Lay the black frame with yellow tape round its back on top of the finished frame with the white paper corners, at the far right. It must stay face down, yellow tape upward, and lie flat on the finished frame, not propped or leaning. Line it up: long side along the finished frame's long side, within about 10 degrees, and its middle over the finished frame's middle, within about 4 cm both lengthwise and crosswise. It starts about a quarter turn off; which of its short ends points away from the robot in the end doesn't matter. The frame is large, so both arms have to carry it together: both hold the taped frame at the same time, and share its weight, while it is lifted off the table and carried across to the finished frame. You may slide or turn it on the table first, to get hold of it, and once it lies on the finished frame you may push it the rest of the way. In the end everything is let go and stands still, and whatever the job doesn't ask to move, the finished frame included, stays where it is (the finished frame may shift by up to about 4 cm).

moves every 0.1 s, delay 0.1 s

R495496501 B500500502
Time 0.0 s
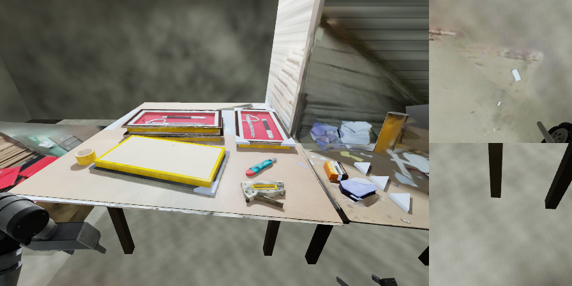C528 R600641321498561579600498504093e618622198 L404642339502595530600498501093e396626279 E500528

R490495500499498499500 L497499501
R489494501 L497499501
R490494501 L498499501
R490495501499498499500 L498499501
R490495501499498498500 L498499501
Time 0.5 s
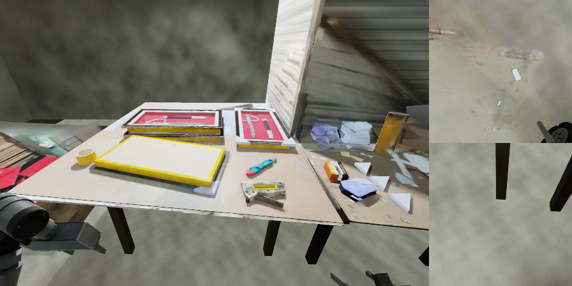C528 R595638323497561579600497506093e615627204 L404643339502595530600498501093e396627279 E500528

R490493502499498498500
R489493502499497499500
R490494502499497499500
R491495502499498498500
R490494502499497498500e489509520
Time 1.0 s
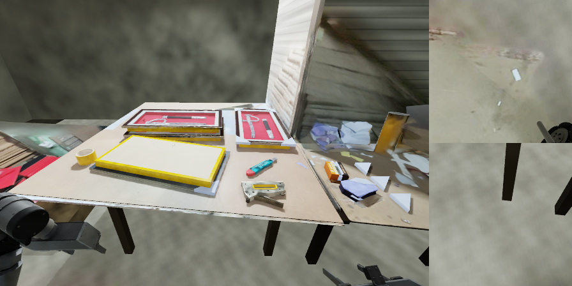C528 R589634324495562578599495510093e611632215 L404642339502595530600498501093e396626279 E500528

R490494503499496498500
R490494503499497499500
R490494502499497499500
R490494502499497498500
R491494503499497498500
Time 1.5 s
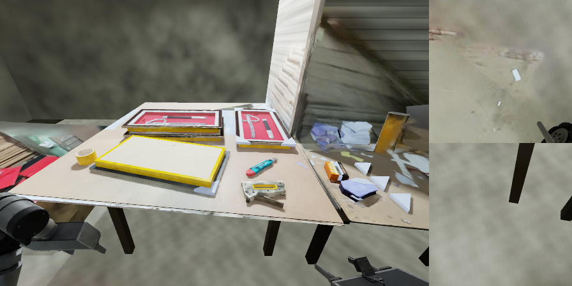C528 R583630326491563577598493517093e606637229 L404642339502595530600498501093e396626279 E500528

R490494504499496498500
R490494504498496498500
R491494503498496498500
R491494503499496498500
R491495504499496498500
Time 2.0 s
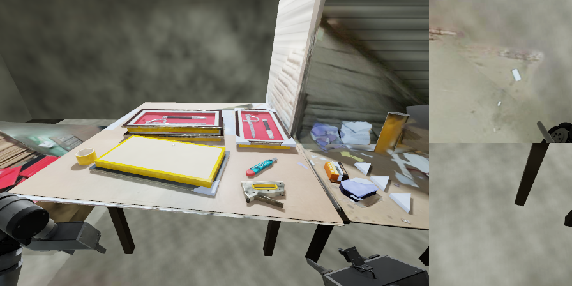C528 R577626328488564575597491524093e601638245 L404642339502595530600498501093e396626279 E500528

R491495504499496498500
R491494504499496497500
R491494504499496497500
R492495504499496498500
R492496504498496498500 L499499499
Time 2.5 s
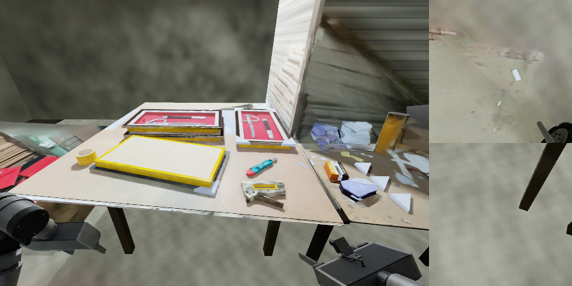C528 R571622331484566574594487531093e596636259 L404642339502595530600498501093e396626280 E500528

R491495504498495497500 L499498499
R491494504499495497500 L500498499
R491494505499495498500 L499497499
R492495504498496498500 L499497499e494498501
R492495504498496497500 L499496498e494497502
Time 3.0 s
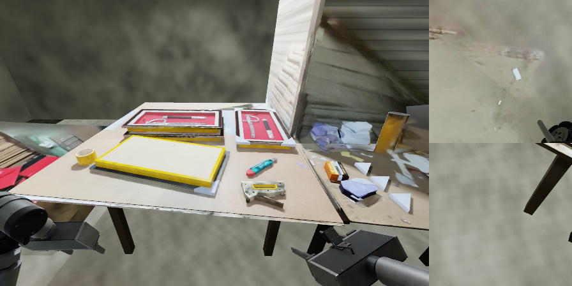C528 R565618334480568570590485540093e593632271 L403641338502595530600497502093e396626280 E500528

R492495505498495497500 L498494496
R492495505498494497500 L499493496
R492494505499494497500e502490519 L499493497500501500500
R492495505499495498500e502490517 L499494497
R492496505498495497500 L499494497500501500500
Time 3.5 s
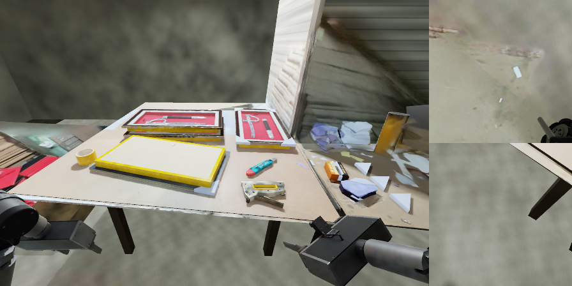C528 R560614337476570567585482549093e590626282 L403638337502595530600498501093e394624282 E500528

R492495505498495497500 L499493497499502500500
R492494505498494497500 L498493497
R492495505498494497500 L498493497500502501500e492495504
R493496505498495497500 L499493497e491495504
R493496505498495497500 L498494497500502500500
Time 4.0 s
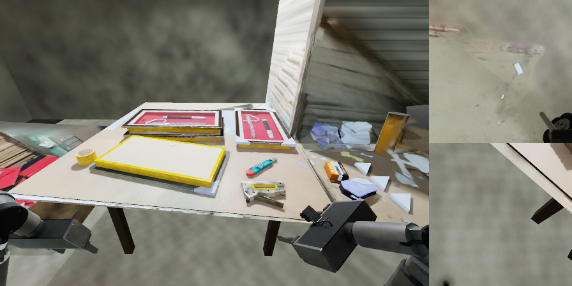C528 R555611340473574562579479558093e588620291 L402635335502596529600498498093e393622285 E500528

R493495505498494497500 L498493497499502500500
R493495506498493497500 L499493496499502501500
R492495506498493497500 L499493496
R494496504498495497500 L499494497500502500500e490494503
R494496505498495497500e504489512 L499494497499503500500e487493503
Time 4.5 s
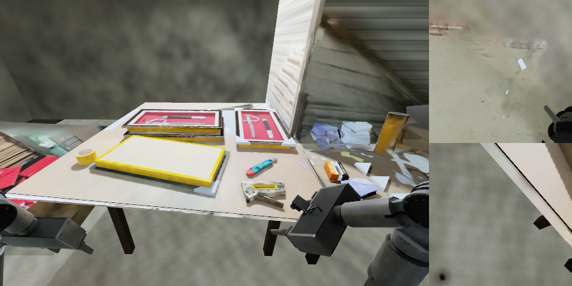C528 R550607343470577557570477568093e586614297 L401631333503596528600499495093e392620287 E500528

R493495506498493497500e504488512 L497493497499503501500
R493495506498493496500 L498492497500503501500
R492495506498493496500 L499492496499503500500
R496498503499495498500 L499495498e487493502
R496497504499495498500 L499495498500503501500e482492500
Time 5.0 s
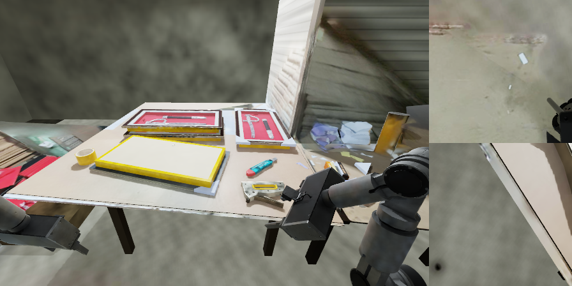C528 R545604346467580551560476576093e585608303 L400627331504596527600499490093e388617290 E500528

R494496505497493496500 L498493496500505501500
R493495506497493496500 L498492496499504501500
R493495506498493497500 L498493497499504501500e485490503
R494495506498493496500 L498493497499504501500e479488501
R493495506498492496500 L497492496499505501500
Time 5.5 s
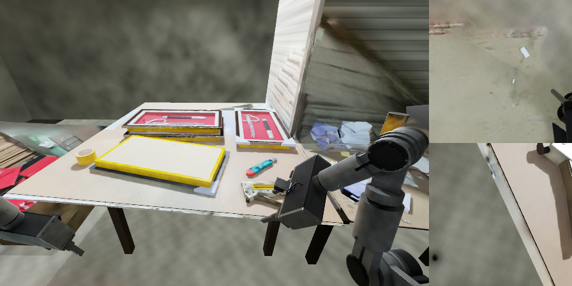C528 R540600349466583543547475585093e583601308 L399624329503597525598501483093e381612291 E500528

R493495506498491496500 L498491496499505501500
R496496505498494497500 L499493497499504501500e484489501
R495496505498494497500 L499494497499505500500e477487499
R493495505497491496500 L497492496499506501500
R493494506497490496500 L498491496499506501500
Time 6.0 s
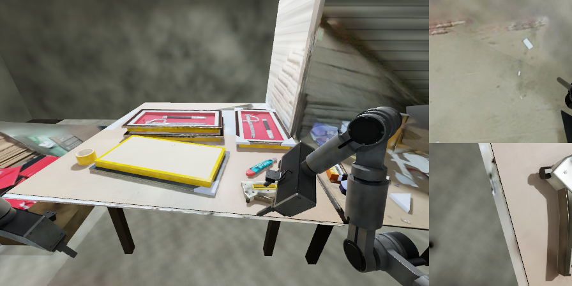C528 R536597352465587535531475592093e580594311 L399620327505597523596501472093e373606292 E500528

R497497504498495497500 L499494497499503501500e481487498
R497498503498495497500 L499494497499504501500e475483496
R494496505497490496500 L497492495498507501500
R493495505496491496500e453481484 L498491496498507501500
R494493505497491495500 L498490496498507501500e478475490
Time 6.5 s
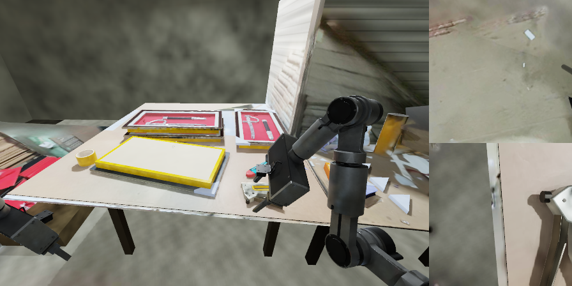C528 R532596355467590527513476596093e568589309 L398619325505598519593502463093e366602290 E500528

R490495502495489495500e470475487 L498490495498508501500e473471484
R495494504497491496500e482475492 L497490495498507502500
R493494503496491495500 L498490495498508502500
R494495504498488496500 L498489495498510501500e487474488
R497495503496493496500 L499492497498506500500e487477485
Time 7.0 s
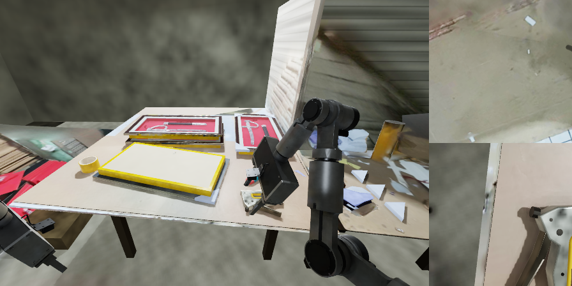C528 R527605357470594516491480598093e556587305 L397625323506599515585503448093e359602284 E500528

R501497502497497497500 L499496498
R498495503497492496500 L499493496499506501500
R495496502499487496500 L498489494498512502500
R498495503496492496500 L498491497498507501500
R499496502497492496500 L498491497498507501500
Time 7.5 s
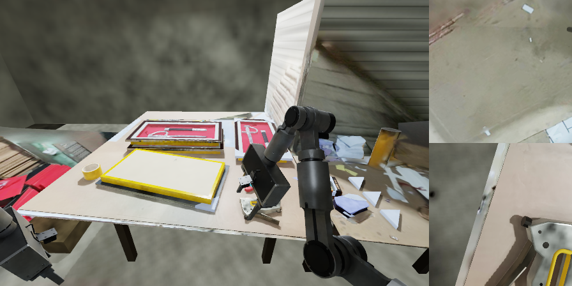C528 R525613358474596509476484596093e555587304 L396633321506599511579503438093e356603279 E500528

R499495502497493496500 L499494496498505501500
R499496501498493496500 L499492496498506501500
R500497501497494496500 L499493497498506501500
R501497502496496497500e499475499 L500495499499504501500
R501497501497495498500 L500495497499505501500
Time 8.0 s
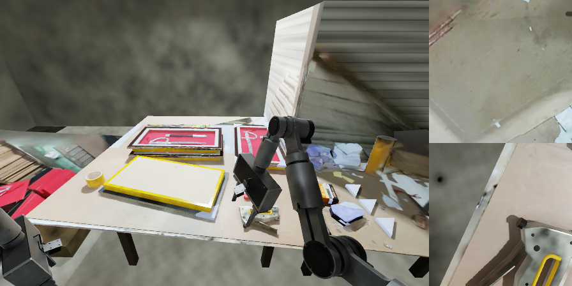C528 R523623359480598502463490592093e555587304 L396642319505600507571502430093e355607274 E500528

R500498500498495498500 L499495497499504501500
R501499500498496498500 L499495498499504501500
R502499500498496498500 L499495498499504500500
R502499500499496498500 L499496499499503500500
R502500500499497498500 L500497499499503501500
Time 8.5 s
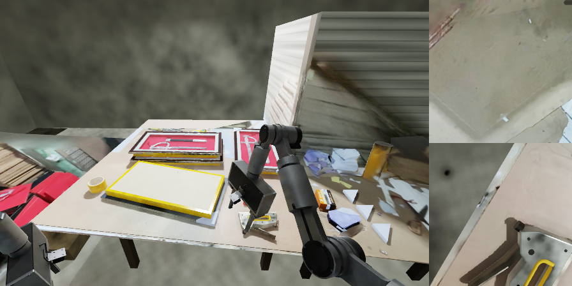C528 R523629359483599499454493589093e555586304 L395647318504600505566501425093e355608270 E500528

R502501500498498498500e502488501 L500497499500503500500
R502499500498498499500 L500496499500502500500
R502500500499498499500 L500497498499502501500
R502501500499497499500e498495498 L500497499499503500500e501496500
R502501500498497499500 L500498500499503500500
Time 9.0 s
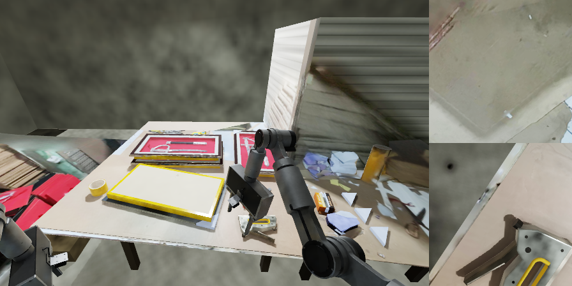C528 R522634360486599497449496586093e555586304 L395652317503600504562501421093e355609268 E500528

R502500499499498498500 L500497498499503501500
R502500499499498498500 L499496499
R502501500498498499500 L499498499500503500500
R503500500499497499500 L500497499499503500500
R503500499499497499500e499496499 L500497498499502500500e501495501
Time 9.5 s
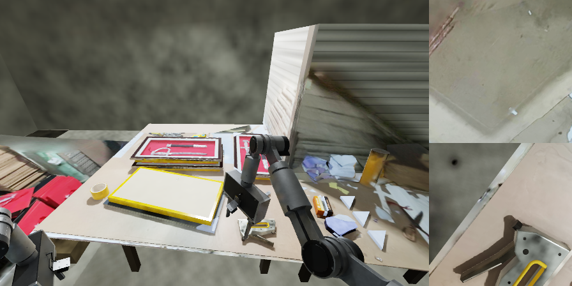C528 R521639360488599495445498583093e554586304 L395656317503600502558500419093e355610266 E500528

R502501499498498499500 L500497499500503500500
R502502500
R503500500 L500498500
R503502499
R502502499
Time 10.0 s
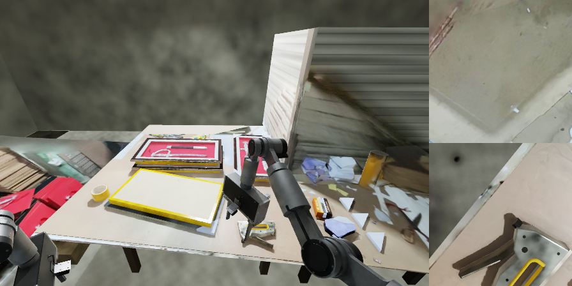C528 R522642360489599494443499582093e554586304 L395658316503600502556500417093e355611266 E500528

R501502500
hold
hold
hold
E558603
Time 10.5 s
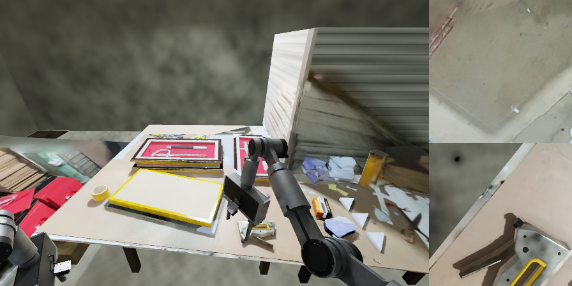C528 R522642360489599493443499582093e554586304 L395658316503600502556500417093e355611266 E502532

E558603
E519555
E501511
hold
hold
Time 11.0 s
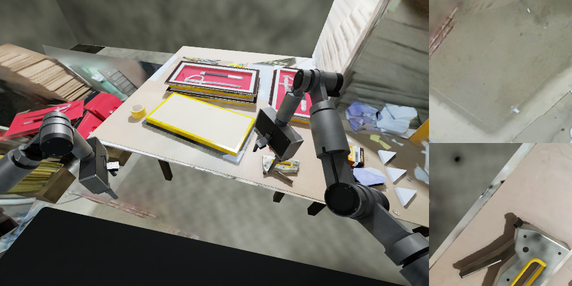C548 R546638352488599496461499592093e566581291 L413654335503600501538500407093e363607294 E511549

B505501500
B510503499
B514504499
B517506499
B517506499
B517506498
B517506498
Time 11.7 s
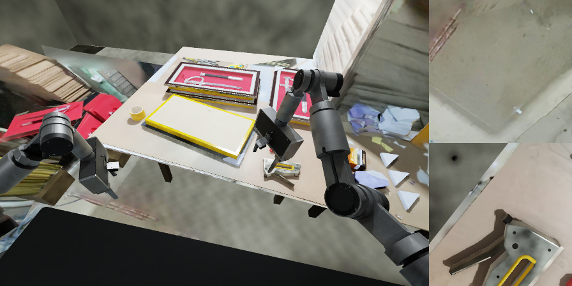C548 R546638352488599496461499592093e566581290 L413654335503600501538500407093e363607293 E511549

B517506498
B517506498
B517506498
B517506498
B517506498
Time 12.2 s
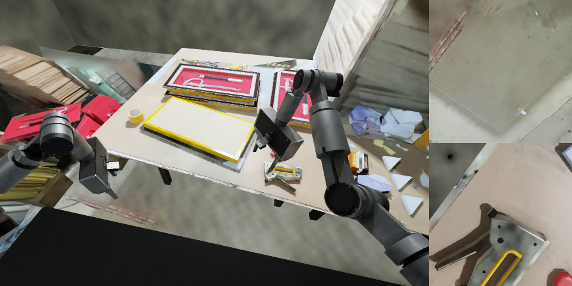C548 R546638352488599496461499592093e566581290 L413654335503600501538500407093e363607293 E511549

B517506498
B517506498
B517506498
B517506498
B517506498
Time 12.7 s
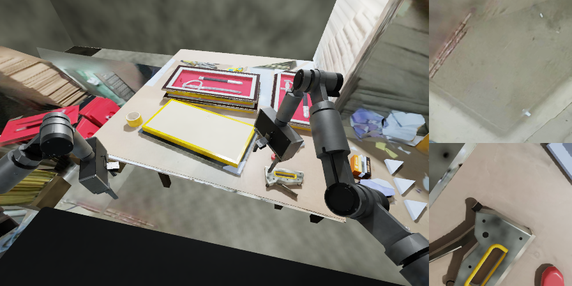C548 R546638352488599496461499592093e566581290 L413654335503600501538500407093e363607293 E511549

B517506498
B517506498
B517506498
B517506498
B517506498
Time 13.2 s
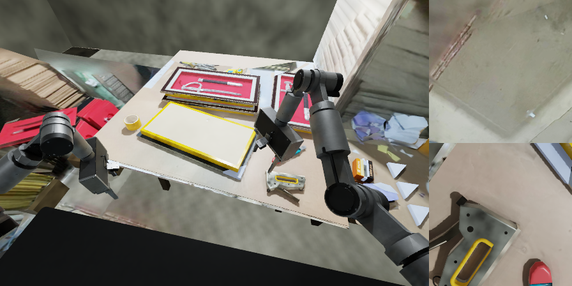C548 R546638352488599496461499592093e566581290 L413654335503600501538500407093e363607293 E511549

B517506498
B517506498
B517506498
B517506498
B517505498
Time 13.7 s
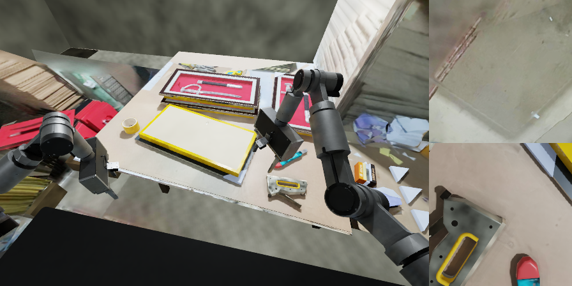C548 R546638352488599496461499592093e566581290 L413654335503600501538500407093e363607293 E511549

B517505498
B517506498
B517506498
B517506498
B517506498
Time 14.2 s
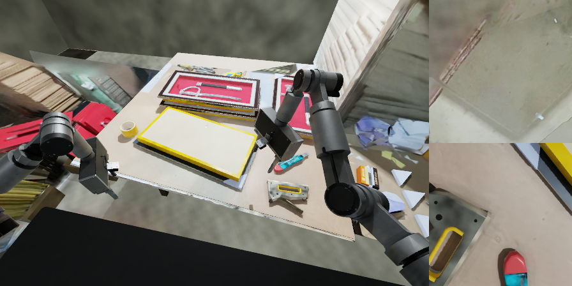C548 R546638352488599496461499592093e566581290 L413654335503600501538500407093e363607293 E511549

B517506498
B517506499
B517506498
B517506498
B517506498
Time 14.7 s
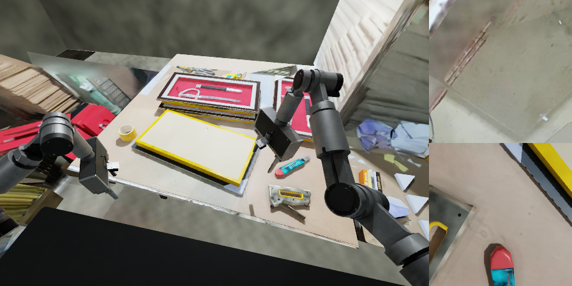C548 R546638352488599496461499592093e566581290 L413654335503600501538500407093e363607293 E511549

B517506498
B517506498
B517506498
B517506498
B517506498
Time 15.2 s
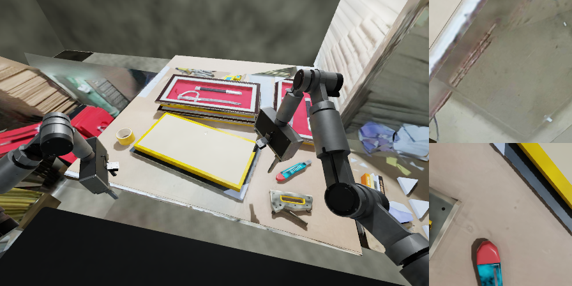C548 R546638352488599496461499592093e566581290 L413654335503600501538500407093e363607293 E511549

B517506498
B517506498
B517506498
B517506498
B517506498
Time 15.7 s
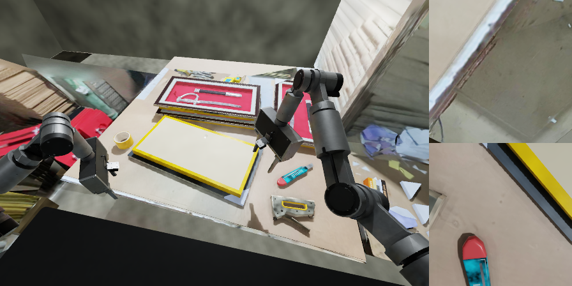C548 R546638352488599496461499592093e566581290 L413654335503600501538500407093e363607293 E511549

B516506498
B516506498
B517506498
B517506498
B517506498
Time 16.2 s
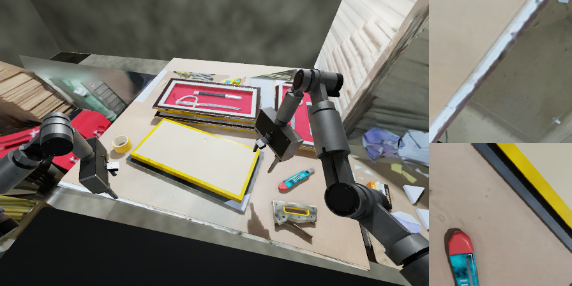C548 R546638352488599496461499592093e566581290 L413654335503600501538500407093e363607293 E511549

B517506498
B517506498
B517506498
B517506498
B517506498
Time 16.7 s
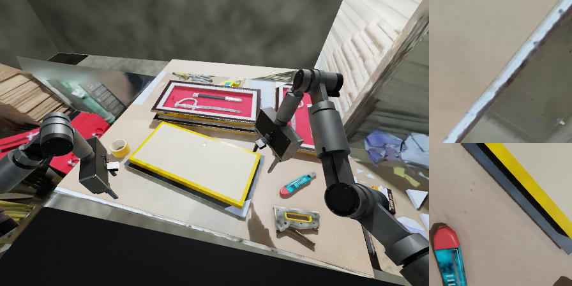C548 R546638352488599496461499592093e566581290 L413654335503600501538500407093e363607293 E511549

B517506498
B517506498
B517506499
B517506498
B517506498
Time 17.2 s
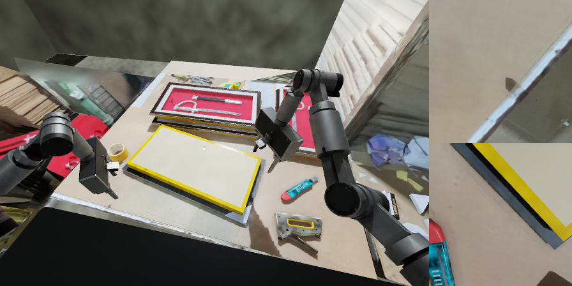C548 R546638352488599496461499592093e566581290 L413654335503600501538500407093e363607293 E511549

B517506498
B517506498
B517506498
B517506498
B517506498
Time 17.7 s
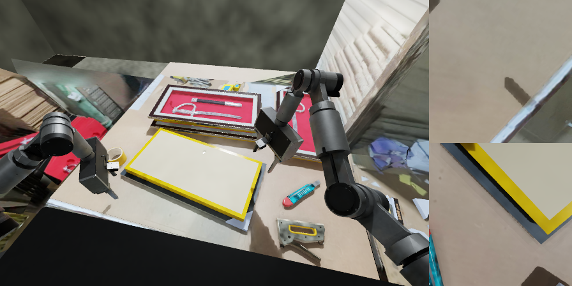C548 R546638352488599496461499592093e566581290 L413654335503600501538500407093e363607293 E511549

B517506498
B517506498
B517506498
B517506498
B517506498
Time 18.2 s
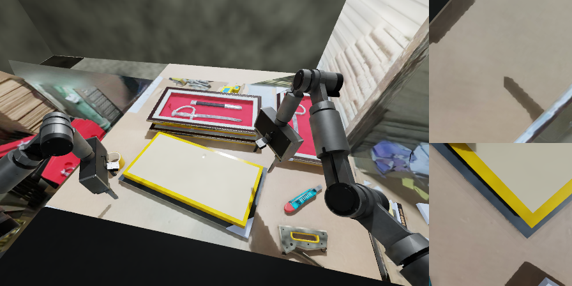C548 R546638352488599496461499592093e566581290 L413654335503600501538500407093e363607293 E511549

B517506498
B517506498
B517506498
B517506498
B517506498
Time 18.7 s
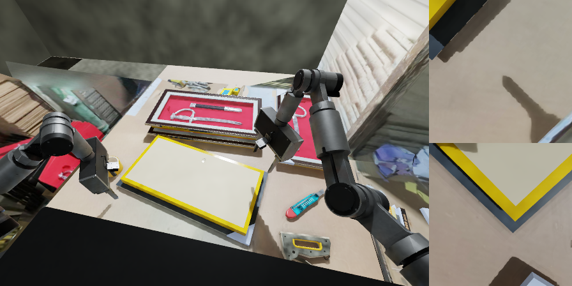C548 R546638352488599496461499592093e566581290 L413654335503600501538500407093e363607293 E511549

B517506498
B517506498
B517505498
B517506498
B517506498
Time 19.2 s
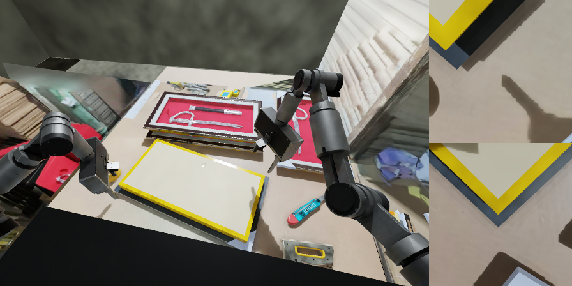C548 R546638352488599496461499592093e566581290 L413654335503600501538500407093e363607293 E511549

B517506498
B517506498
B516506498
B512504499
B507503500
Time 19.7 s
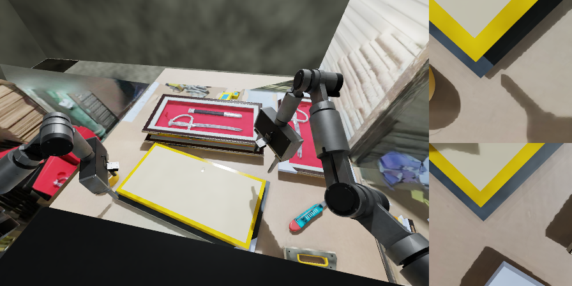C548 R546638352488599496461499592093e566581289 L413654335503600501538500407093e363607293 E511549

hold
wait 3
R500499501e500500500
R500498503502501500500e502501500
R501498506503501500500e506503501
R501498508503501500500e509503502
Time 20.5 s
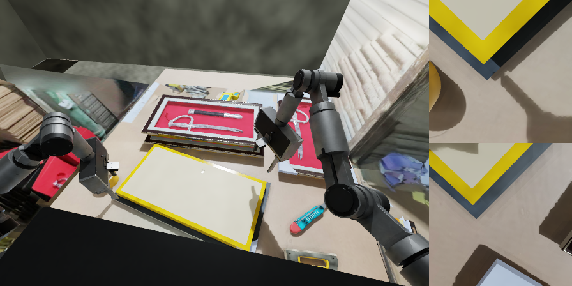C548 R546637353489599498461497592093e567583290 L413654335503600501538500407093e363607293 E511549

R501499509504502500500e512504503
R501500509504501500500e514507502
R501502508504500500500e516507503
R501504505503501501500e517509502
R500507500502500501500e518509501
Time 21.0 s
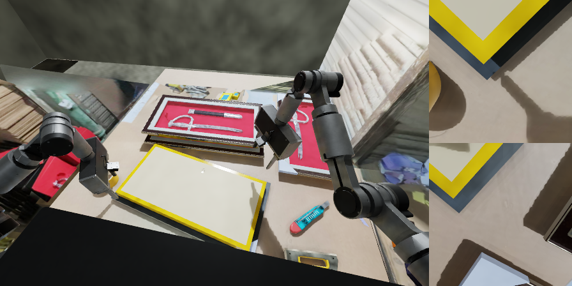C548 R546638357488599505464491593093e575586291 L413654335503600501538500407093e363607293 E511549

R500511497e519509501
R501515493499499499500e520508501
R502517489497498499500e520507500
R503518486497499500500e519508499
R503518484496499500500e518508498
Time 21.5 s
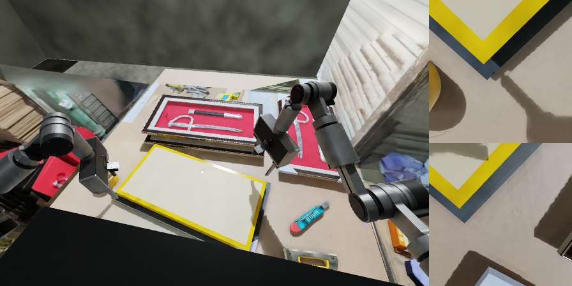C548 R546646352488599503462493592093e584591292 L413654335503600501538500407093e363607293 E511549

R504517484496499499500e515505499
R504514486496500499500e513504499
R503511489497499500500e509502499
R502506494e506502499
R501502498e502500500
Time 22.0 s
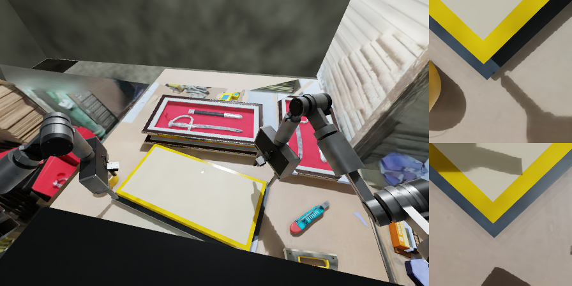C548 R548653345489599496461499592093e591594291 L413654335503600501538500407093e363607293 E511549

hold
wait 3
R501505499 L500505503
R502511498499501500500 L500510505
R502513497 L501512506
R502510498 L501509505
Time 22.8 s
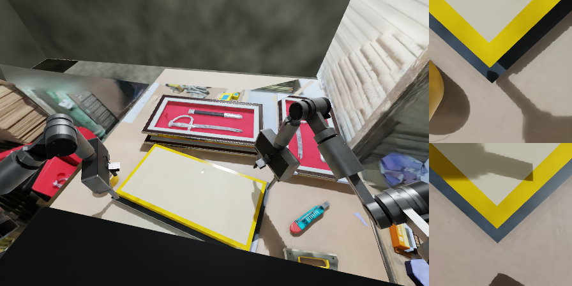C548 R548657345488599496461499592093e591596290 L412658337503600502538501407093e363607293 E511549

R502510498e494509494 L500509503
R501512499e493510493 L500512503
R500513498 L500512502
R500511499 L500510502
R501510500 L501509501
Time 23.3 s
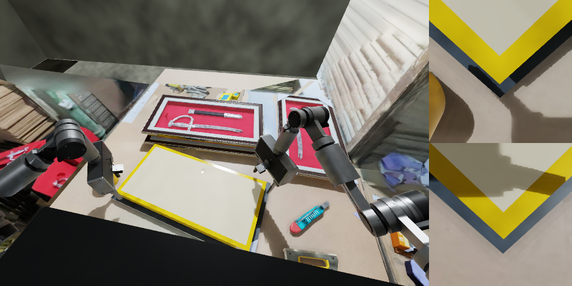C548 R549663344488599496462499592093e590599287 L412663338503600502538500407093e363608291 E511549

R501509500 L501509500
R500508500 L500508500
R500507499e493505495 L500507500
R500506499e493505495 L500506500
R499506499 L500505500
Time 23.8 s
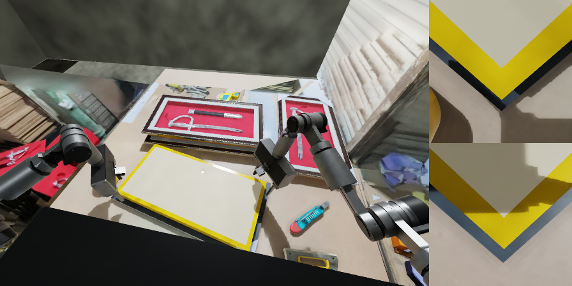C548 R550668344489599496462499592093e589601286 L412668338503600502538500408093e364610290 E511549

R500505500 L500504500
R500504500 L500504500
R500504500 L500504499
R500504500 L500504499
R500504500 L500504500
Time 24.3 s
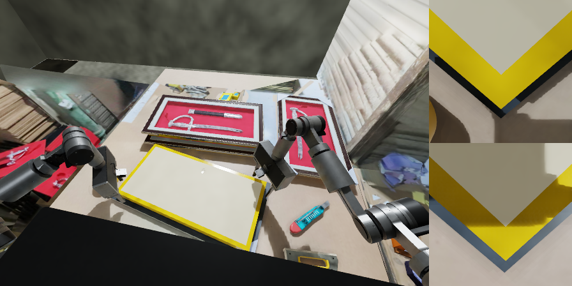C548 R550670344488599496462499592093e588602285 L412670338503600502538500408093e364610289 E511549

R500503500 L501503500
R500502500e493503497 L500502500
R500503500e493503496 L500502500
R500503500 L500502500
R500502500 L500502500
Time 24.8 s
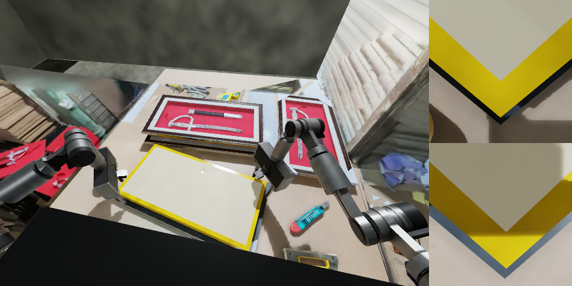C548 R550672344488599496462499592093e586603284 L412671338503600502538500408093e364611288 E511549

R500502500 L500502500
R500502500 L500502500
L500502500
R500502500 L501502500
R500502500 L501502500
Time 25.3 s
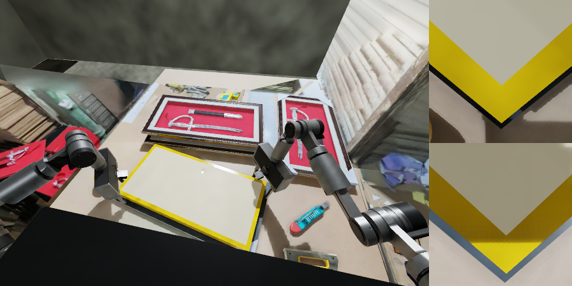C548 R550673344488599496462499592093e586603284 L412673338503600502538500408093e364611288 E511549

R500502500 L500502500
R500502500e494502497 L500502500
R500502500e494502497 L500502500
hold
hold
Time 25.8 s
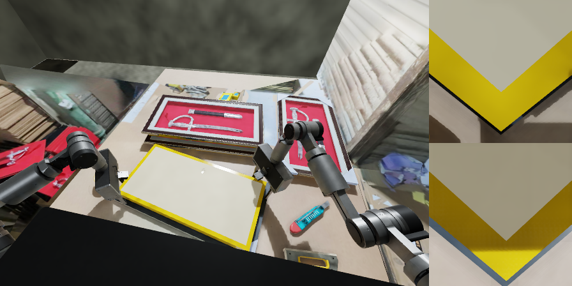C548 R550674344488599496462499592093e584604283 L412674338503600502538500408093e364611288 E511549

hold
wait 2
R500500500500500500460 L500500500500501501460
R500500500500500500460 L500500500500501500460
R500500500500500500460 L500499500500500500460
R500500500500500500460 L500499500500500500460
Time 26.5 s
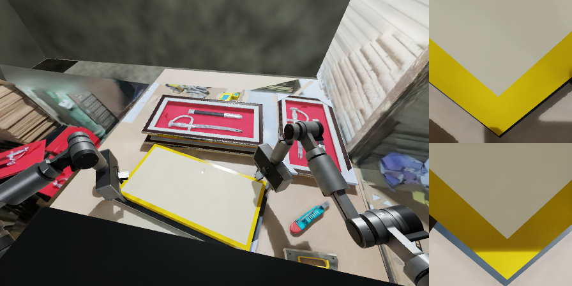C548 R551674345490599496462499592062e584604283 L412674338502600501537500407058e364611288 E511549

R500499500500500500460 L500500499500500500460
R500500500500500500460 L501500500500500500460
R499500500500500500460 L501500501500500500460
R499499499500500500460 L501499501500500500460
hold
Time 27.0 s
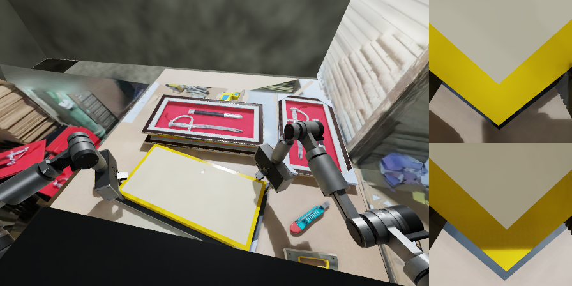C548 R551674345490599496462499592059e585604283 L411674338501600501538500407052e364611287 E511549

hold
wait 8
R499500494 L500499495
R498500489 L500499490
R497500487500500500477 L499499488500500499484
R497499487500500500478 L499499487500500499486
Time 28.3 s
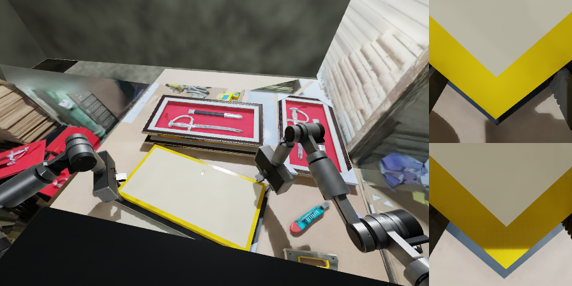C548 R551674341491599497462499593056e585607281 L410674335501600501539501408046e363611285 E511549

R497498487499500501479 L500498487500501500488
R496497487500500501479 L500497487500501500488
R497493490 L500493490500500499489
R497490493 L500490493
R498487497 L501487497
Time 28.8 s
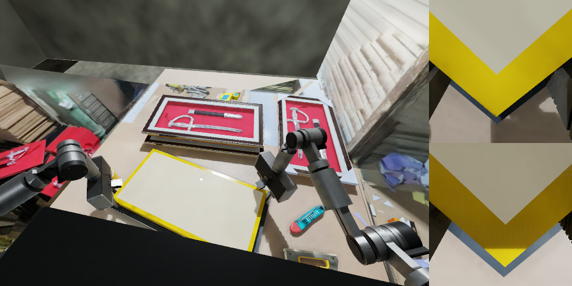C548 R550673334491599496462501593055e586611277 L409671329501600501538501408045e360611282 E511549

R498486500 L502486499
R498485501 L502486500
R498485500 L502486501
R498487500 L502487501
R498487501 L502487501
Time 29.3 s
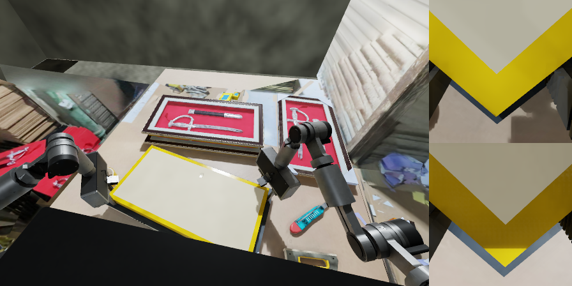C548 R550666334491599495462501593055e586609279 L409664329500600501538501408045e360609285 E511549

R498486500e493496502 L502486501
R498485500e492496502 L501486501
R497485500 L501486501
R498487500 L502487501500501500490
R498487499500501500490 L501488502
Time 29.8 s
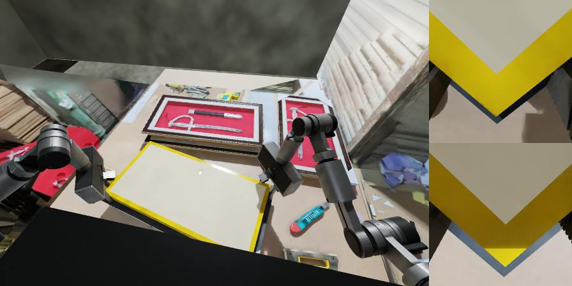C548 R550659334490599496463501593055e584608280 L409657329500600501538501407045e360607288 E511549

R497486499 L501487504500501499490
R496486498500501501490 L501486505500502499490
R496486498 L500486505
R497488499500501500490 L500488504e503499506
R496490498500502500490 L500490506500503499490e503498506
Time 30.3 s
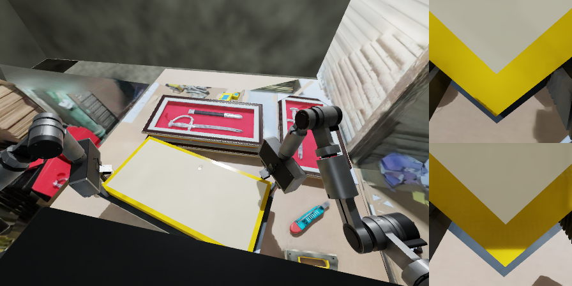C548 R549652333490599495465501594054e583606281 L408651331500600500536500407045e360604293 E511549

R495490496500503501490 L500491509500504499490
R494490496500503501490 L499490511501503499490
R494491497501503500490e489500498 L498490510500503499490
R495492497e490500497 L499492508500503500490
R494496496500502501490 L500496510500503500490
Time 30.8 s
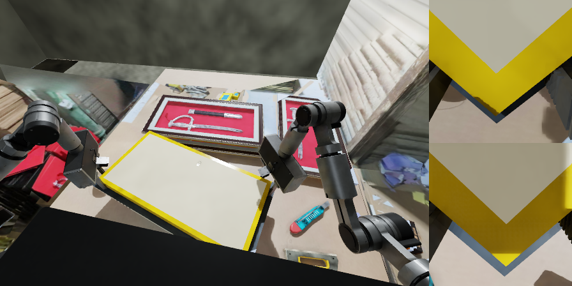C548 R547647331490599496470501595054e580606281 L406646336500600500531500405045e360601296 E511549

R494498496500504501490 L499499513500504499490
R494499496500504500490 L498499513501504499490
R493499496500503500490 L498499513500504499490
R494499497500503500490 L499499512500504499490
R494499497500503501490 L500499512501504499490
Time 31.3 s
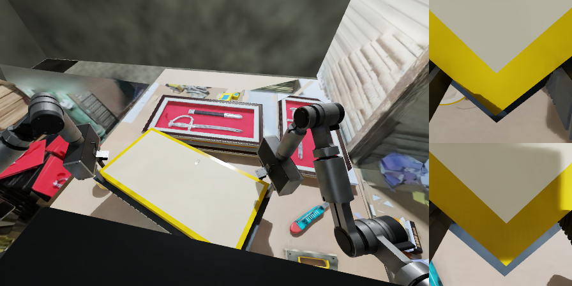C548 R545647329490599497476501597054e577607279 L404646342500600500525500403044e360599299 E511549

R493499496500503501490 L500499513500504499490
R493500496500504500490 L499499513500504499490
R493499497501504500490e489502494 L499499513500504499490
R493499497e490502495 L500499512500504499490
R493499497500503501490 L500499512501503499490
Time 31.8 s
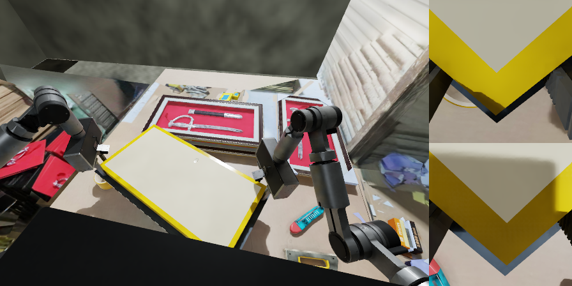C548 R542647326490599497483501598053e574608277 L402646349501600500519500402044e360596302 E511549

R493499497500504500490 L500499513500504499490
R492499496500503500490 L500499514500504500490
R492499496500503501490 L500499513500504499490
R493499497500503501490 L501499511500504499490
R493499497501503500490 L501499512501504499490
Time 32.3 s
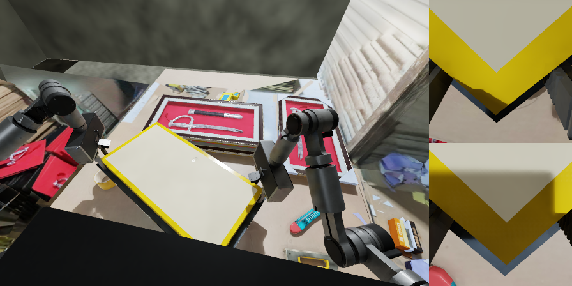C548 R538647324489599498489501599053e571608275 L400646356500600500513500401044e362594305 E511549

R492499497501503500490 L500499514500504499490
R491499497500504500490 L500499513500504499490
R491499497500504500490 L501499513500504499490
R493499497500503501490 L501499512500504500490
R492499497501503501490 L502498512501504499490
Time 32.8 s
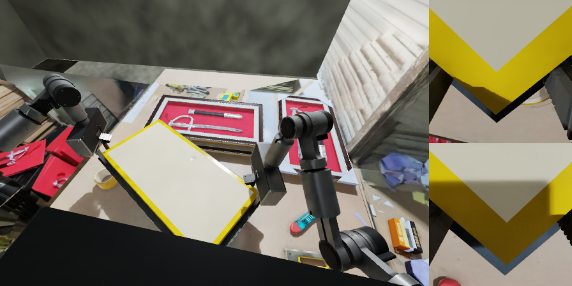C548 R535647322489599498495501600053e568609273 L399646363500600500506500400044e363592309 E511549

R491499497501504500490 L501499513500504499490
R490499496500504500490 L501499514500504499490
R491499497500503500490 L502499514500504499490
R492499497500503501490 L501499511500504499490
R491499497501503501490 L502499511500504499490
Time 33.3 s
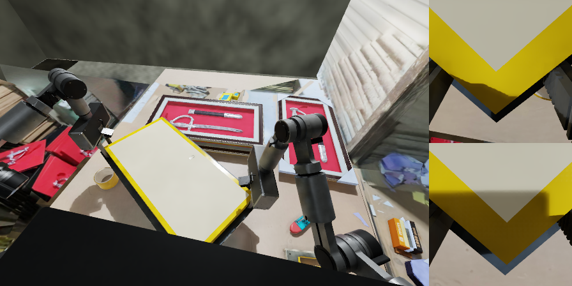C548 R531647320489599499502501600053e565609271 L398646370501600500499500400044e366589313 E511549

R490499497501504500490 L502499513500505500490
R489499497500504500490 L502498514500505499490
R489499496500504500490 L502499513500505499490
R491499497501503500490 L502499511500504499490
R490499497501504501490 L502499512500504499490
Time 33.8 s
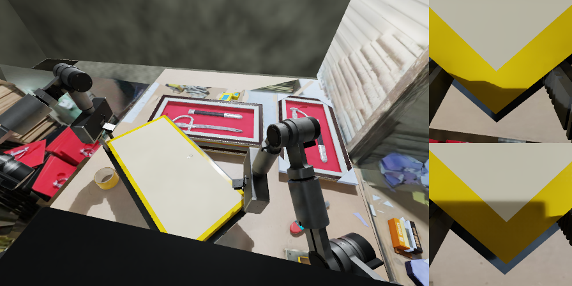C548 R526647317490599500510501600053e561609269 L397646377501600500492500400043e369586317 E511549

R488499496501504501490 L502499513500505499490
R488499496500504500490 L502499513500505499490
R488499496500504500490 L502499513500505500490
R490499497501503501490 L503498510500504500490
R490499497501503501490 L503498509500504499490
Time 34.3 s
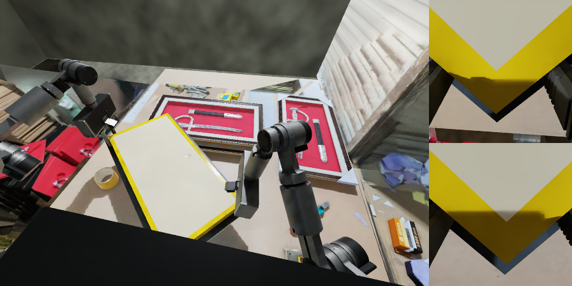C548 R521647314489599501517501599052e557609266 L397646384501600500484500401043e373583321 E511549

R489499496500504500490e499499500 L503499510500504499490
R489498496500504500490e500499501 L503499509500504499490
R491499497501503500490 L503499508500504499490
R491499498501503500490 L503499507500504499490
R492499498501503501490 L503499506500503499490
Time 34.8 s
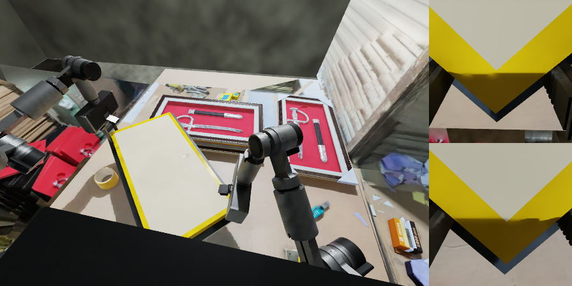C548 R516647312490600501523501597052e556609265 L397646389501600500478500402043e376581324 E511549

R494499499 L503500504
R494499499e503499503 L504499503499503499490
R494499499500502500490e503499504 L503499504499503500490
R495498500 L503499504
R495498500501501500490 L503499503500502499490
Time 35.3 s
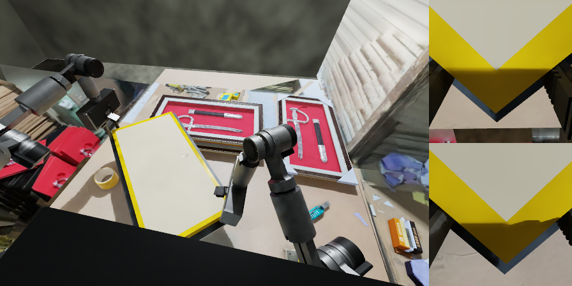C548 R513647310490599501527501596052e555609265 L397646392501600499475499403043e379579326 E511549

R494499500501502501490 L503499502
R495499500 L503500502500502499490
R496499500 L503500502
R495499500501501500490e504499505 L503499502499502499490
R496499500e505499505 L503499502
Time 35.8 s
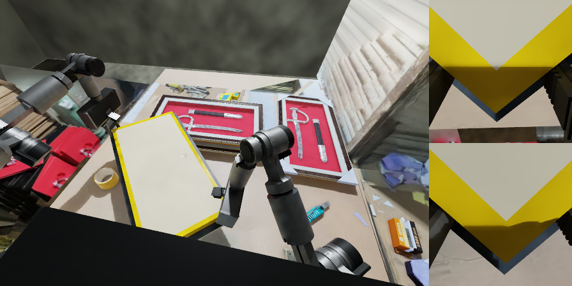C548 R511647309490599502529501596052e554609264 L397646393501600499472500404043e380578327 E511549

R497498501 L503499501500502500490
R496499501501501500490 L503499500
R496499501 L503500500
R497499501500501501490 L502500501
R497499501e504499504 L502499501
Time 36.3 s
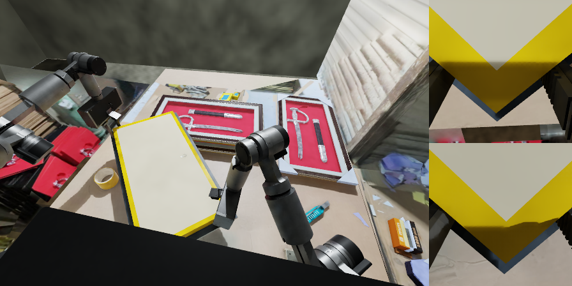C548 R510647309490600502530501595052e555609265 L397646394501600500471500404043e381577328 E511549

R497499500e505499505 L503499501500502499490
R497499501 L503500501
R496499501501501500490 L503500501
R496498501 L503499501
R497498500 L503499500499502499490
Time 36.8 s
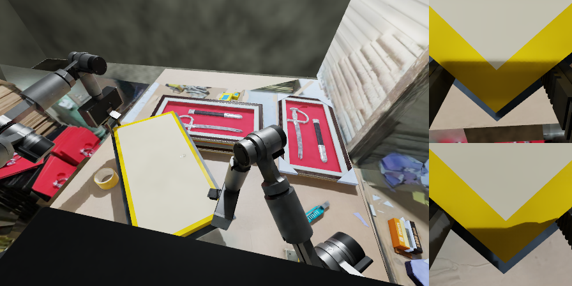C548 R509647308490600502531501595052e556609266 L397646395501600500469500405042e382576328 E511549

R497499501501501501490 L503499500
R498499502e504500504 L503499499
R499499502e504499505 L503500499e503504500
R499499502 L502500499
R499499501 L503500498
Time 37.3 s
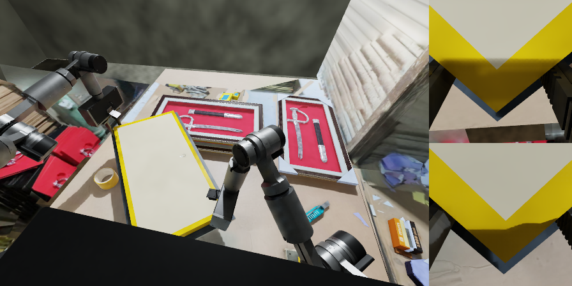C548 R509647308490599503532501595052e557609267 L397646396501600500469500405042e383576329 E511549

R499499501 L502499498
R498499502 L502499498
R498499502 L503500498
R499498502 L502500498
R499498502 L502499499
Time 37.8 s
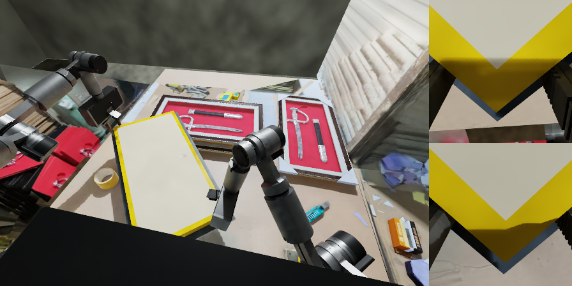C548 R509647308490599502532501595052e557609267 L397646396501600500469500405042e383576329 E511549

R498499502 L503499499
R498499502 L503499498
R499499501 L502500498
R499499501 L502500498
R498499502 L503499498
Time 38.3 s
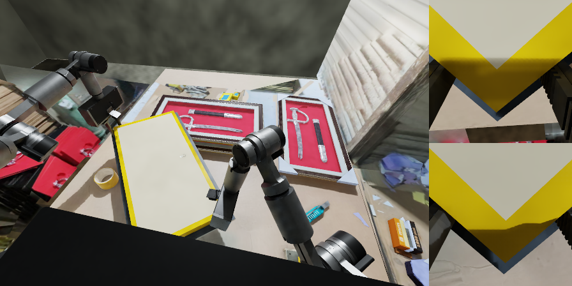C548 R509647308490599502532501595052e557609267 L397646396501600500468500405042e384576329 E511549

R499499502 L503500499
R499499502 L502500499 B504498494
R499498502 L502499498 B507496488
R499499502 L503499498 B511494484
R498499502 L503500499 B513492482
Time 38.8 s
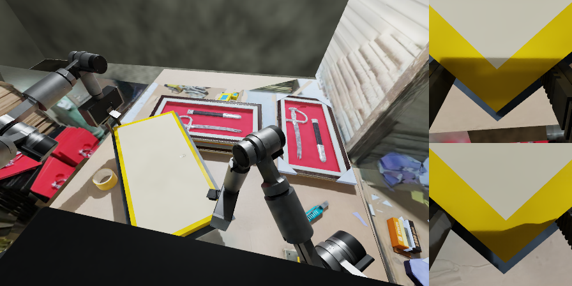C548 R509647308490599503532501595051e557609267 L397646396501600500469500405042e384576329 E511549

R499499502 L502500498 B513491480
R499499502 L503499498 B513491480
R498498502 L503499499 B513491480
R498498502 L502500499 B513492480
R499499501 L502500498 B513492480
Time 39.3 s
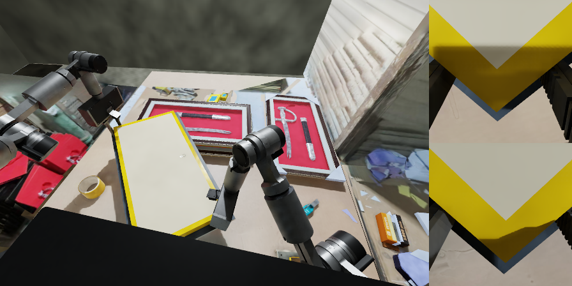C548 R509647308490599502532501595051e557609267 L397646396501600500468500405042e384576329 E511549

L503499498 B513492481
R499499502 L503499499 B513491481
R499499502 L502500498 B513491481
R498499502 L503500498 B513491480
R498499502 L502499499 B513492480
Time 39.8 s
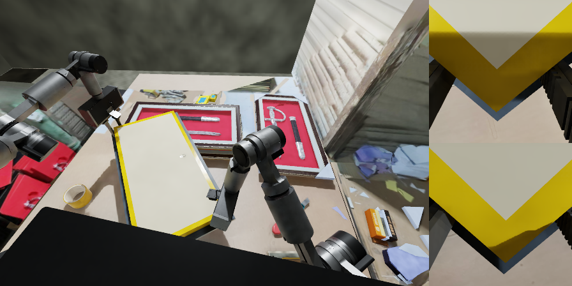C548 R509647308490599502532501595051e557609267 L397646396501600500469500405042e384576329 E511549

R499499502 L502499499 B513492480
R499498502 L503500498 B513492480
R499498501 L503500498 B513491480
R498499501 L502499498 B513491481
R498499502 L502499498 B513491481
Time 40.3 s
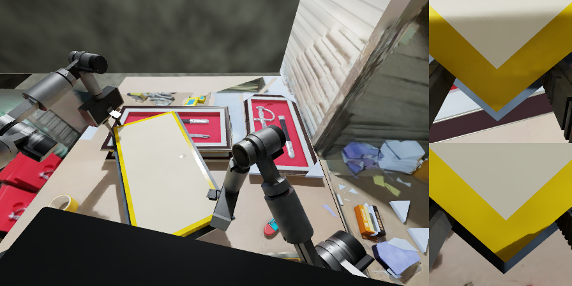C548 R509647308490599503532501595051e556609267 L397646396501600500468500405042e383576329 E511549

R499499502 L503500499 B513492480
R499499502 L503500499 B513492480
R499499502 L503499498 B513492480
R499499502 L502499498 B513491480
R498499502 L502500499 B513491480
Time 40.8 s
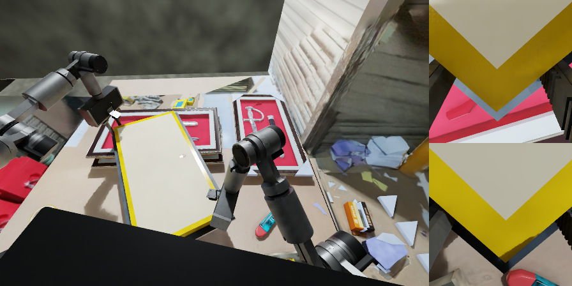C548 R509647308490599502532501595051e557609267 L397646396501600500469500405042e384576329 E511549

R498499502 L503500499 B513491481
R499499502 L503499498 B513492481
R499498502 L503499498 B513492481
R499498502 L502500499 B513492480
R499499502 L502500498 B513492480
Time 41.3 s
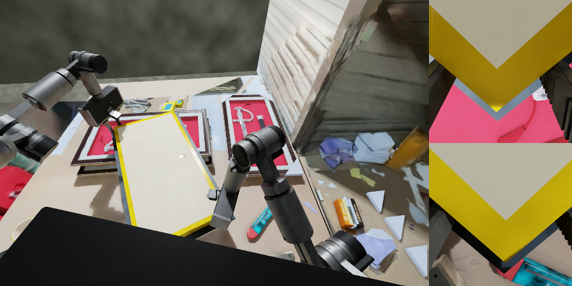C548 R509647308490599502532501595051e557609267 L397646396501600500469500405042e384576329 E511549

R498499501 L503499498 B513491480
R498499501 L503499499 B514491480
R499499502 L503499499 B514491480
R499499502 L503499498 B514492481
R498499502 L502500498 B513492481
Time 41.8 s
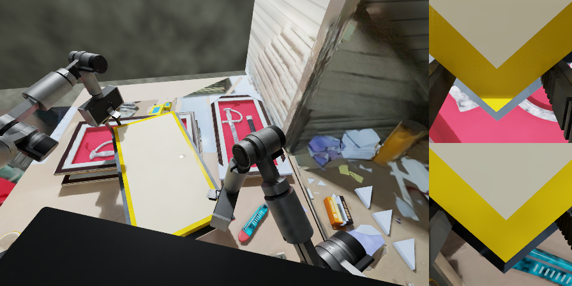C548 R509647308490599502532501595051e556609267 L397646396501600500469500405042e384576329 E511549

R499498502 L502500498 B513492480
R499498502 L503500498 B513492480
R498499502 L503500499 B513492480
R498499502 L502499499 B513491480
R499499502 L502499498 B513491481
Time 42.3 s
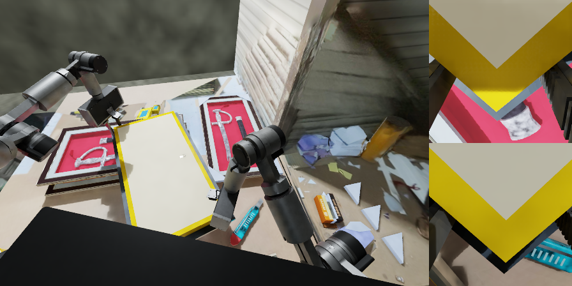C548 R509647308490599502532501595051e557609267 L397646396501600500469500405042e384576329 E511549

R499499501 L503500498 B513491481
R499499501 L503500498 B513492480
R498499502 L502499499 B513492480
R498498502 L503499499 B513492480
R499498502 L503499498 B513492480
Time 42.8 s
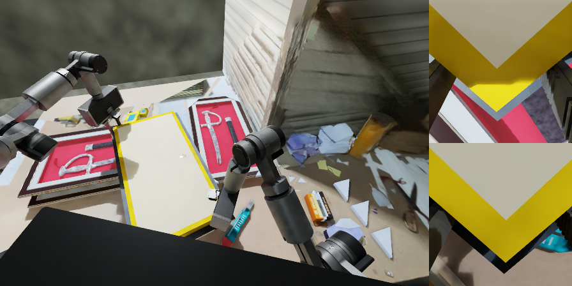C548 R509647308490599502532501595051e557609267 L397646396501600500468500405042e384576329 E511549

R499499502 L502500498 B514492481
R498499502 L502500498 B514492480
R498499502 L503500498 B514492480
R499499502 L503500499 B513491480
R499499502 L503499499 B513491480
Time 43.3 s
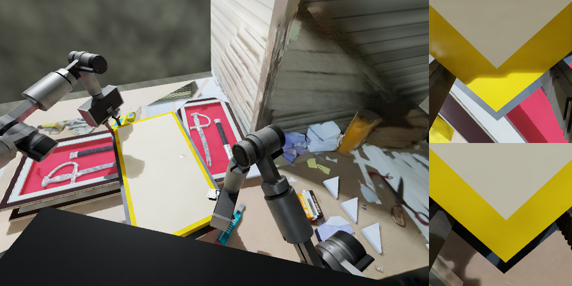C548 R509647308490599502532501595051e557609267 L397646396501600500469500405042e383576329 E511549

R498499501 L503499498 B513491481
R499498501 L502500498 B513492481
R499498502 L502500498 B513492481
R498499502 L503499498 B513492480
R498499502 L503499499 B513492480
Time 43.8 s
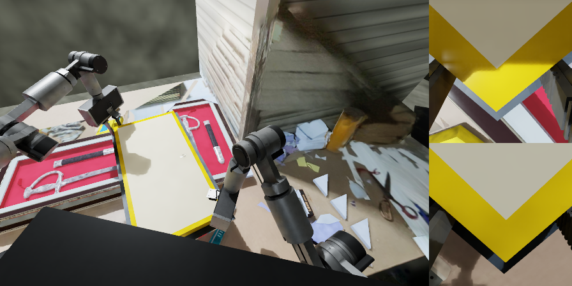C548 R509647308490599502532501595051e557609267 L397646396501600500469500405042e384576329 E511549

R499499502 L502500499 B514492480
R499499502 L503500498 B514492480
R498499502 L503499498 B514492480
R499499502 L502499499 B513492481
R499499502 L503500498 B513492481
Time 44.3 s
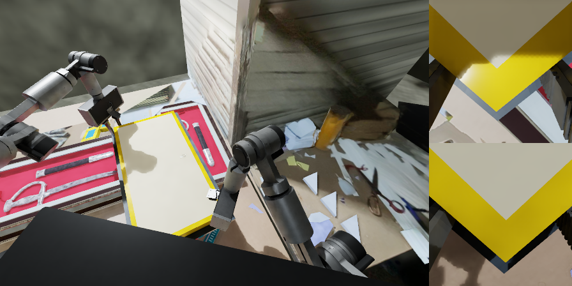C548 R509647308490599502532501595051e557609267 L397646396501600500468500405042e383576329 E511549

R498498502 L503499498 B513492480
R499498502 L502500498 B513492480
R499499501 L502500499 B513492480
R498499501 L503499499 B513492480
R498499502 L503499498 B513492481
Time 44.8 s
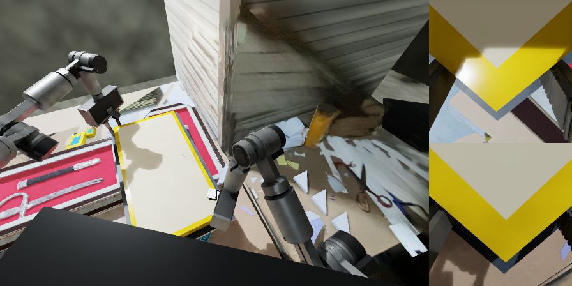C548 R509647308490599502532501595051e557609267 L397646396501600500468500405042e384576329 E511549

R499499502 L502500498 B514492481
R499499502 L502500498 B514492481
R498499502 L503499499 B514492480
R498498502 L503499499 B510494486
R499498502 L503499498 B506496492
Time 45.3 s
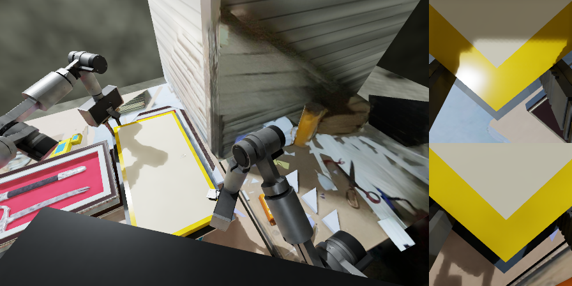C548 R509647308490599502532501595051e556609266 L397646396501600500468500405041e382576328 E511549

R499499502 L503500498
R498499502 L502500498
R498499502 L502500498
R499499501 L503500499
R503502504 L507503500
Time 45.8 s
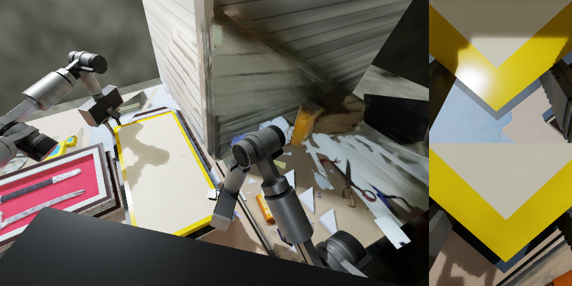C548 R509647308490599502532501595051e557609267 L397646396501600500468500405041e384576329 E511549

R507505506 L510506502
R508506506 L510506502
R507507506 L511507502
R508508506 L511508503
R507507506 L510507502
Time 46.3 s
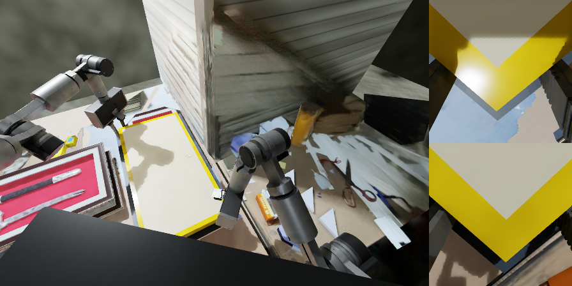C548 R513651310490599502532501595051e560611267 L401650398501600499469500405041e388577330 E511549

R505507505 L508508501
R505508505e509503502 L507509501500500500490
R505508505e509503503 L507509501
R503505504 L506506501
R501505502 L504505500
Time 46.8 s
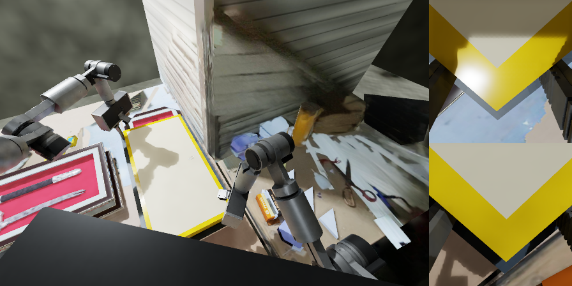C548 R516656312490599503531501595051e564614266 L404655399501600500469500405041e391578331 E511549

R500507502 L503506500
R500507502 L504507499
R500506502 L503507499
R500505502 L503506499
R499503502 L503503499
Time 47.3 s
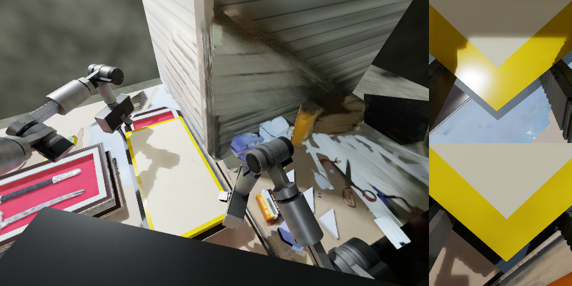C548 R517660312490599503531501595051e565615265 L404659399501600500469500405041e392578331 E511549

R499502501 L502503500
R499503501 L502504499
R499503501 L503503499
R499503502 L502503499
R499503502 L502503499
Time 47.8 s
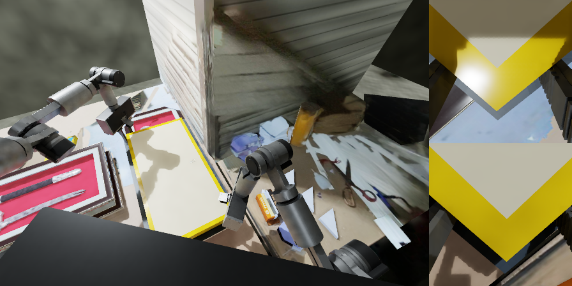C548 R517662312490599503532501595050e566616264 L404661399501600500469500405041e393579331 E511549

R499502501 L502503499
R499501501 L502502499
R499501502 L502502499
R499502502 L502502499
R499502501 L502502499
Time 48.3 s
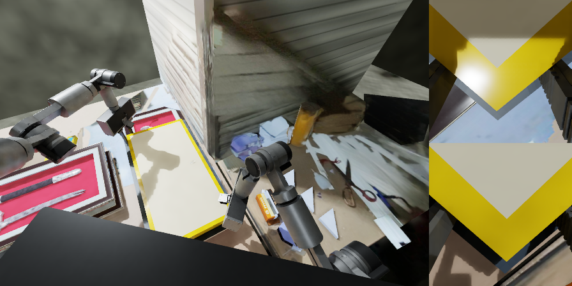C548 R517663312490599503532501595050e566616264 L404662399501600500469500405041e393579331 E511549

R499501501 L502502499e506502500
R499501502 L502502499e506502500
L502501499
R500500501500499500540 L502500499499500499540
R500499501500499500540 L502499499499500499540
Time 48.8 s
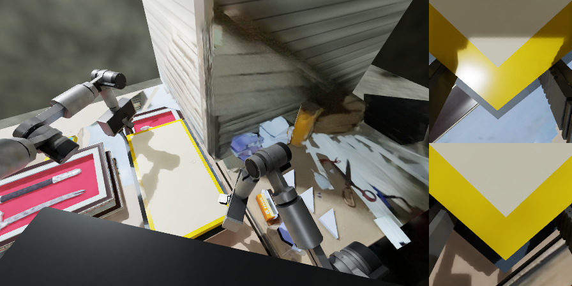C548 R516663313489599503531500595058e566616264 L405663399502600499469500405050e395580331 E511549

R501499500500500500534 L501499500500501499540
R502500499500500500521 L498500501500500500529
R501500499500500500508 L498500501500500500516
R501500500 L499499501
R502500499 L498499501
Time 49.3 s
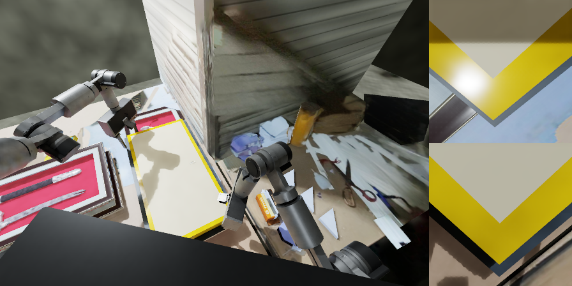C548 R516663313488599504531500595092e566616264 L406663399503600499468500405091e395579331 E511549

hold
hold
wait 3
R502499496501506500500 L499494501
R504499492501512501500 L499488503
R504500492501510501500 L499489503
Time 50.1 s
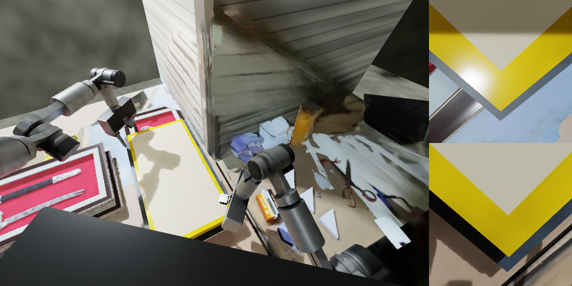C548 R517662311488599506539499592092e566618261 L405660400503600500468501405091e395578332 E511549

R504499492501511501500 L499489501
R504499491501514501500 L500487500
R503500494501509501500 L500491500
R503499494501510501500 L499491499
R503499492501515502500 L499488499
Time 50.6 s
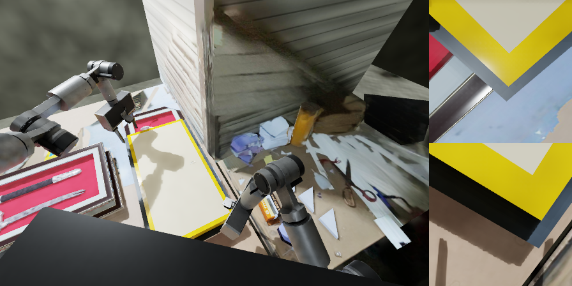C548 R519662307487599511558499581092e566622254 L406655401503600500467501406091e395576332 E511549

R502499491501516502500 L500487500
R501499491501517501500 L500488500
R498499493501516501500 L500489500
R495499494502516502500 L500490499
R491500494502516502500 L500491498
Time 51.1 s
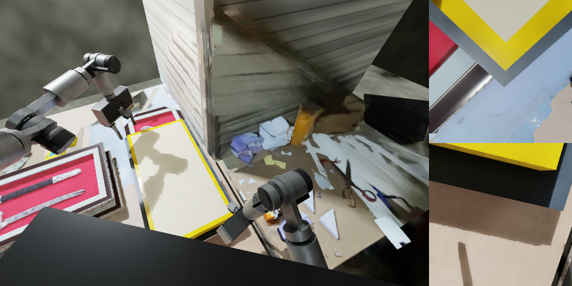C548 R519662303489598517581499558092e563624246 L406649401503600500467501406091e394574333 E511549

R488500494501515501500 L499493497e501501500
R492499496501509501500 L499496498e503501500
R492499496500503501500 L500498498
R489500495 L500497497
R487500494500502500500 L500497496
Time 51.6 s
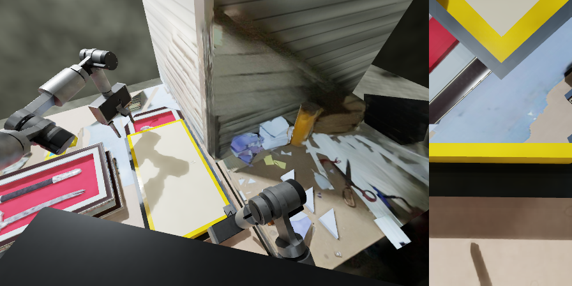C548 R514661301490598520589500546092e558624241 L406646400503600500467501406091e393575332 E511549

R488500494 L500497496
R488500495 L500498495
R488499494 L500498495
R488499494 L499498495
R489500495 L499498495
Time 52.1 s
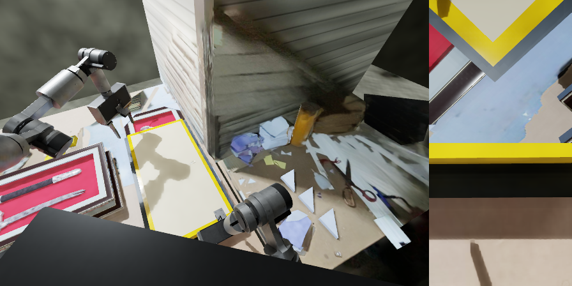C548 R507661297490598520590500544092e554622239 L406644398503600500467501406091e391577331 E511549

R488500495e499499502 L499499494
R487500494e499499503 L500499494
R488499494 L500499494
R489499494 L500500494
R488499498 L500500493
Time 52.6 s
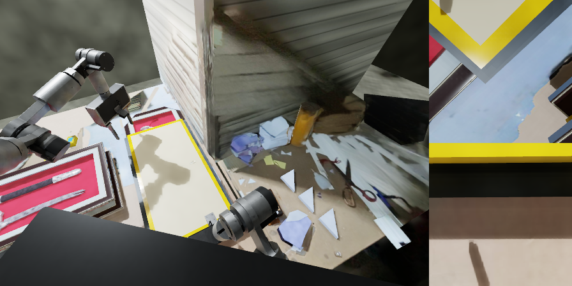C548 R501661294490598520590500544092e552621239 L406644395503600500467501406091e388580329 E511549

R486500501 L499500492
R486500502 L499500492
R488499502e498496509 L500500493
R492499506502500501500e503499510 L500500494
R494499512504500501500 L499500494
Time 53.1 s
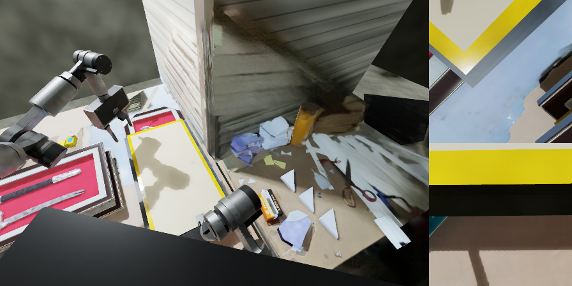C548 R494662295490597520590500544092e549619241 L406644391503600500467501406091e386583327 E511549

R494500513504500502500 L499501494
R494500513504500502500 L500500494
R494500513503500501500 L500500494
R494499514503500502500e505499511 L499500494
R494499514504500502500e507500511 L499500493
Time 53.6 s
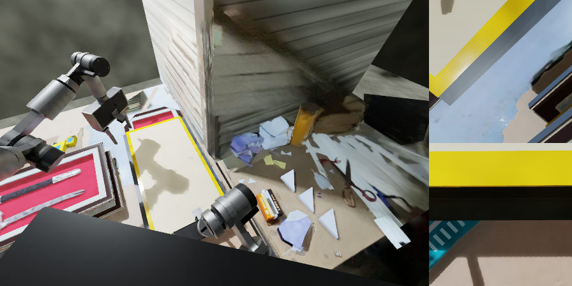C548 R491662301487596526590501544092e550619243 L406644388503600500467501406091e384585325 E511549

R495499514504500501500 L500500493e501506497
R494499514504500502500 L500501494e502506498
R494500514504500502500 L500501494
R495500514503500501500 L500500493
R494499514503500502500 L500500493
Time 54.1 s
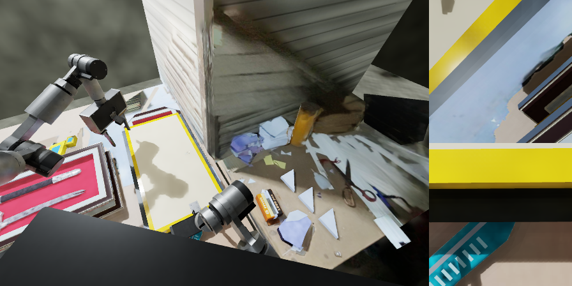C548 R488662309484593532589500545092e552618247 L406644385503600500467501406091e383588324 E511549

R494499513504500502500e506500509 L500500494
R495500513504500502500e506499510 L499500494
R495500514504500501500 L500500494
R494499514504500501500 L500500494
R494499514503500502500 L500500494
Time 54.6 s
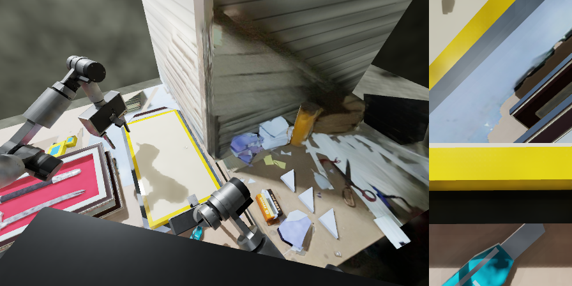C548 R485662316481590539589500545092e554618250 L406644382503600500467501406091e382590322 E511549

R495500513503501502500 L499500494
R495499513504501502500 L499500493
R494500513504500502500e505498509 L500500493
R494500514503500502500e505498510 L500501494
R495499514503500501500 L500501495
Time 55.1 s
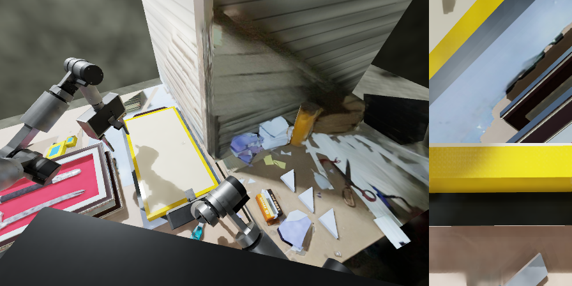C548 R481662323477587544590501545092e554617253 L406644379503600500467501406091e380592320 E511549

R495499513504500501500 L500500495
R494499514504500502500 L499500494
R494499513503500502500 L499500494
R494499513504500502500 L500500495
R495500513504500502500 L500500495
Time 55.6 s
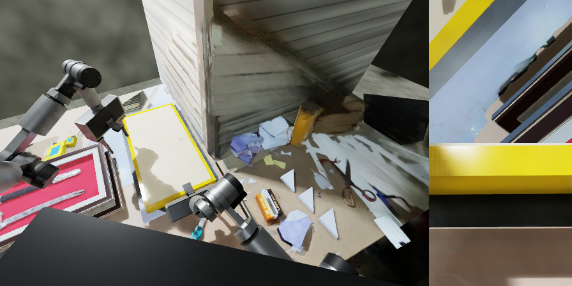C548 R478662330475583549589501545092e555616255 L406644376503600500467501406091e379593319 E511549

R495500513503500502500e503497509 L500500495
R494499514503500501500e503496510 L499500495
R495499514504500501500 L499500495
R499496503 L500500495
R503493494 L500500495
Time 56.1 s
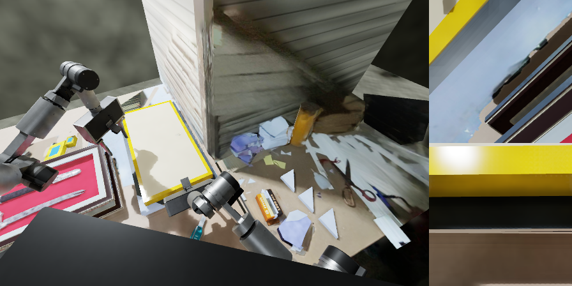C548 R476661336473579554589500545092e556616257 L406644374503600500467501405091e378595317 E511549

R505494491 L500500495
R504496492 L500500496
R503495495 L500500497
R502493496 L499500497
R502493496e504499505 L499500497
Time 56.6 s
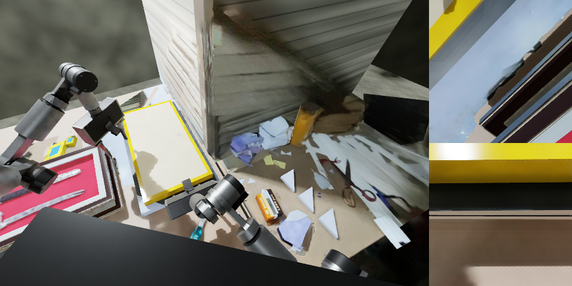C548 R478658332473579554589500545092e557617256 L406644372504600500467501406091e378596316 E511549

R502494497e504499505 L500500498
R502494498 L500500498
R501495497
R501496498
R501496498 L500500499
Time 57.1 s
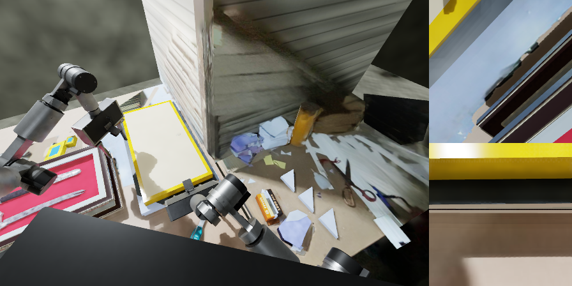C548 R479655330473579555590500544092e558617257 L406644371504600500467501406091e377596316 E511549

R500496498
R501496499
R501496499 L500499499
R500497499
R500498499e503498506
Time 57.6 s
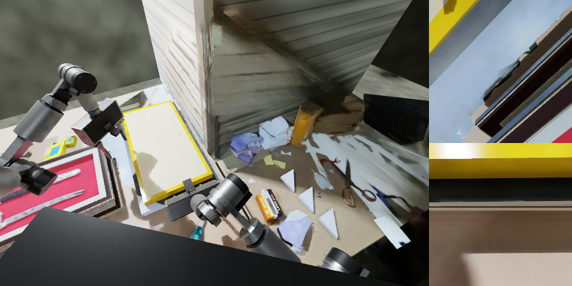C548 R479654330473579554590500544092e558617257 L406644371503600499467501405091e377596316 E511549

R501498499e504498506
R501497499
R500497499
R500498499 L500500499
R500498499
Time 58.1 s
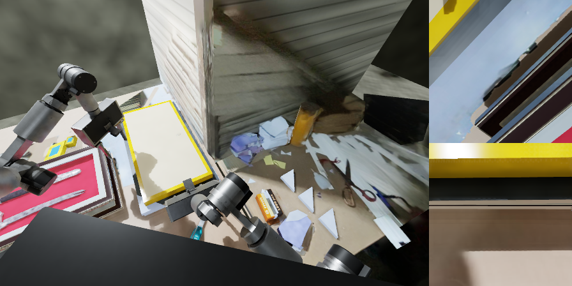C548 R479653329473579554590500544092e559617258 L406644371503600500467501405091e377596316 E511549

R501497500
R501497500
R500498499
R500498499
R500498499
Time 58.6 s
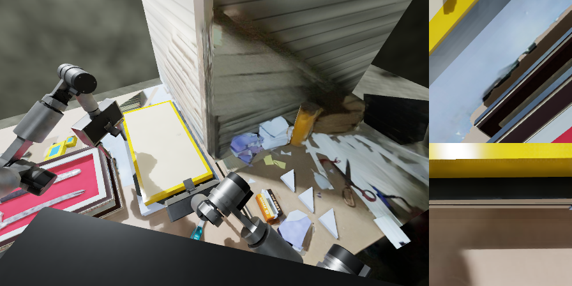C548 R480652329473579554590500544092e559617259 L406644371503600500467501405091e377596316 E511549

R500498499e503498505
Re503498505
hold
hold
hold
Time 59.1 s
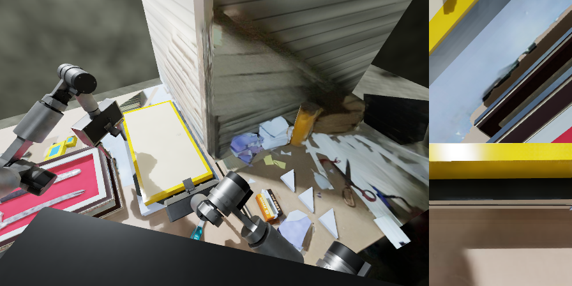C548 R479651328473579555590500544092e559616260 L406644371503600500467501405091e377596316 E511549

hold
hold
hold
hold
hold
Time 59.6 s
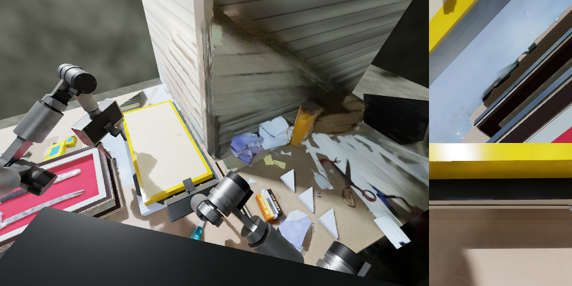C548 R479651328473579555590500544092e559616260 L406644371503600499467501405091e377596316 E511549

hold
hold
hold
hold
hold
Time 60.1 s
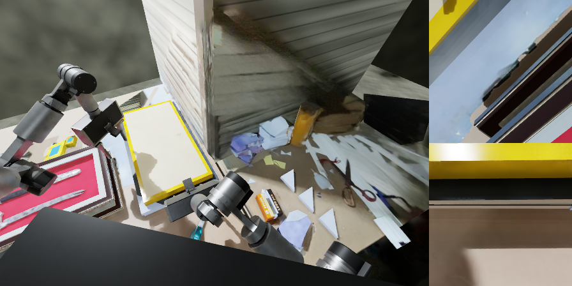C548 R479651328473579554590500544092e559616260 L406644371503600499467501405091e377596316 E511549

done
